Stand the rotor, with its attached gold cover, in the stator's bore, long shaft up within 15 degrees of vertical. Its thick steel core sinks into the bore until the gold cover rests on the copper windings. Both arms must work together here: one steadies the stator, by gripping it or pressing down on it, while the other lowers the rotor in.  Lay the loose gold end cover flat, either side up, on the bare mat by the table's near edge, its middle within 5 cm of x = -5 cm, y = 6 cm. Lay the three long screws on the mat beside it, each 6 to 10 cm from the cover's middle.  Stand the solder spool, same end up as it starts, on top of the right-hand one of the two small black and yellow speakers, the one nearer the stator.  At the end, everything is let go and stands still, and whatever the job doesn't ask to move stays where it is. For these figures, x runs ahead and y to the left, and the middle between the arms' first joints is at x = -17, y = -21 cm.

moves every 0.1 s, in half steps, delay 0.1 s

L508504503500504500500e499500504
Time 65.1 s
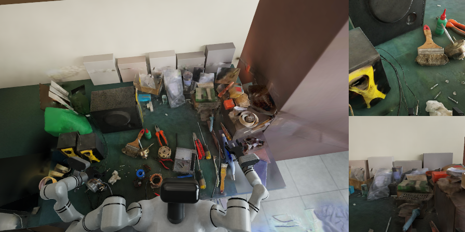C557 R588776388477526594597501524064e576768270 L400776344522582553592500462065e400748272

L524512512498514502500e498500514
L548524525495530503500e495500530
L570532531493542505500e493498541
L584538531493550507500e493498550
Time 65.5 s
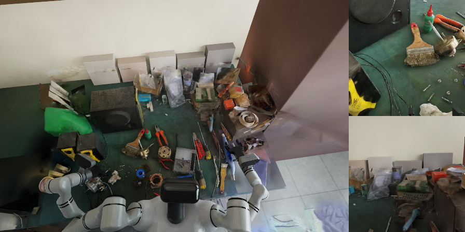C557 R588776388477526594597501524064e576768270 L410781347530585544583500444064e399748277

L591544526492558511500e494496556
L592548518492560511500e496494560
L588546509492562513500e497492560
L577544499493558515500e500490559
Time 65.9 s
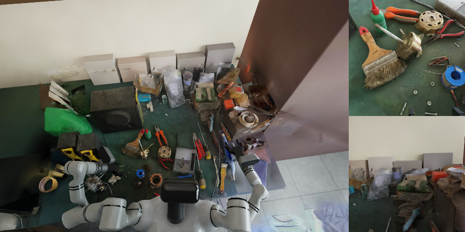C557 R588776388477526594597501524064e576768270 L429792350538590522551500414064e398747288

L564540495496554513500e501490551
L548534492496546511500e503490543
L532526493496534510500e502490535
L517514497499520506500e500494520
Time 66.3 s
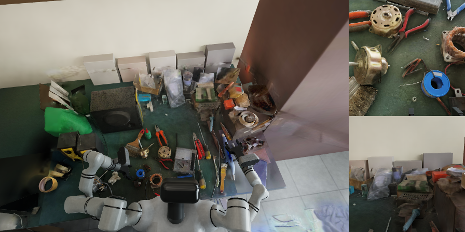C557 R588776388477526594597501524064e576768270 L440799348535593506519500402064e398745296

L504504501499506504500e501498508
hold
hold
hold
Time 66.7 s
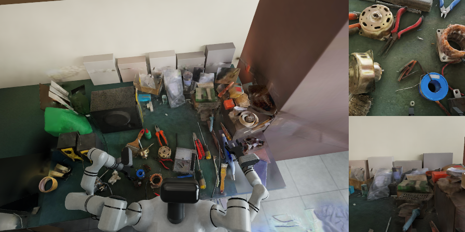C557 R588776388477526594597501524064e576768270 L441800348534594505516500401064e399745299

hold
L512504500
L523508498
L525506498
L524506500
L526508503
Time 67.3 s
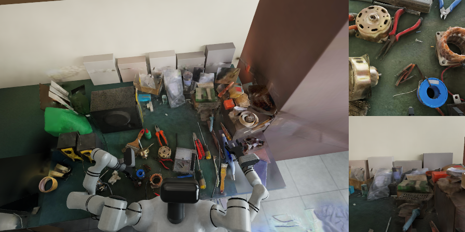C557 R588776388477526594597501524064e576768270 L445801347533594505516500401064e400746299

L528510503
L526510503
L522506500
L518506501
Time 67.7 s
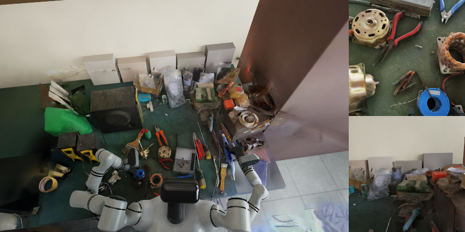C557 R588776388477526594597501524064e576768270 L449803347533594505516500401064e402748300

L516510503
L516510503
L514508502
L512506502
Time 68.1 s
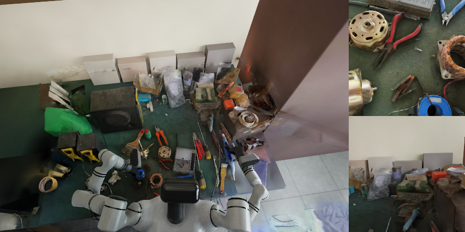C557 R588776388477526594597501524064e576768270 L452805348533594505516500401064e403749301

L508504501500500498494
L506502503500500498494
L504500501500500498488
L502500500500500500488
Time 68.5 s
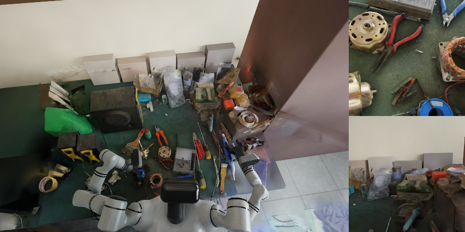C557 R588776388477526594597501524064e576768270 L452805348534594505516500401056e404750301

L502500500500500500488
L502500500500502498488
L502500502500500498488
L502500502500498500494
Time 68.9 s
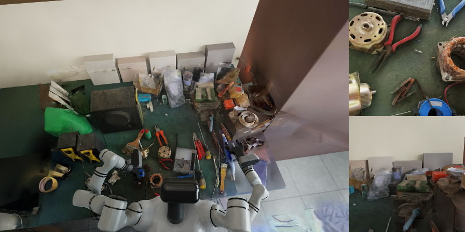C557 R588776388477526594597501524064e576768270 L452805348534594505515500401048e404750301

L502500500500500500494
L502488500502500500494
L502478500502500498504
L504472503
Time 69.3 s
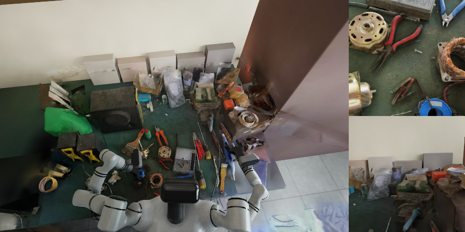C557 R588776388477526594597501524064e576768270 L452803348534594506516500401048e404749301

L502472502
L502482502
L502494502
hold
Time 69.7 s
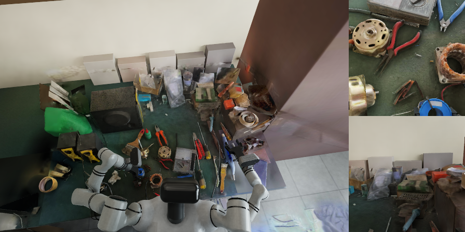C557 R588776388477526594597501524064e576768270 L452800348534594506516500401048e403747303

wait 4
L493498505498496502500e495494505
L469494515493482505500e483478507
L434486527490464508500e468456509
L403474542490448512500e454436506
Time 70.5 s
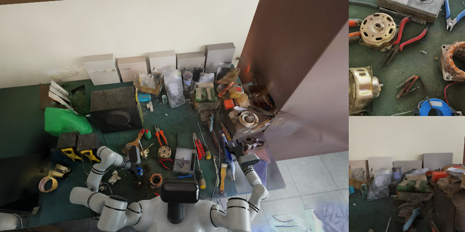C557 R588776388477526594597501524064e576768270 L446799351531595506530496405048e399742304

L381458554490434512500e450416507
L367436562494424513500e451400504
L360416569500418512500e455388500
L362398571506418509500e465384494
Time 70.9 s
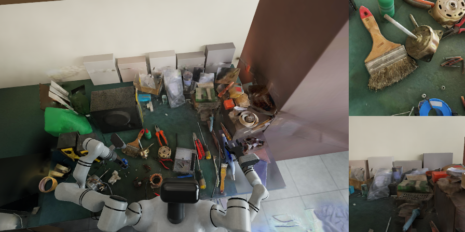C557 R588776388477526594597501524064e576768270 L421787363518597514577495436048e391724305

L368384568511418506500e475386490
L384378561515424505500e486396487
L404384550518438503500e495412485
L429404536516454501500e499432484
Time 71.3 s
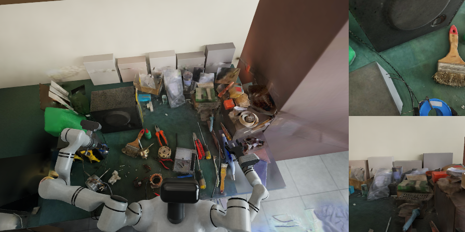C557 R588776388477526594597501524064e576768270 L397763376504595529599500486048e387705303

L458440519512472500500e500460488
L483476507506490501500e499484494
L494496499
hold
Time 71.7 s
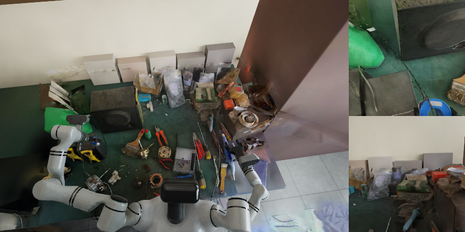C557 R588776388477526594597501524064e576768270 L392756378501594535600500498048e387698301

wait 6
L489502504500490500500
L481506507500480500500
L476504510500474500500
L476504512500472500500
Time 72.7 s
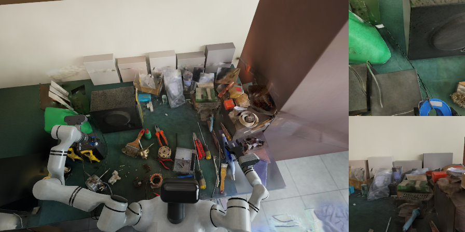C557 R588776388477526594597501524064e576768270 L388757379496594534599500512048e387698302

L482504509500480500500
L484504509500480500500
L478506510500472500500
L482504509500480500500
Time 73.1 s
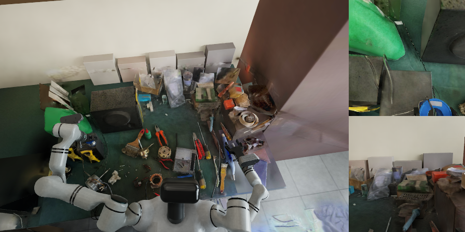C557 R588776388477526594597501524064e576768270 L384758380491594533596500528048e388698304

L484504509500480500500
L480506511500472500500
L484506509500480500500
L484506509500478500500
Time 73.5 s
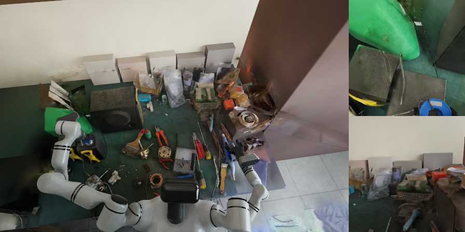C557 R588776388477526594597501524064e576768270 L379759382484594531589500546048e389698308

L478508508500470500500
L489504506500482500500
L497512506
L495524503500496500500
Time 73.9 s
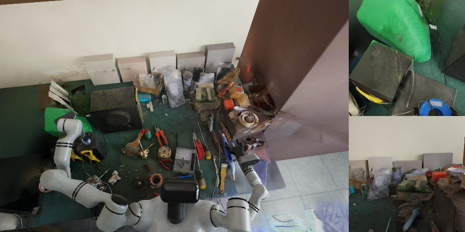C557 R588776388477526594597501524064e576768270 L376760384480594529582499557048e390699310

L494524501
L498516500
L500510500
L500508500500500500516
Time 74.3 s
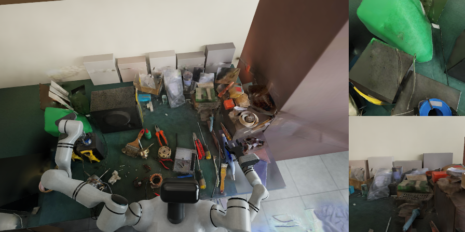C557 R588776388477526594597501524064e576768270 L375763384480594529581500559048e390700310

L500508498498500500516
L500504498498500500511
hold
hold
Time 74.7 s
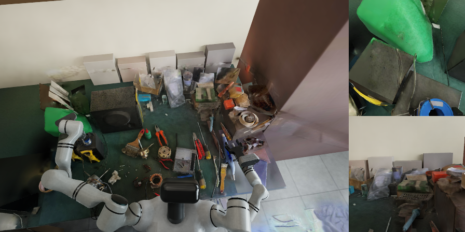C557 R588776388477526594597501524064e576768270 L375763384480594528581500559063e390700310

L502504498
L502504498
L503490496
L503478496
L502476498
L504476499
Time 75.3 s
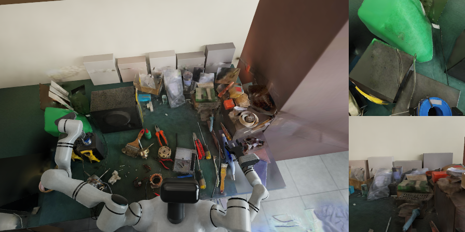C557 R588776388477526594597501524064e576768270 L375761383480594528581500559063e390699310

L507474497500504500500
L508470499500506500500
L507472497500506500500
L512472500500510500500
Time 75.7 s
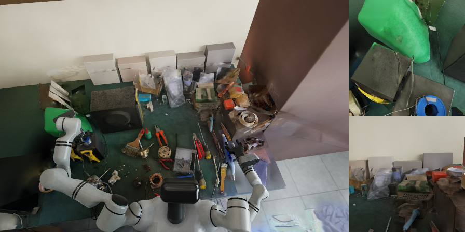C557 R588776388477526594597501524064e576768270 L376755383481594529583500556063e391696310

L516474501500514500500
L514480502500510500500
L506492501
L502498500
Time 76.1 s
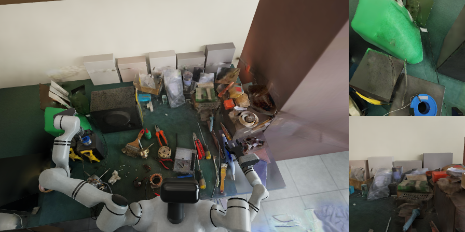C557 R588776388477526594597501524064e576768270 L379751384482594530586500550063e391694310

hold
hold
L502502498e498500498
L504502499498504500500e500500500
L508502501498510500500e500500500
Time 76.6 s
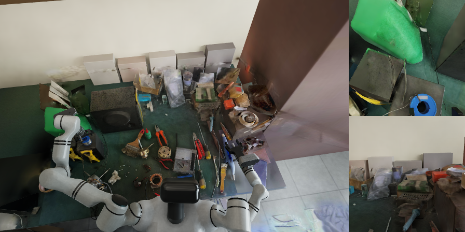C557 R588776388477526594597501524064e576768270 L379752383483594530587501549063e391694311

L511506504498514502500e500500502
L515508507498518502500e502502502
L519510509498522502500e501502504
L523512508495524503500e503502507
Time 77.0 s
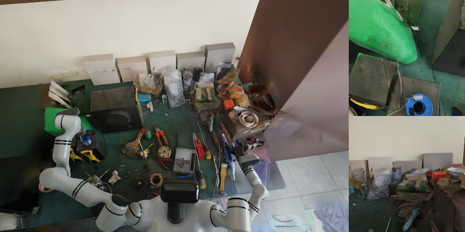C557 R588776388477526594597501524064e576768270 L381753384485594530593503537063e391694311

L527514509495528503500e505500509
L530514511495532503500e505500507
L530516511495534503500e505502509
L536518512495538503500e504502511
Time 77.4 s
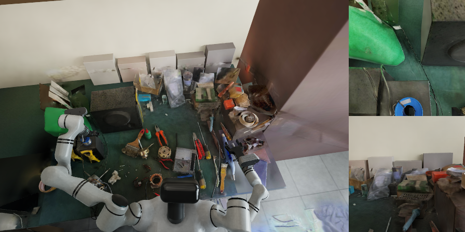C557 R588776388477526594597501524064e576768270 L387756386489595530599507514063e392694313

L537520511495540503500e506500511
L540518513495544505500e506500511
L543518512495546505500e508500514
L545520512495546503500e508502514
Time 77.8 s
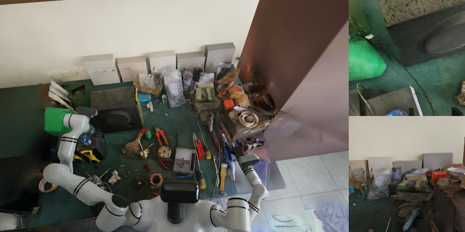C557 R588776388477526594597501524064e576768270 L394760388494596528598512481063e393694315

L543522510495548503500e508502512
L545522510497550504500e508500512
L547520510497550506500e508500512
L549520509499552506500e510500514
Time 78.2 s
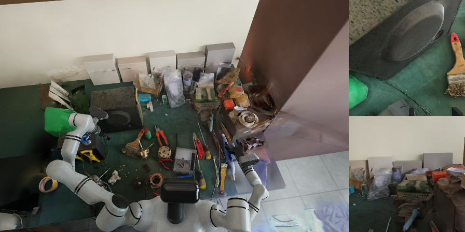C557 R588776388477526594597501524064e576768270 L403764390500596526583515446063e395694317

L551520509499554504500e508500512
L548522504499554504500e510500514
L548520504499554504500e510500514
L548520504499554504500e512498514
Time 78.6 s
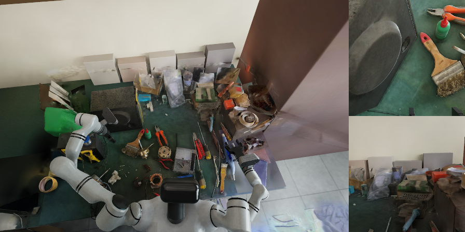C557 R588776388477526594597501524064e576768270 L411768391506597525558517420063e396694319

L548520504501554504500e512498514
L548520502503554505500e510500512
L547520500503554505500e512500512
L544518502502552502500e514498515
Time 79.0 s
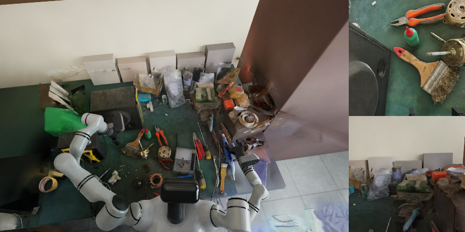C557 R588776388477526594597501524064e576768270 L420772391512597522520520404063e398694322

L544518502504552503500e514498515
L544516502506552503500e512498512
L541518497504550503500e512498512
L539516499506548503500e512498512
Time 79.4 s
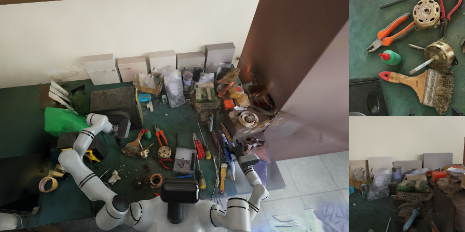C557 R588776388477526594597501524064e576768270 L429777391517597519476523406063e401693325

L539514499506548503500e512498512
L537514498506546503500e512498512
L533514500506544503500e512496510
L531514497506542503500e512496510
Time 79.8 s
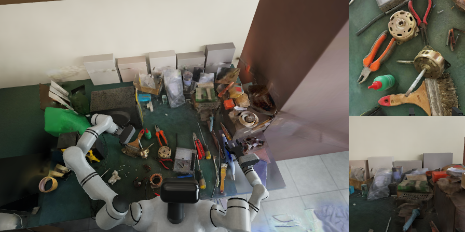C557 R588776388477526594597501524064e576768270 L435779390520597517447525419063e403693327

L531512499508540501500e511496508
L529512499508538501500e509498508
L525510498506536501500e510498510
L523510498506534503500e512498510
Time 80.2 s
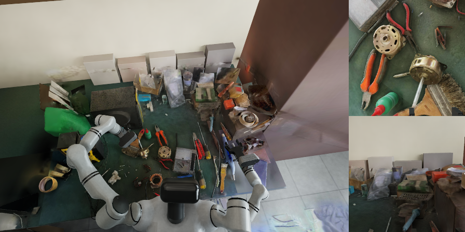C557 R588776388477526594597501524064e576768270 L441782390523596515423528443063e406692329

L520510500506530503500e511498508
L521510498506530501500e509498508
L518508499506526501500e509498506
L516506499504524501500e509498506
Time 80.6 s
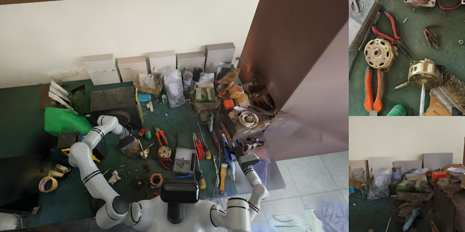C557 R588776388477526594597501524064e576768270 L444784390524596514412528462063e407691330

L514506498504522501500e509500506
L512506500504518501500e505500505
L511506498504516501500e505500505
L508504499502510500500e506498503
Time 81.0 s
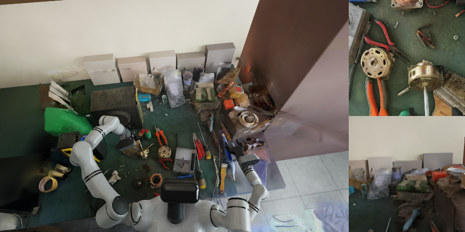C557 R588776388477526594597501524064e576768270 L446785390526596514407528477063e408691331

L506502499502508500500e506500503
L506500501e504500503
Le502502502
hold
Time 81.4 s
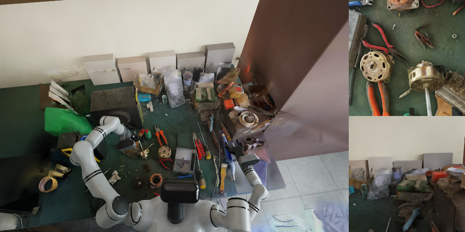C557 R588776388477526594597501524064e576768270 L446785390526596514406528480063e409691331

hold
hold
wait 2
R481502505500494500500e501500504
R425510511500478502500e506500513
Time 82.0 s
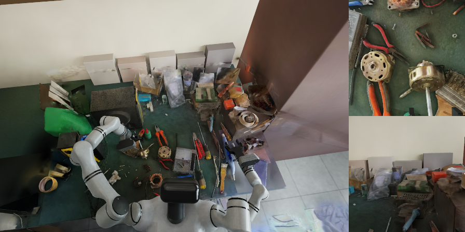C557 R588776388476526594597501524064e576768271 L446785390526596514406528480063e409691331

R351518514500454502500e514500527
R294524502500436502500e519500540
R259526476500422500500e522498549
R249530438500414498500e524494557
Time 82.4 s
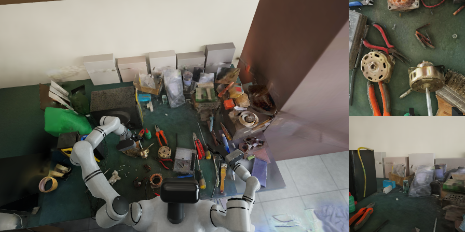C557 R547782387438526574577502564064e579768278 L446785390526596514406528480063e409691331

R262532397500410498500e522492561
R294536366500412498500e519490562
R338538350501416496500e518486560
R386538350501426494500e514486557
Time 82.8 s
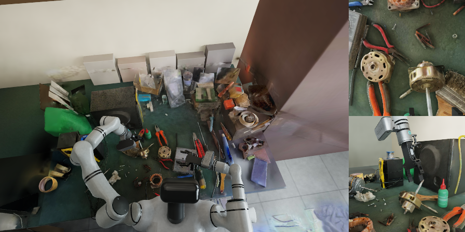C557 R502790361406528521522500598064e583766290 L446785390526596514406528480063e409691331

R429534370499440494500e510486546
R461528400499456496500e506488536
R484516442500474498500e504492521
R496506479500490498500e503496509
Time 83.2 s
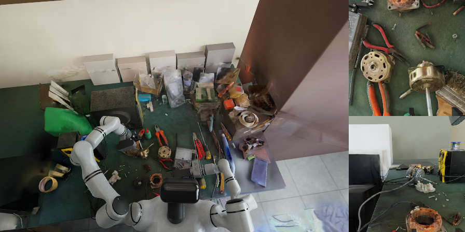C557 R491795339405530489489500599064e584764297 L447785390526596514406528480063e409691331

R501502496
hold
hold
hold
R488504500500498502500 L502508500500500500466
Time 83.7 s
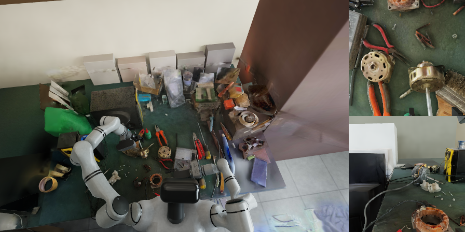C557 R491796339406531489488500599064e584764298 L447785390526596514406528480063e409691331

R478508500 L504516503500500500466
R474504497 L504518503500500500478
R474506497499498504500 L502516502500500502495
R472506499e492496521 L499514504
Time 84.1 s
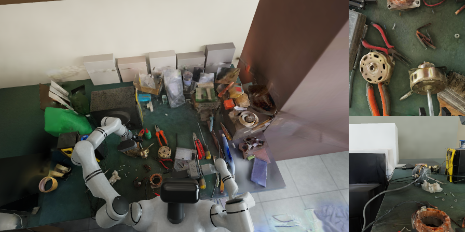C557 R487798339405529487487499599064e582764300 L447789390526596513406528480030e409693332

R468504498497496504500e494494523 L501514504e495522503
R473506503 L503514505e494524501
R480504500 L500512500
R482502497 L502516502
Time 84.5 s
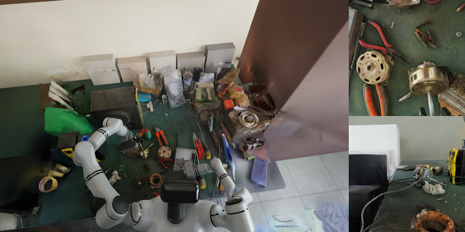C557 R482799338405528486485500599064e580763303 L448791390525596513406528480030e409696333

R480508497 L505522505
R484506497e502494513 L504518503
R492504499e510492514 L502518502
R502506500 L503522505
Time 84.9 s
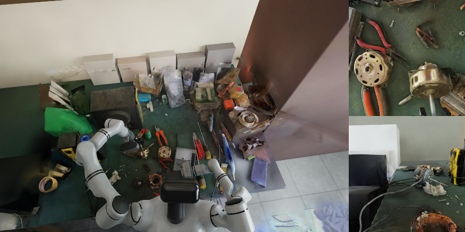C557 R479800338405528486485500599064e579763304 L449795391526596513406528480030e410698334

R502506500 L502516502
R500502500500498502490 L500504502500500500470
R500500500500498500490 L497500504500500500470
R498500498500500500493 L500500502500500500483
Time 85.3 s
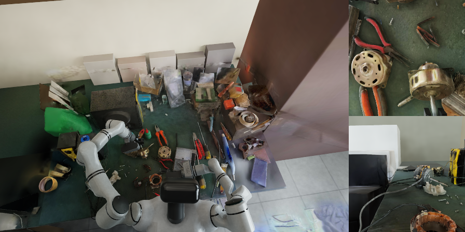C557 R480800339405527485485500599059e580763305 L449797391525596513406528480006e410699334

L500500500500500500494
L500500500500500500494
R498502498 L500500500500500500494
R498502498500500500506 L500492500
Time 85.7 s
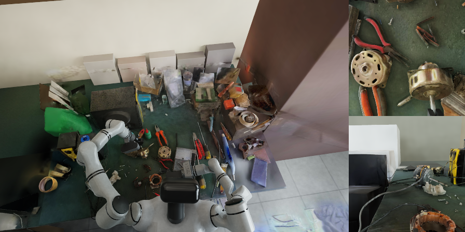C557 R480800339405527486485500599059e580763305 L449797391525596513406528480007e410699334

R498502498 L498482498
R498502498e509494508 L498478498
R498502498e510492510 L499476504
L502476502
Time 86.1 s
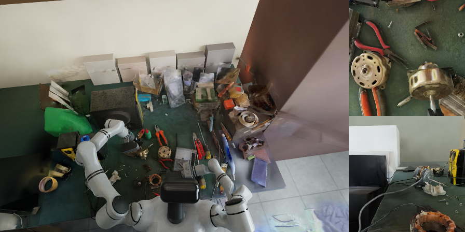C557 R479800338405527486485500599058e580762305 L448794390525596512406527480007e410698333

L502478502
L502480502
L501482504
L501482504
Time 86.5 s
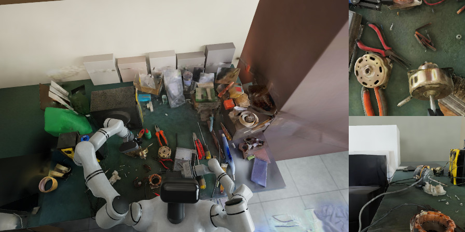C557 R479800338405527486485500599058e581762306 L448792389525596512406527480007e409696333

Re508492510 L502482502
Re510492510 L504484503
L503486505
L503486505
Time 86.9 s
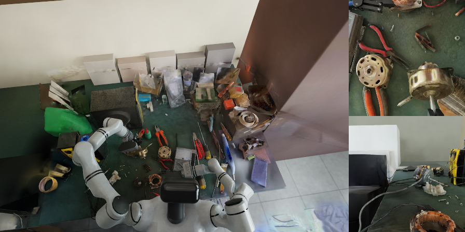C557 R479800338405527486485500599057e582761307 L448790389525596512406527480007e409695332

L501486504
L503486505
L504488503
L504488503
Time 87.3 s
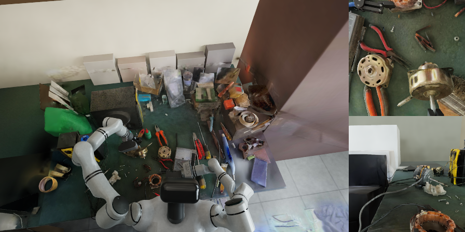C557 R479800338405527486485500599057e583761307 L448789388525596512406527480007e409694332

L501486504
Re506492509 L501486504
Re508492510 L503486505
L503488505
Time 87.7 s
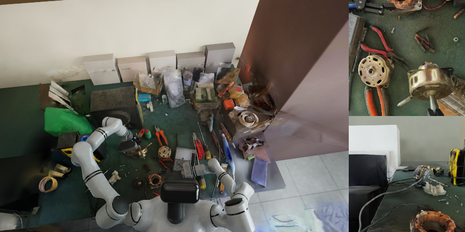C557 R479800338405527486485500599057e583760307 L448787388525596512406527480007e408693331

L503488505
L504486503
L504488503
L503492505
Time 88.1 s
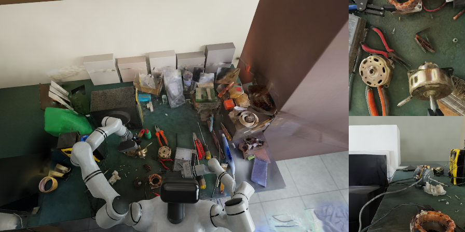C557 R479800338405527486485500599057e584760308 L448786388525596512406527480007e408693331

L503494507
L503494507
L503494505
L503494505
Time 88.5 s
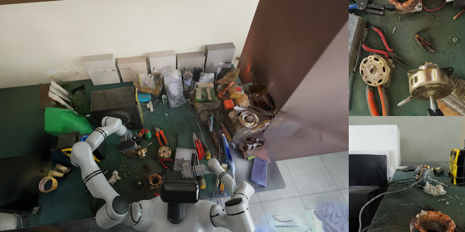C557 R479800338405527486485500599057e584760308 L448786388525596512406527480007e408692331

L503494505
L503494505
L503494505
L503494505
L503494505
L503494505
L503494505
L503494505
L502496502
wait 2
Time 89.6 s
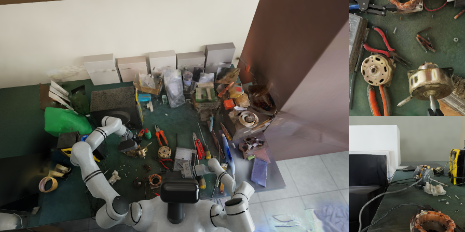C557 R479800338405527486485500599057e584760308 L448786388525596513406527480007e408692331

hold
Le498500498
L505500497500504498494e498502500
L506502491500510498494e498502500
L509502485500516500494e498504500
L514502480498522500494e500506502
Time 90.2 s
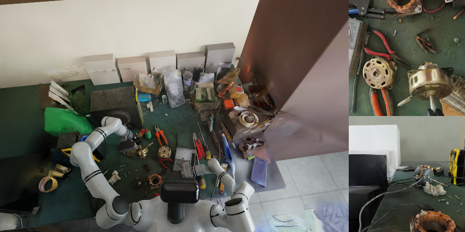C557 R479800338405527486485500599057e584760308 L449785387527596512405528487007e408692331

L517504475498528498494e500510502
L520504469499530496494e498510502
L522502465499534494494e498510502
L525502462497538493494e499512504
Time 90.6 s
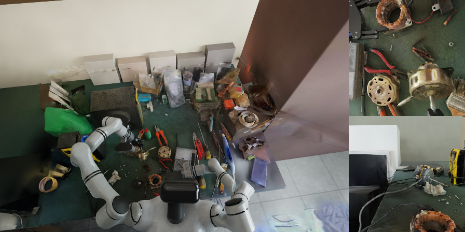C557 R479800338405527486485500599057e584760308 L453785381531595505405531511007e407694331

L527500460499540492494e501514504
L530498459500544490494e500516502
L528496454500546490494e499516504
L531496453502548488494e500516502
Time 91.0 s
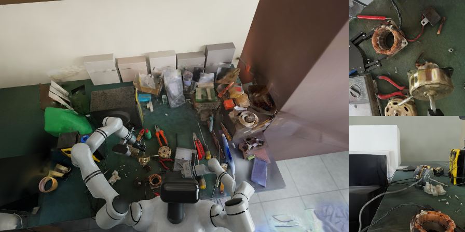C557 R479800338405527486485500599057e584760308 L458784375537593496414535537007e407696331

L531492451503550484494e498516502
L529490450503550482494e498518502
L527488450505550481494e498518502
L527484450506552479494e498518502
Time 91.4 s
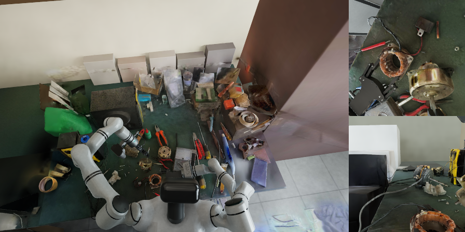C557 R479800338405527486485500599057e584760308 L465781364544588484444542571007e407700331

L527482448506552479494e500518502
L525480450508550477494e498518500
L523480449511550473494e496518499
L521478451509548473494e498516500
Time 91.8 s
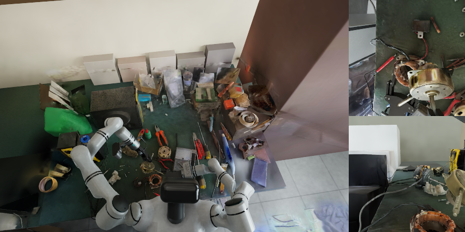C557 R479800338405527486485500599057e584760308 L470777355550582472483541590007e406703331

L519476452509548473494e500516502
L518476456511546471494e500518500
L516476458511542471494e496516497
L511476459511538471494e496516497
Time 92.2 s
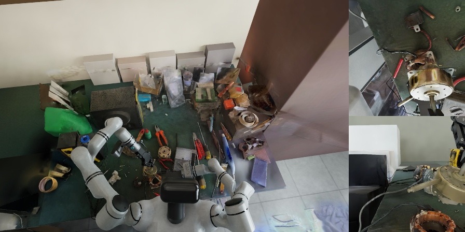C557 R479800338405527486485500599057e584760308 L474772347555574462523531592007e406706331

L511476463511536471494e498514498
L508478465511534473494e500514500
L508478469508530475494e500514500
L505480470508526477494e500512500
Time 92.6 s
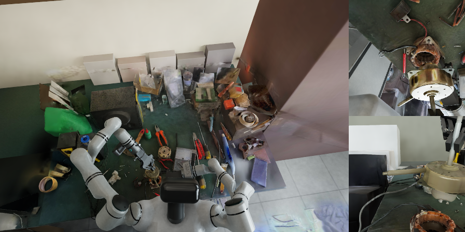C557 R479800338405527486485500599057e584760308 L475767340558568454551514585007e406708331

L505482474507522481494e500510500
L504484478507520483494e500510500
L503488482505516485494e502508500
L502492486502510490494e502506500
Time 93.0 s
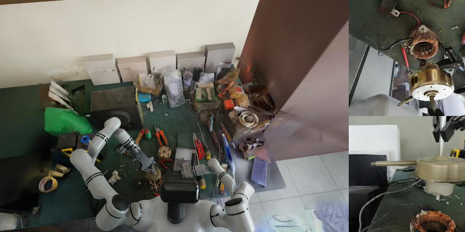C557 R479800338405527486485500599057e584760308 L476764337559563450563502577007e405710331

L502494490501506494494e502504500
L501496494e502504500
L499500494
L499502496
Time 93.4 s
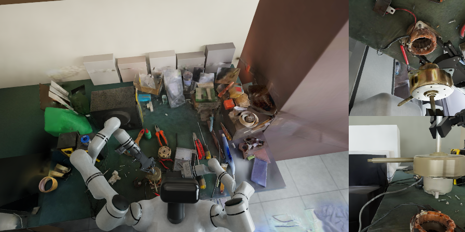C557 R479800338405527486485500599057e584760308 L476763336560562449565500576007e405710331

L501500496
L501500496
L501500496
L501500496
L501500496
L501500496
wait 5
L498512500
L496524499
R500502500 L494530501
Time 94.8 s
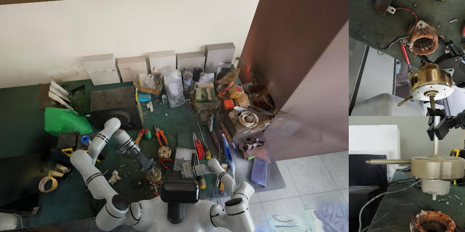C557 R479800338405527486485500599057e584760308 L476765335559562448566499575007e406712331

L494526501498500502494
L496526501
R500502500 L498526500
R500504498 L500524502
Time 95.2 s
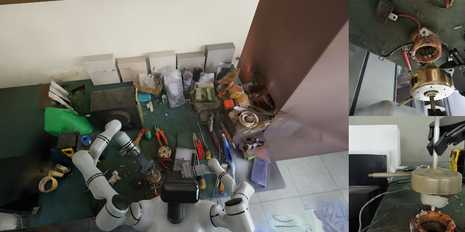C557 R480800338405527486485499599057e584760308 L475770335559561448566500575007e406714331

L500522502
Re503494509 L500520502
Re505494509 L500520502
L500516502
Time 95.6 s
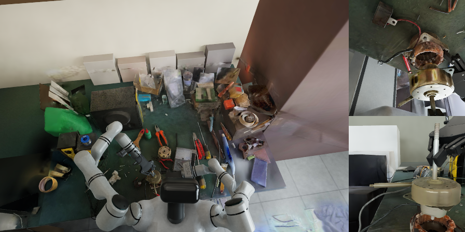C557 R479800338405527486485499599057e584759308 L475774336559561448566500575007e407716331

L498514500
L498514502
L500514502
L500514502
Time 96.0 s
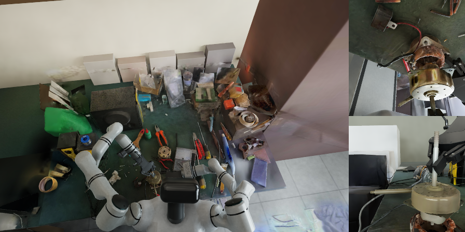C557 R479800338405527486485499599057e584759309 L475777336559561448566500575007e407718331

L498512500
L498512500
L500510502
L500510502
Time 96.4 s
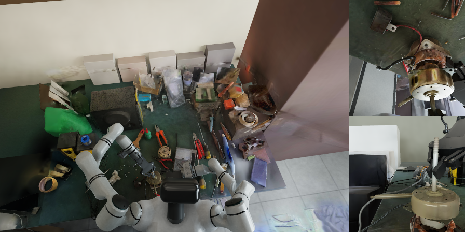C557 R479800338405527486485499599057e584759309 L475778336559561448566501575007e407719331

L498508502
L498508502
L498508502
L500508500
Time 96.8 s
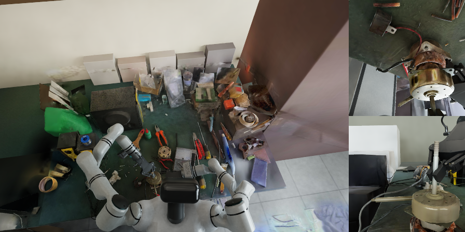C557 R479800338405527486485499599057e585759309 L475780336559561448566500575007e408719331

Re503494509 L500508500
Re502494511 L498508500
L498508500
L498510502
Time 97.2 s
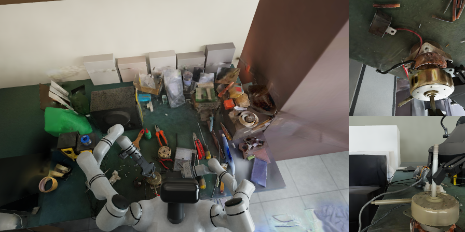C557 R479800338405527486485499599057e585758309 L475781335559561448566500575007e408720331

L498510502
L498508502
L500506502
hold
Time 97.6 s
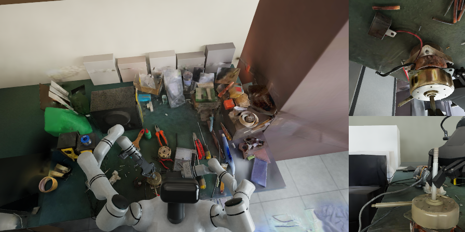C557 R479800338405527486485499599057e585758309 L475782336559561448566500575007e408721331

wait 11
L500502500
L500504500
hold
L500504500
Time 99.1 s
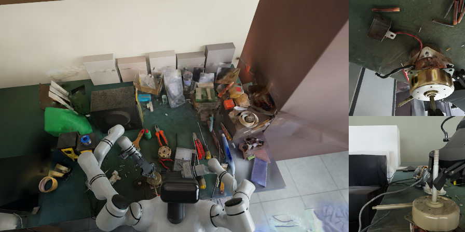C557 R479800338405527486485499599057e585758309 L475783336559562448566501575007e408721331

L500506500
L500504500
L500504500
L500506500
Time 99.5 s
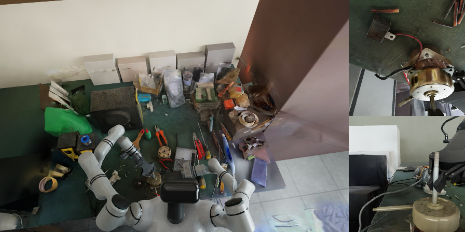C557 R479800338405527486485499599057e585758309 L475784336559562448566501575007e409721331

L500506498
hold
hold
hold
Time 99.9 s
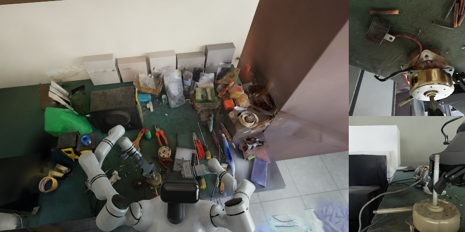C557 R479800338405527486485499599057e585758309 L475784336559562448566501575007e409722331

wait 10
L500500500500500500520
L500500500500500500520
L500500502500498500515
hold
hold
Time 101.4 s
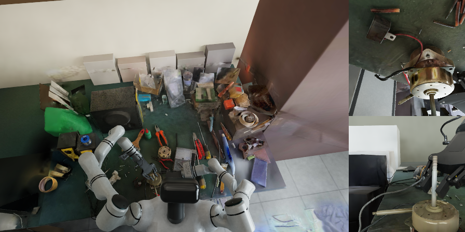C557 R479800338405527486485499599057e585758310 L475784335559561448566501575025e409722331

hold
hold
R500504500498498498514 L490494508500500500539
R500504500498498498508 L485486514500500500539
R500504500500500500506 L488486512502500500526
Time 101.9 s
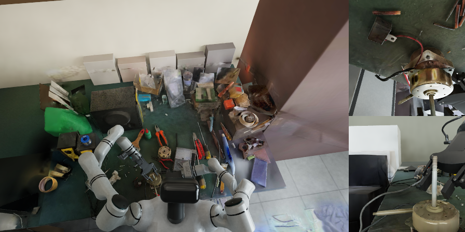C557 R479800338405527484484500599063e585758310 L474783337560561448565501576057e409721331

R507502505 L490482508502502500507
R517498507 L490476508
R523496508 L494472511
R520494512 L492474509
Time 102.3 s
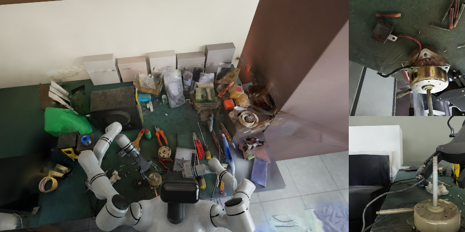C557 R482800337405527484483500599064e586757310 L472779339559562448566501575063e409719332

R512494510 L495484505
R511484508 L497486504
R509468508 L499484504
R511464508 L499482504
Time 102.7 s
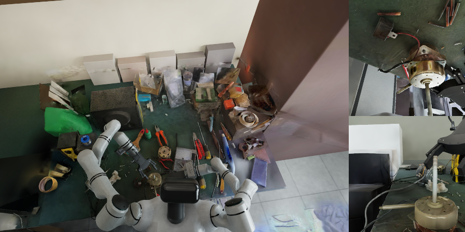C557 R484800337405528484483500599064e588757309 L471776339559562448566501575063e409717332

R510464510 L497482504
R508472510 L498488502
R503478509 L500494502
R501482508
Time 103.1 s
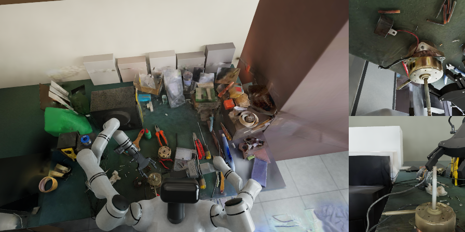C557 R487795337405528484483500599064e592755309 L471773340559562448566500575063e409716333

R501482508
R501482508
R499482508
R499482508
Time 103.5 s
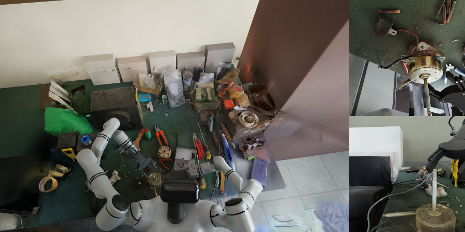C557 R487794337406528484483500599064e593754309 L471773340559562448566500575063e409716333

R499482508
R501482508
R501482508
R499482508
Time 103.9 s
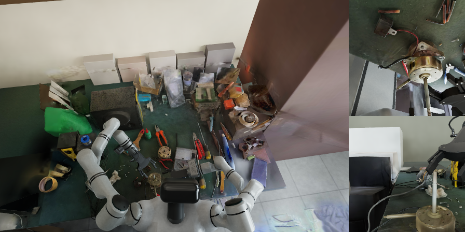C557 R487793337406528484483500599064e594754309 L471773340559562448566500575063e409715333

R499482508
R499482508
R501482508
R499484508
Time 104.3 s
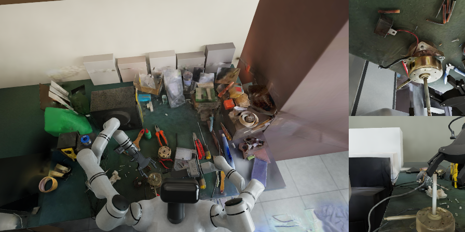C557 R488791337405528484483500599064e594753309 L471773340559562448566500575063e409715333

R499488508
R497488508
R497488508
R497488508
R497488508
R497488508
R497492504
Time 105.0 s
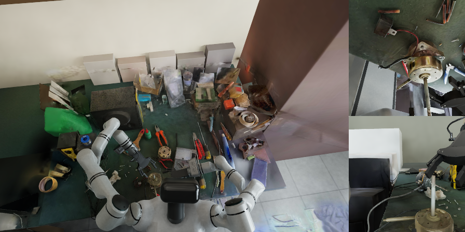C557 R488791338405528485484500599064e594753309 L471773340559562448566500575063e409715333

R500496502
R500496502
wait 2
L501510504506502501500e500502500
L503534519522512502500e506504503
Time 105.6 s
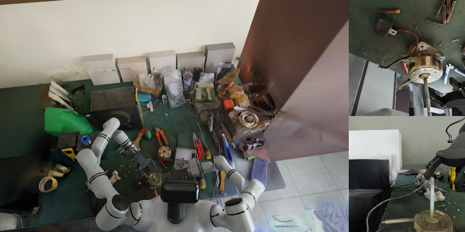C557 R488790338405527485484500599064e595753309 L471773340559563449566499575063e410716333

L505566541542524503500e513506508
L511584565558536504500e522506514
L515584586570546504500e525508517
L521574601576554505500e528508515
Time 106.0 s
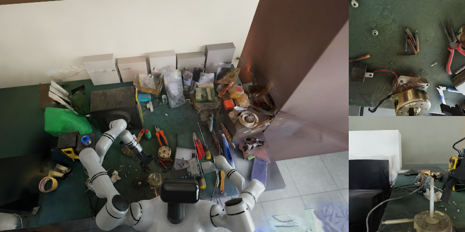C557 R487790338405527485484500599064e595753309 L472789354546582466583475550063e413716335

L529556611575556503500e528508515
L535534604567552502500e524506512
L534516583555542501500e519506509
L526506551534526502500e511504506
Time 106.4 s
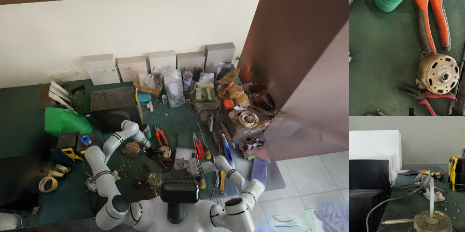C557 R487790338405527485484500599064e595753309 L478797375536593494593464500063e417717337

L511504520512510500500e508502503
L504502503
hold
hold
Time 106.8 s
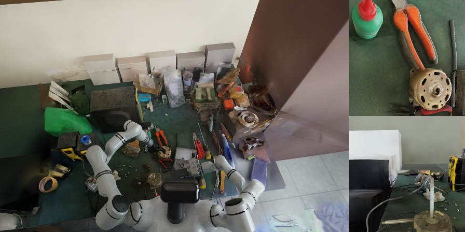C557 R487790338405527485484500599064e595753309 L480797378536593498593464494063e418718338

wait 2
L505508509
L505514515
L507514516
L505514515
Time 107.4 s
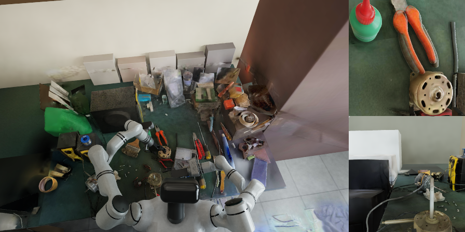C557 R487790338405527485484500599064e595753309 L481799380536593498593464494063e420719339

L505512515
L504512511
L504512511
L504512511
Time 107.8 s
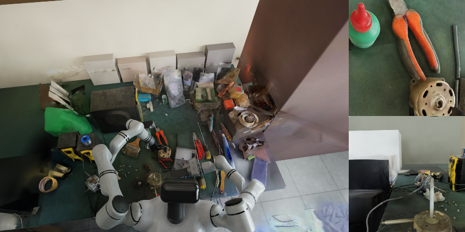C557 R487790338405527485484500599064e595753309 L481801383536593498593463494063e424720340

L505510509
L503508507
L503508509
L503508505
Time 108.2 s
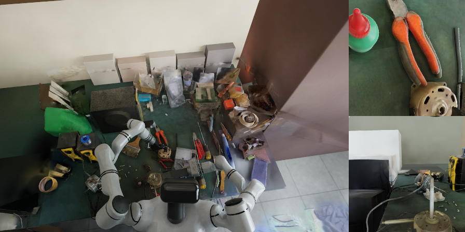C557 R487790338405527485484500599064e595753309 L482803384536593498593463494063e426721341

L502508500
L500508500
L500510500
L500510500
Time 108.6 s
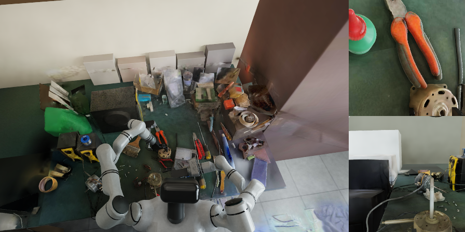C557 R487790338405527485484500599064e595753309 L483804384537593498593463494063e427721341

L500508500
L500508502
L500508502
L500508500
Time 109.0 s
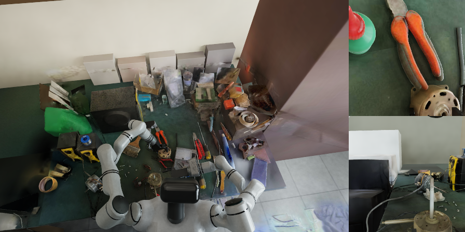C557 R487790338405527485484500599064e595753309 L483805385537593498593463494063e428722341

L500506500
L500506500
L500508500
L500508500
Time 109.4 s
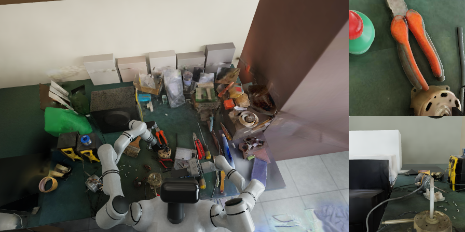C557 R487790338405527485484500599064e595753309 L484806385536593498593464494064e428722341

L500508500
L500506500
hold
hold
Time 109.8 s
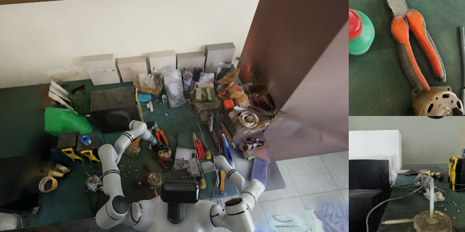C557 R487790338405527485484500599064e595753309 L484807385536593498593464494064e429723341

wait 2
L500502498500500502484
L500502498500500502484
L500502498500502500485
L500504498500502500486
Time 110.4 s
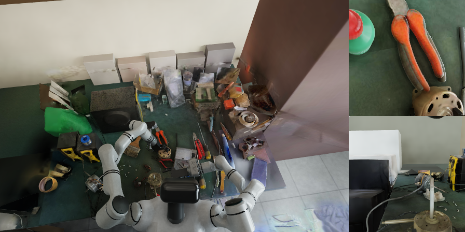C557 R487790338405527485484500599064e595753309 L484807385536593498593464494062e429723341

L500504498500500500486
L500492498
L500480498
L498476502
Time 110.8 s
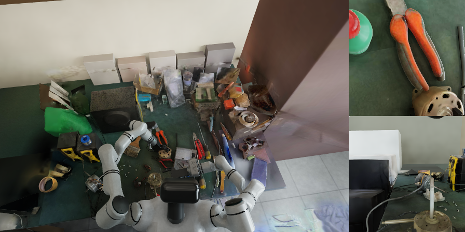C557 R487790338405527485484500599064e595753309 L484806384536593497593464494062e428722341

L499472504
L501468504
L499472504
L499484504
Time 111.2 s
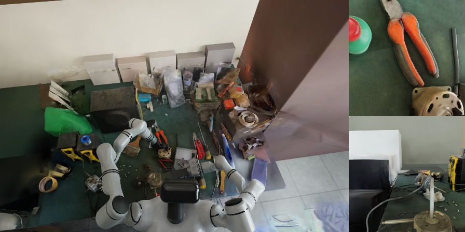C557 R487790338405527485484500599064e595753309 L484801385536593497593464494062e428720342

L500494502
L500496502
L500496502
L500496502
L500496500
L500496500
hold
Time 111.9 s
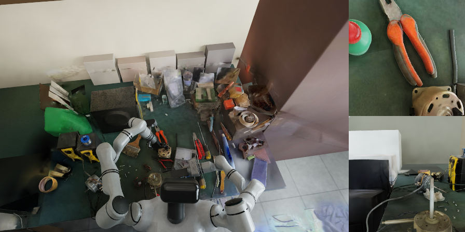C557 R487790338405527485484500599064e595753309 L484800385536593498593464494062e427719342

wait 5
L498500500e496502499
L493502495498500498490e487506494
L480506486499498496490e470510487
L469506478497496491490e453516478
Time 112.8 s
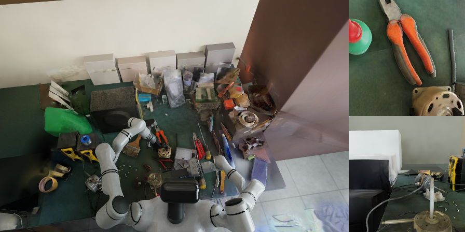C557 R487790338405527485484500599064e595753309 L483800383538593497592462494062e424720340

L462506475498496489490e443520468
L451508469498494489490e436522460
L444506462500494490490e428524449
L435504456502494490490e424522436
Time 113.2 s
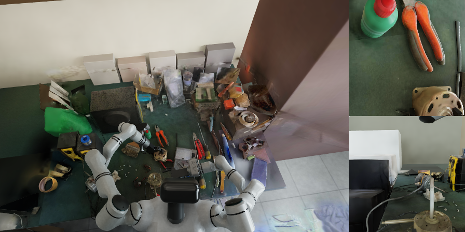C557 R487790338405527485484500599064e595753309 L474800377545589497589454497062e412724332

L428504449501492492490e424518426
L423502442501492494490e425514416
L422500436503492496490e431508407
L421498427504494499490e434500399
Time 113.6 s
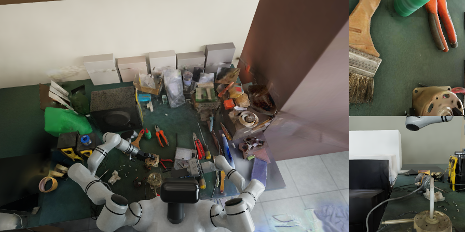C557 R487790338405527485484500599064e595753309 L462800367550587501587450499062e399727318

L423498419504494503490e443492395
L426498412503496505490e452484394
L433498407503498509490e461476396
L440496404500500510490e473470400
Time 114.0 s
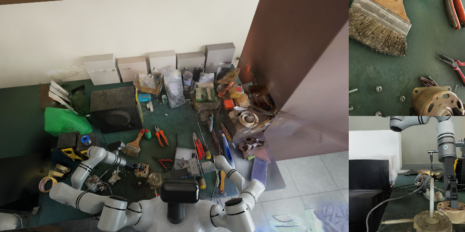C557 R487790338405527485484500599064e595753309 L447798347548588505588452498062e388724295

L448496404498502510490e482466407
L458496403496502511490e489464415
L468496407496504511490e495462426
L474496414494506511490e499462437
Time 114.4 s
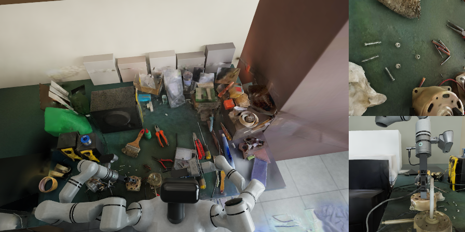C557 R487790338405527485484500599064e595753309 L438797328541591503591459496062e384717278

L481496426494504509490e501466447
L487496437495504507490e503470458
L490496454495504505490e503478470
L494498475e503488482
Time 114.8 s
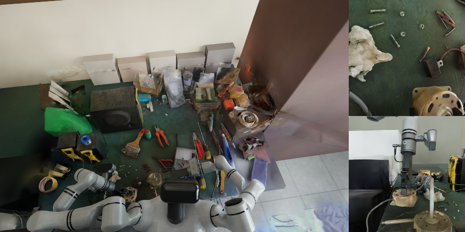C557 R487790338405527485484500599064e595753309 L436796315536593498593464494062e385712270

L498500489e502494490
hold
hold
hold
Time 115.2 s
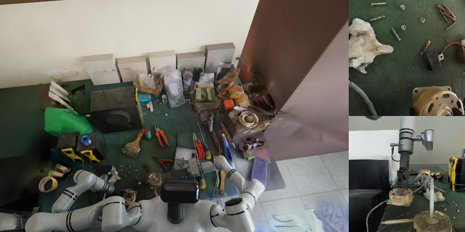C557 R487790338405527485484500599064e595753309 L435796314536593498593464494062e385711268

hold
L500512500
L500524500
L502530502
L502522502
L502522502
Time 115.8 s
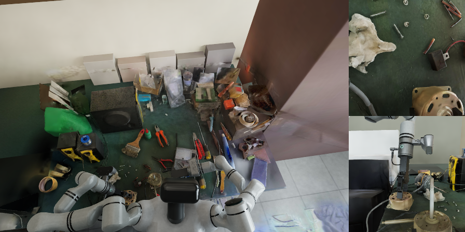C557 R487790338405527485484500599064e595753309 L435800313536593497593464494062e385714268

L502526502
L501528504
L501522504
L502514502
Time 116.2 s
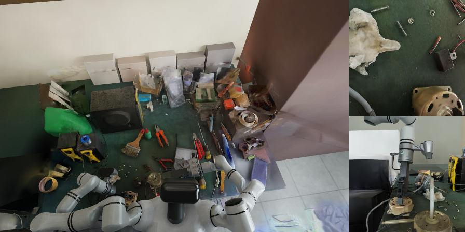C557 R487790338405527485484500599064e595753309 L435805313536593497593464494062e386717268

L502512502
L502508502502500500514
L502504502
hold
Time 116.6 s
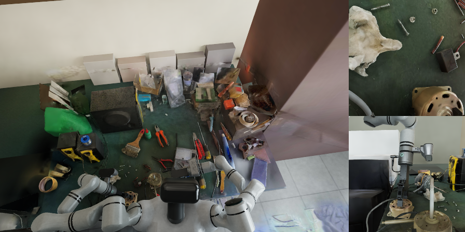C557 R487790338405527485484500599064e595753309 L435807314535593498593464493063e386718268

hold
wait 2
L496490501
L492478501
L490482498
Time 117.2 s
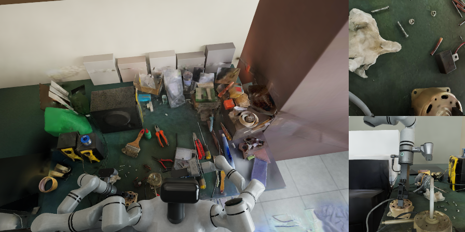C557 R487790338405527485484500599064e595753309 L435805314536593499593464493064e386717268

L492482497498500500460
L494476499498500500460
L494472499500500502462
L494474497500500502481
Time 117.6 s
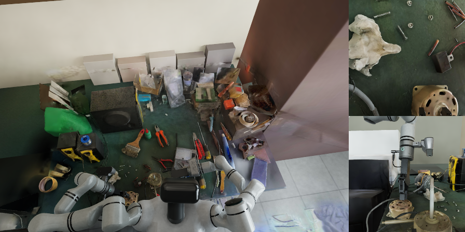C557 R487790338405527485484500599064e595753309 L434800314536593498593464494021e385714268

L496476497498500500492
L498474498
L496482499
L496494497
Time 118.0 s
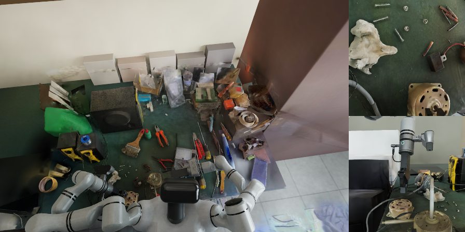C557 R487790338405527485484500599064e595753309 L434795314536593498593464494013e385711268

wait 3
L500500502e499500504
L503502509496496499500e497504518
L507508517492492499500e494508535
L511512528488488500500e493510554
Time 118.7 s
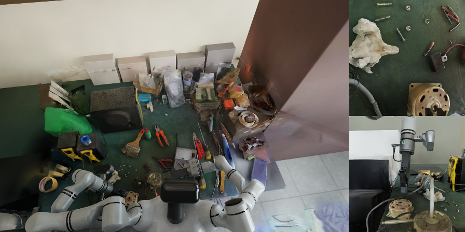C557 R487790338405527485484500599064e595753309 L434796315536593496593463498013e384711272

L514514537486486502500e494512570
L513516543485486503500e496510581
L510516546483484507500e502506590
L505516552482484511500e509500597
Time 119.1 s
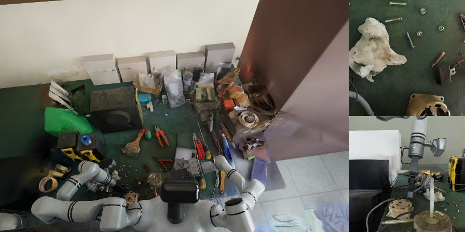C557 R487790338405527485484500599064e595753309 L435800322534593488593468517013e384712287

L500514555485484516500e515492598
L496510558486484520500e522486595
L489504561490484523500e529480590
L487500563494484523500e531476579
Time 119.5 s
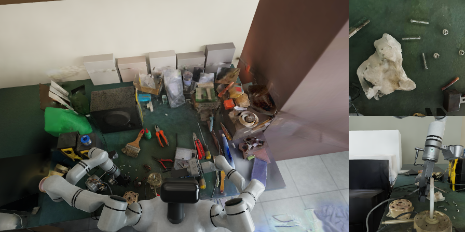C557 R487790338405527485484500599064e595753309 L433803332525595481593482531013e387710303

L484496558498484524500e533476567
L487492552500488520500e529476554
L489492541501492516500e525480541
L494494525500494510500e516488525
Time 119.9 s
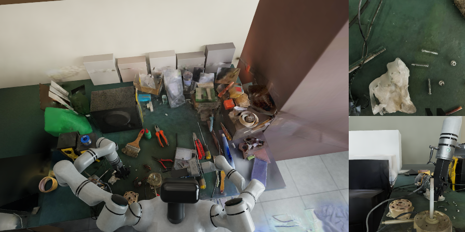C557 R487790338405527485484500599064e595753309 L429802343510598481590499544013e393706316

L500498510e506496509
hold
hold
hold
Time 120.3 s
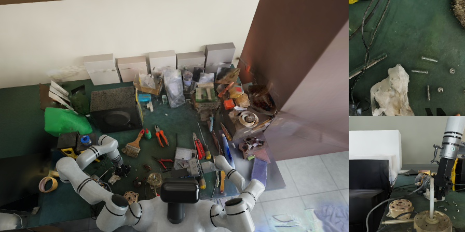C557 R487790338405527485484500599064e595753309 L429802344509598481590500544013e395705319

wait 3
L497510506497496504500
L494520513497490508500
L498516510497494506500
L499514508497496504500
L497518508497494506500
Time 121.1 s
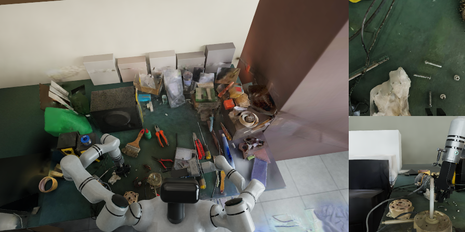C557 R487790338405527485484500599064e595753309 L428806346506598479587505549013e397707322

L497520508497494506500
L499518508499494504500
L499514506
L500514502
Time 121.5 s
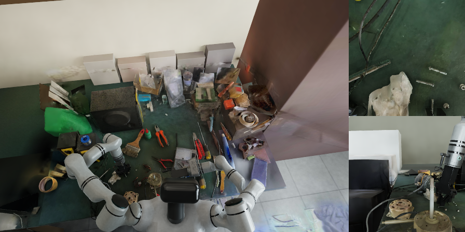C557 R487790338405527485484500599064e595753309 L427809347504598478584509553013e398710324

L500514500
L498514500
L498512500
L498510498
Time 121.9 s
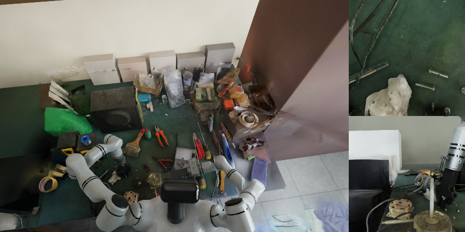C557 R487790338405527485484500599064e595753309 L428811348504598478584508553013e399711324

L498506498500500500492
L498504498500500500492
hold
hold
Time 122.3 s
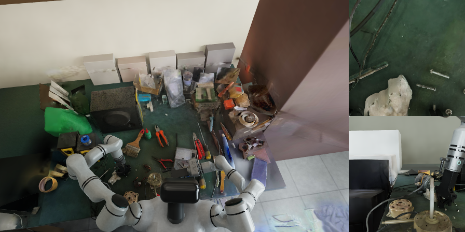C557 R487790338405527485484500599064e595753309 L427812347504598478584508553004e399711324

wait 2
L500492502
L499482504
L499472508
L501470508
L499482506
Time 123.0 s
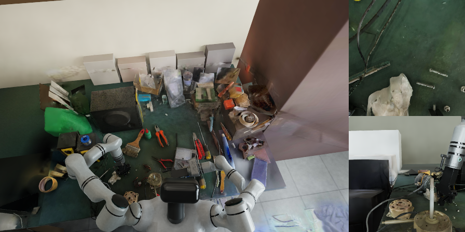C557 R487790338405527485484500599064e595753309 L427808348504598478584509553004e399710324

L499492504
L500496502
L500496502
L502496502
L502498502
L502498502
L502498502
L502498502
L502498502
L500498502
hold
L505498493498502500500e500506500
L515500472494504499500e497520493
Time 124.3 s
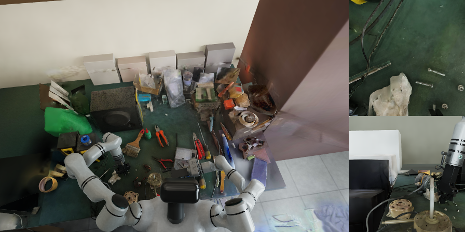C557 R487790338405527485484500599064e595753309 L428807348504598478585508553004e398710323

L526502444490506496500e491538484
L527500430489508496500e486552473
L520498432492506497500e486562465
L512494443e487564457
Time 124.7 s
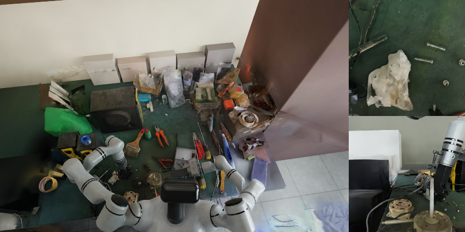C557 R487790338405527485484500599064e595753309 L433806337505596473587509548004e396718319

L500492455502498502500e490562456
L491492470507494505500e492554456
L485494479508492503500e495542460
L488498488504492503500e497526473
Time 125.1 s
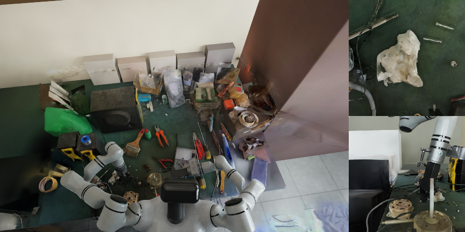C557 R487790338405527485484500599064e595753309 L432804331504597478585508551004e395728312

L495502493e500510490
hold
hold
hold
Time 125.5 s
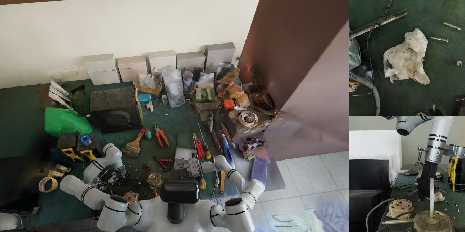C557 R487790338405527485484500599064e595753309 L432804330504597478584509553004e395731309

hold
L498512498
L498520498
L500520498
L500520500
L500520500
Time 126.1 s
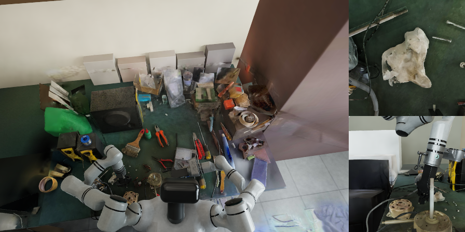C557 R487790338405527485484500599064e595753309 L432808330503597478584509553004e395733309

L500518500
L500514500
L500512500
L500512500
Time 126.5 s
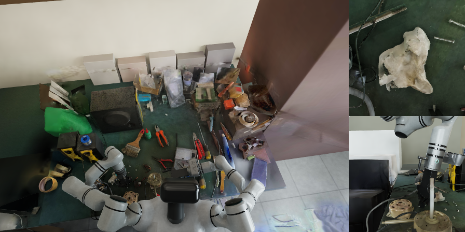C557 R487790338405527485484500599064e595753309 L432811330503597478584509553004e395734308

L500508500500500500509
L500502498500500500509
L500500500500500500507
hold
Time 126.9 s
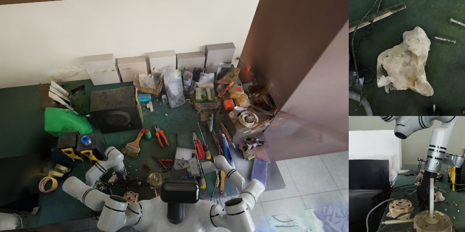C557 R487790338405527485484500599064e595753309 L432812330503597478584509553011e396734308

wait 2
L500490500
L500478500
L498472502
L498472502
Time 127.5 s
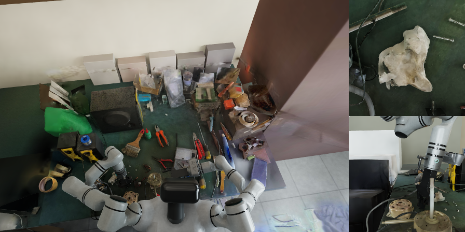C557 R487790338405527485484500599064e595753309 L432809330504597478584509553012e395734308

L498482502
L498494502
hold
hold
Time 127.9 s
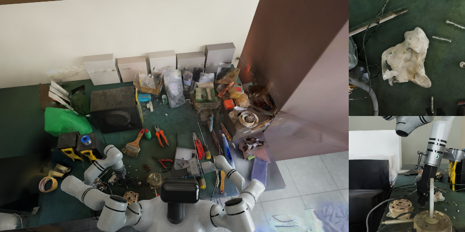C557 R487790338405527485484500599064e595753309 L432807330504597478584509553012e395732309

L499498504500498500500e498496500
L500498510502490502500e499492504
L501500518503480505500e498486510
L501502529503470507500e499480516
L499502538505460509500e502476523
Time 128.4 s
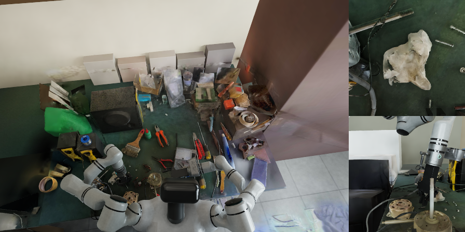C557 R487790338405527485484500599064e595753309 L432807333504598479575511566012e395729311

L500500547506454509500e502470525
L497500552506450511500e503466527
L494498558508448512500e505464527
L493496562510446510500e504464525
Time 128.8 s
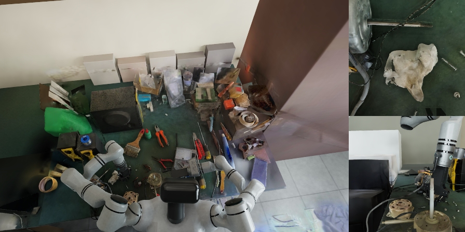C557 R487790338405527485484500599064e595753309 L431808343503599485543512589012e395723315

L489494565511444508500e504464521
L486490567513444508500e504464521
L487488563513450508500e505466519
L486488556511456504500e505470515
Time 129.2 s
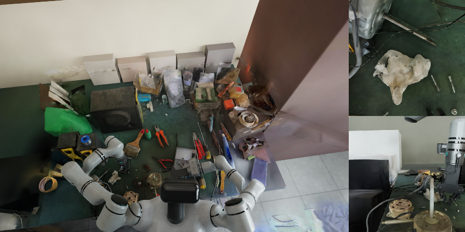C557 R487790338405527485484500599064e595753309 L429807355501600494502506600012e396717319

L487490551511462504500e504474511
L489490539510472504500e505480509
L496492524506486501500e503488505
L496496510e502494502
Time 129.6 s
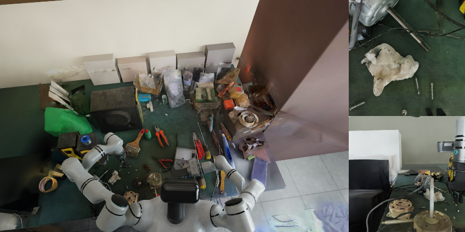C557 R487790338405527485484500599064e595753309 L427805363500600500481500598012e397713321

hold
hold
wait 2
L490504498
L478512496
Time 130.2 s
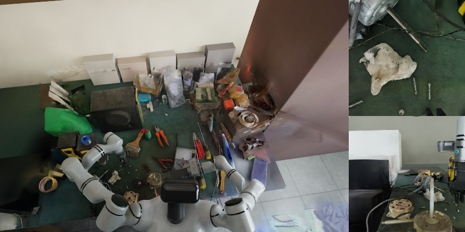C557 R487790338405527485484500599064e595753309 L426805364500600500481500598012e397713321

L479512494
L481512495
L478516496
L475518494
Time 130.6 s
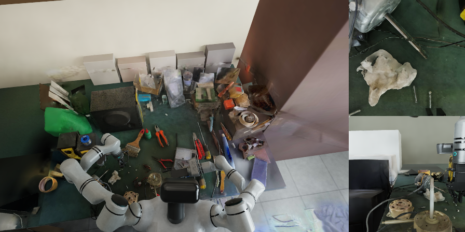C557 R487790338405527485484500599064e595753309 L423807363500600500481500598012e396713320

L477516494
L485510495
L490512496
L492516497
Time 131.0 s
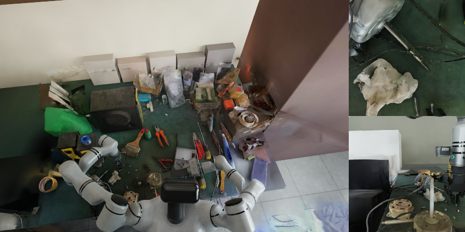C557 R487790338405527485484500599064e595753309 L419810362500600500481500598012e394714318

L494514497
L498512498
L500512498
L501508496498500500492
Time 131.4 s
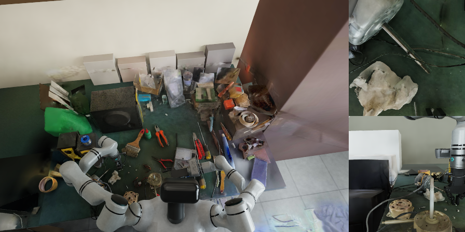C557 R487790338405527485484500599064e595753309 L418812362500600500481500598012e394715318

L500504498498500500492
hold
hold
hold
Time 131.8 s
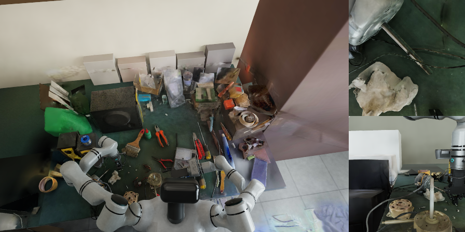C557 R487790338405527485484500599064e595753309 L418813362500600500481500598004e395715318

hold
L502488498500500500506
L504476499
L500474502
L502486502
L504494503
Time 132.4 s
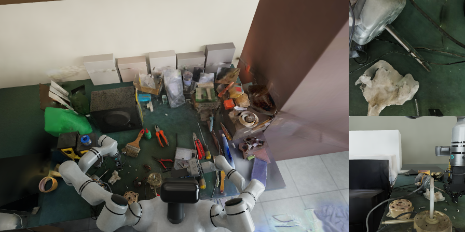C557 R487790338405527485484500599064e595753309 L419809362500600499481500598004e394714318

L506496503
L506496501
L506496499
L506496499
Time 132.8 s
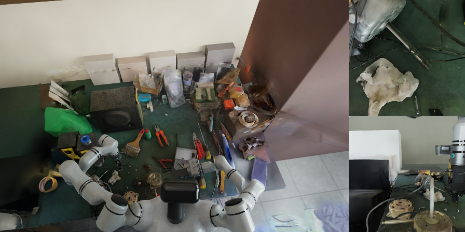C557 R487790338405527485484500599064e595753309 L420809362500600500481500598004e395713318

L506496501
L506496503
L504496501
L506498501
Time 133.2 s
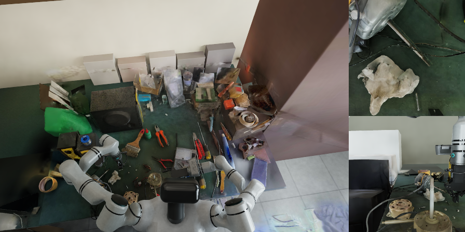C557 R487790338405527485484500599064e595753309 L421808362500600500481500598004e395713319

L506498501
L506496501
hold
hold
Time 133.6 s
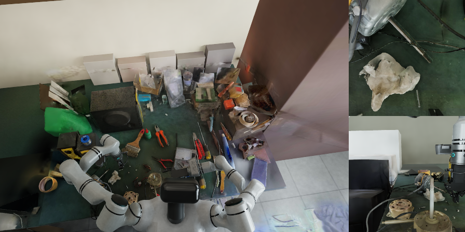C557 R487790338405527485484500599064e595753309 L422808362500600500481500598004e395713319

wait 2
L503502492500506500500e499504496
L516506466494518497500e494520487
L526512433489534494500e490538476
L534514413489546492500e489554461
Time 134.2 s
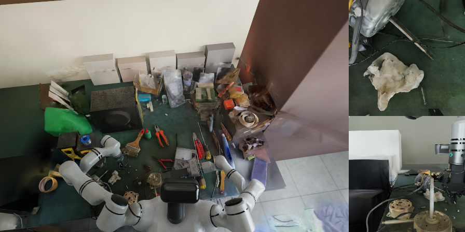C557 R487790338405527485484500599064e595753309 L426808355502600496495504600004e394718316

L531510404491552492500e489564449
L521502406495554493500e490570439
L506494418501550494500e494568430
L490492429505542497500e499564425
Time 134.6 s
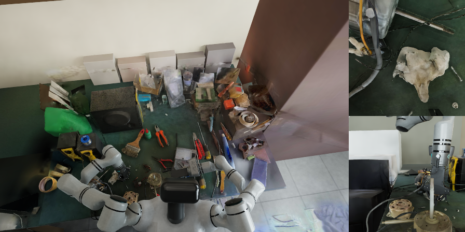C557 R487790338405527485484500599064e595753309 L430807338504600494536504593004e392730305

L478490441508534501500e503556427
L474490451509526506500e507544434
L474490463507516505500e507532448
L484494477504508503500e506520467
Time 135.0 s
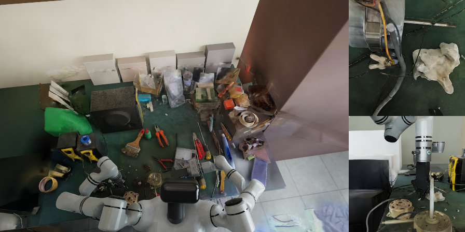C557 R487790338405527485484500599064e595753309 L426804329501600500555500583004e393738293

L494500489e502508486
hold
hold
hold
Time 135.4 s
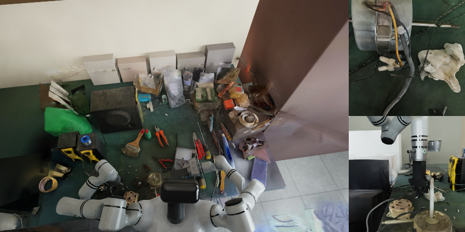C557 R487790338405527485484500599064e595753309 L425804327500600500556500583004e394741290

hold
L500512500
L500524500
L500522498
L500520498e497496493
L500522500e495494493
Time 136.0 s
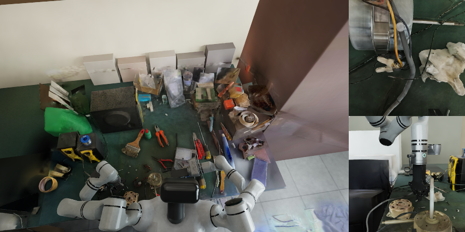C557 R487790338405527485484500599064e595753309 L425809327501600500556499583004e394742288

L496520499
L496516499
L498514500
L500508500500500500514
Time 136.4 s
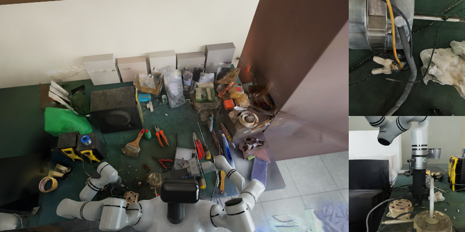C557 R487790338405527485484500599064e595753309 L425812328500600500556500583004e394741287

L500502498500500500509
L500500498500500500505
L499502496
hold
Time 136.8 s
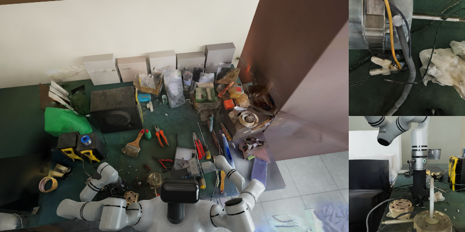C557 R487790338405527485484500599064e595753309 L425812328500600501556499583012e394741287

hold
L500490498
L500478498
L498470502
L498470502
L498470502
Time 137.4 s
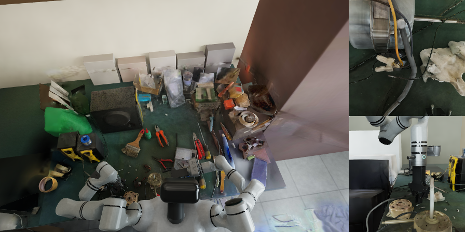C557 R487790338405527485484500599064e595753309 L425807327500600500556500583012e393740288

L499472504
L500484502e490480512
L500494502e493484507
hold
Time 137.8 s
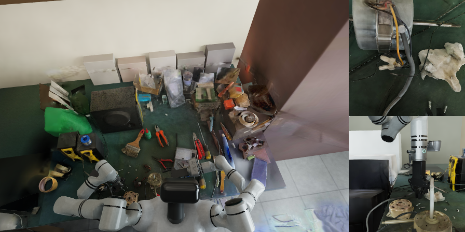C557 R487790338405527485484500599064e595753309 L425804327500600500556500583012e392737290

hold
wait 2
L502500502500498500500e499498506
L506502509498492500500e499492516
L511506516494484497500e497486528
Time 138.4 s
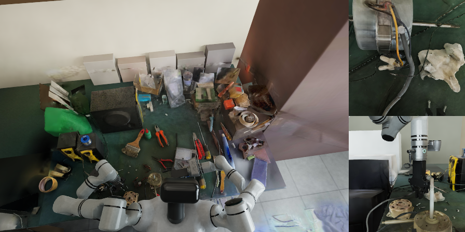C557 R487790338405527485484500599064e595753309 L425804328500600499553500585012e391735292

L516506525494476497500e495478538
L517506531494468497500e496470546
L515506541494464499500e497464550
L508506546496456501500e500458555
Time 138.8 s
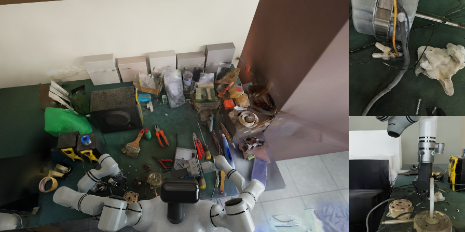C557 R487790338405527485484500599064e595753309 L429806333503600494532505595012e391730300

L502502555497452504500e503454553
L496500560499450506500e507450552
L492496568503448507500e508450548
L486492569505450505500e509452540
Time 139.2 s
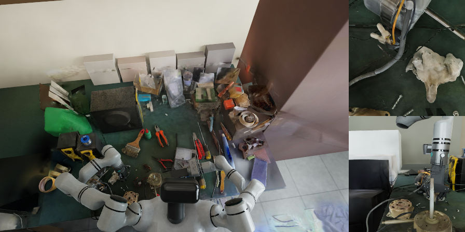C557 R487790338405527485484500599064e595753309 L428807345502600494492506599012e392721311

L482490568507454505500e509456532
L481488560507460505500e510462526
L485488548508472503500e507472517
L491492531506484501500e505482509
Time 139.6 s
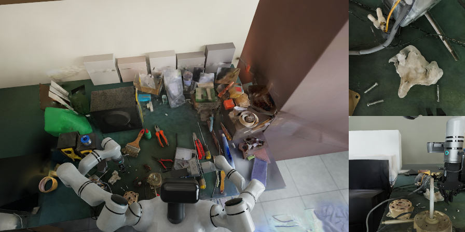C557 R487790338405527485484500599064e595753309 L425806355500600498465502594012e393714316

L496496511502494500500e501492504
hold
hold
hold
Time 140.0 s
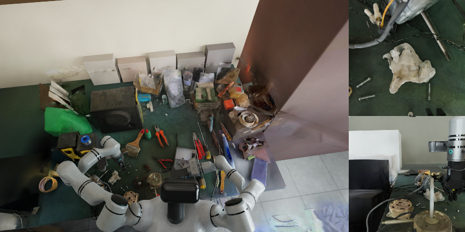C557 R487790338405527485484500599064e595753309 L424805358500600500461500592012e393712317

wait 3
L492508497500502500500
L483516493500506500500
L477522490500506500500
L485514493
L489516494500502500500
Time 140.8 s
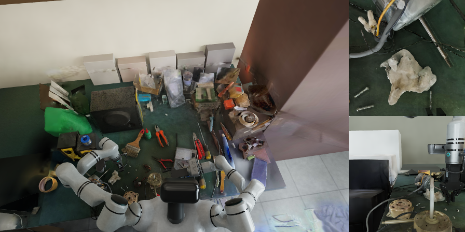C557 R487790338405527485484500599064e595753309 L422808356500600499464501593012e393713315

L489522496
L489526494
L496520497
L500516498
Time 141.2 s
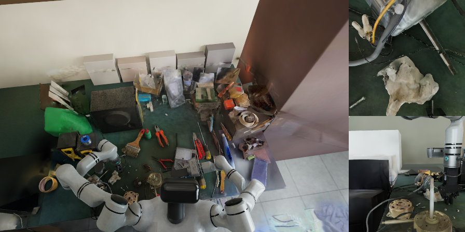C557 R487790338405527485484500599064e595753309 L420811356500600500465500594012e392714314

L502508498500502500492
L500504498500502500492
hold
hold
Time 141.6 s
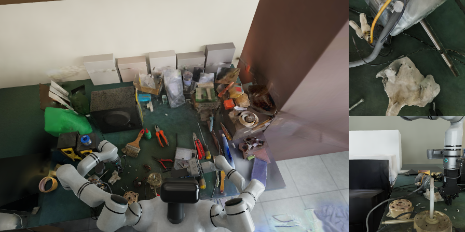C557 R487790338405527485484500599064e595753309 L420812356500600500465500594004e392715314

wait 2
L502490500500500500507
L502478500
L500478502
L508480501
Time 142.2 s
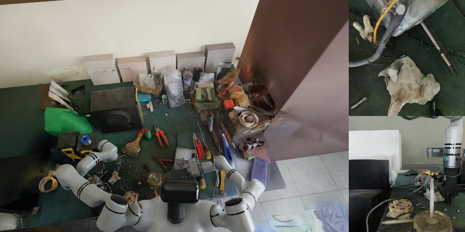C557 R487790338405527485484500599064e595753309 L420810356500600500466500594004e392714314

L518480501
L524480504
L520482503
L514486502
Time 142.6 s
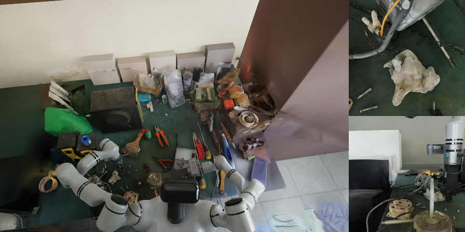C557 R487790338405527485484500599064e595753309 L424807355500600500465500594004e393713315

L508492501
L506494501
L506494503
L506494503
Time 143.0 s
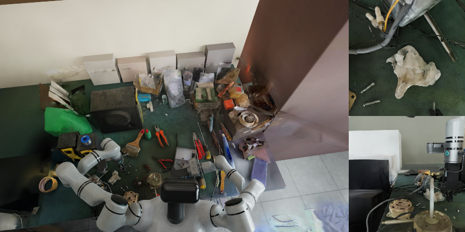C557 R487790338405527485484500599064e595753309 L425806355500600500465500594004e393712316

L506494501
L508494501
L508494501
L508496501
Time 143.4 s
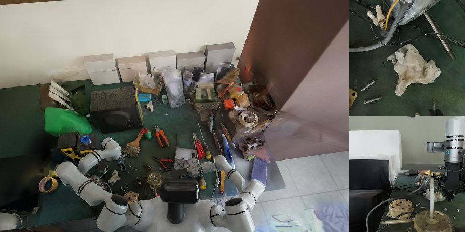C557 R487790338405527485484500599064e595753309 L426805355500600500465500594004e393712316

L508496501
L508496501
L506496501
L504498501
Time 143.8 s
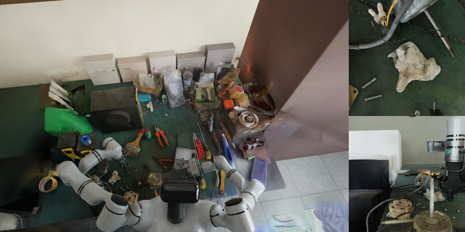C557 R487790338405527485484500599064e595753309 L427805356500600500465500594004e393712317

L502498500
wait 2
L505500493e498506498
L511508470496500497500e496524489
L516518442490496496500e492548474
L517522424489490496500e493570460
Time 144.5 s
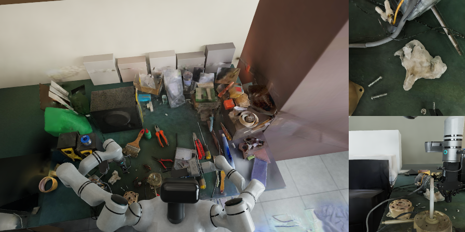C557 R487790338405527485484500599064e595753309 L429806350501600497464503593004e393718313

L517518418493484495500e494584442
L504514419496476497500e497588426
L491510425498468500500e507588416
L477504433502460500500e514580409
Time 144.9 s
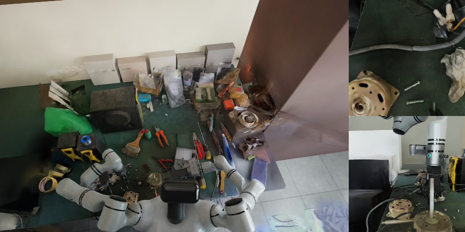C557 R487790338405527485484500599064e595753309 L430808335504600496450505586004e393733300

L466502437504456503500e520568408
L461500442503456507500e522554419
L466498453501462506500e523538439
L477498470501476504500e515522462
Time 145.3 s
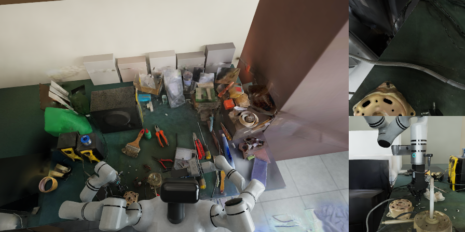C557 R487790338405527485484500599064e595753309 L424807325501600500428501570004e396744286

L492500486500490502500e507508483
hold
hold
hold
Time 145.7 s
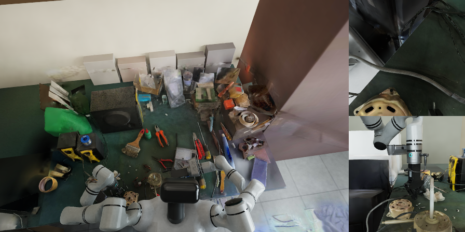C557 R487790338405527485484500599064e595753309 L422807322500600500423500564004e397746282

hold
L500512500
L500524500
L500522498e492488486
L500516498e488484490
L494512499
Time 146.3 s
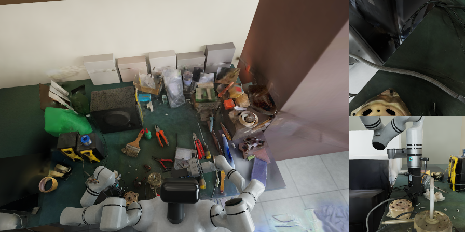C557 R487790338405527485484500599064e595753309 L422811322500600500423500564004e397746281

L496508499500500500514
L498502500500500500509
L500500500500500500505
hold
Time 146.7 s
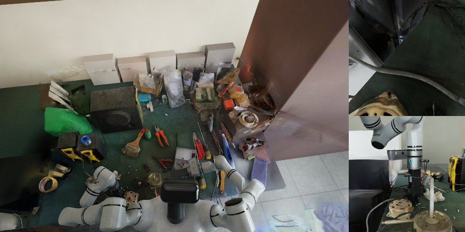C557 R487790338405527485484500599064e595753309 L422812323500600500423500564013e396745281

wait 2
L500490500
L500478502
L497472506
L497470506e477468516
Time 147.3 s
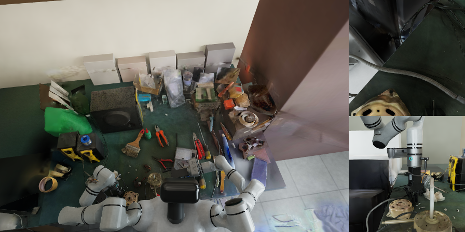C557 R487790338405527485484500599064e595753309 L422809323500600499423501564013e395743282

L497470506e473460516
L495470507
L497470508
L497476506
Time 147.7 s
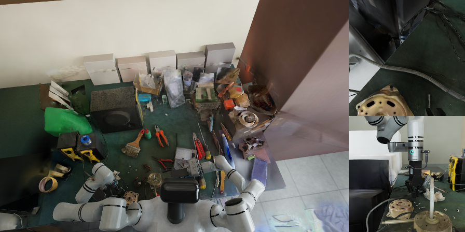C557 R487790338405527485484500599064e595753309 L422804323500600499423501564013e392738285

L497476508502502500540e482464511
L496474510502500500540e479456515
L492472513500500502538
L494470513500502502519
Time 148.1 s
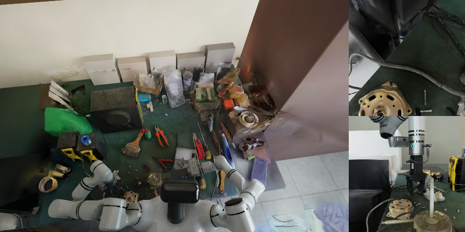C557 R487790338405527485484500599064e595753309 L422798325500600499423501564056e389732288

L494476511502502500508
L492480511e487466506
L492478513e486460510
L491476515
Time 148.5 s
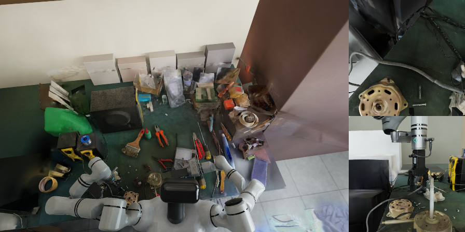C557 R487790338405527485484500599064e595753309 L420794327500600499423501564063e387728290

L496484511
L497494504
hold
hold
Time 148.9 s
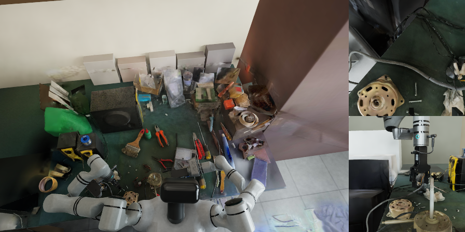C557 R487790338405527485484500599064e595753309 L420792328500600500424500564063e387725292

hold
hold
hold
hold
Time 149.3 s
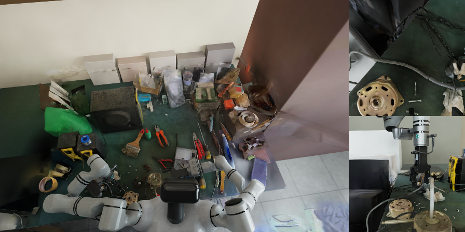C557 R487790338405527485484500599064e595753309 L420792328500600500424500564063e387725292

hold
hold
hold
hold
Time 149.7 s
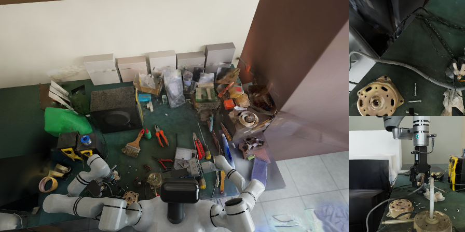C557 R487790338405527485484500599064e595753309 L420792328500600500424500564063e387725292

hold
hold
hold
hold
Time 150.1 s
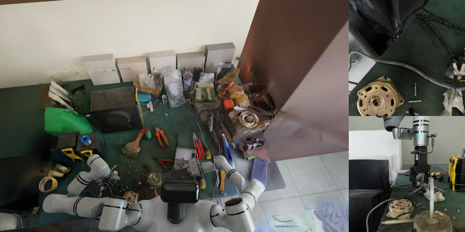C557 R487790338405527485484500599064e595753309 L420792328500600500424500564063e387725292

done
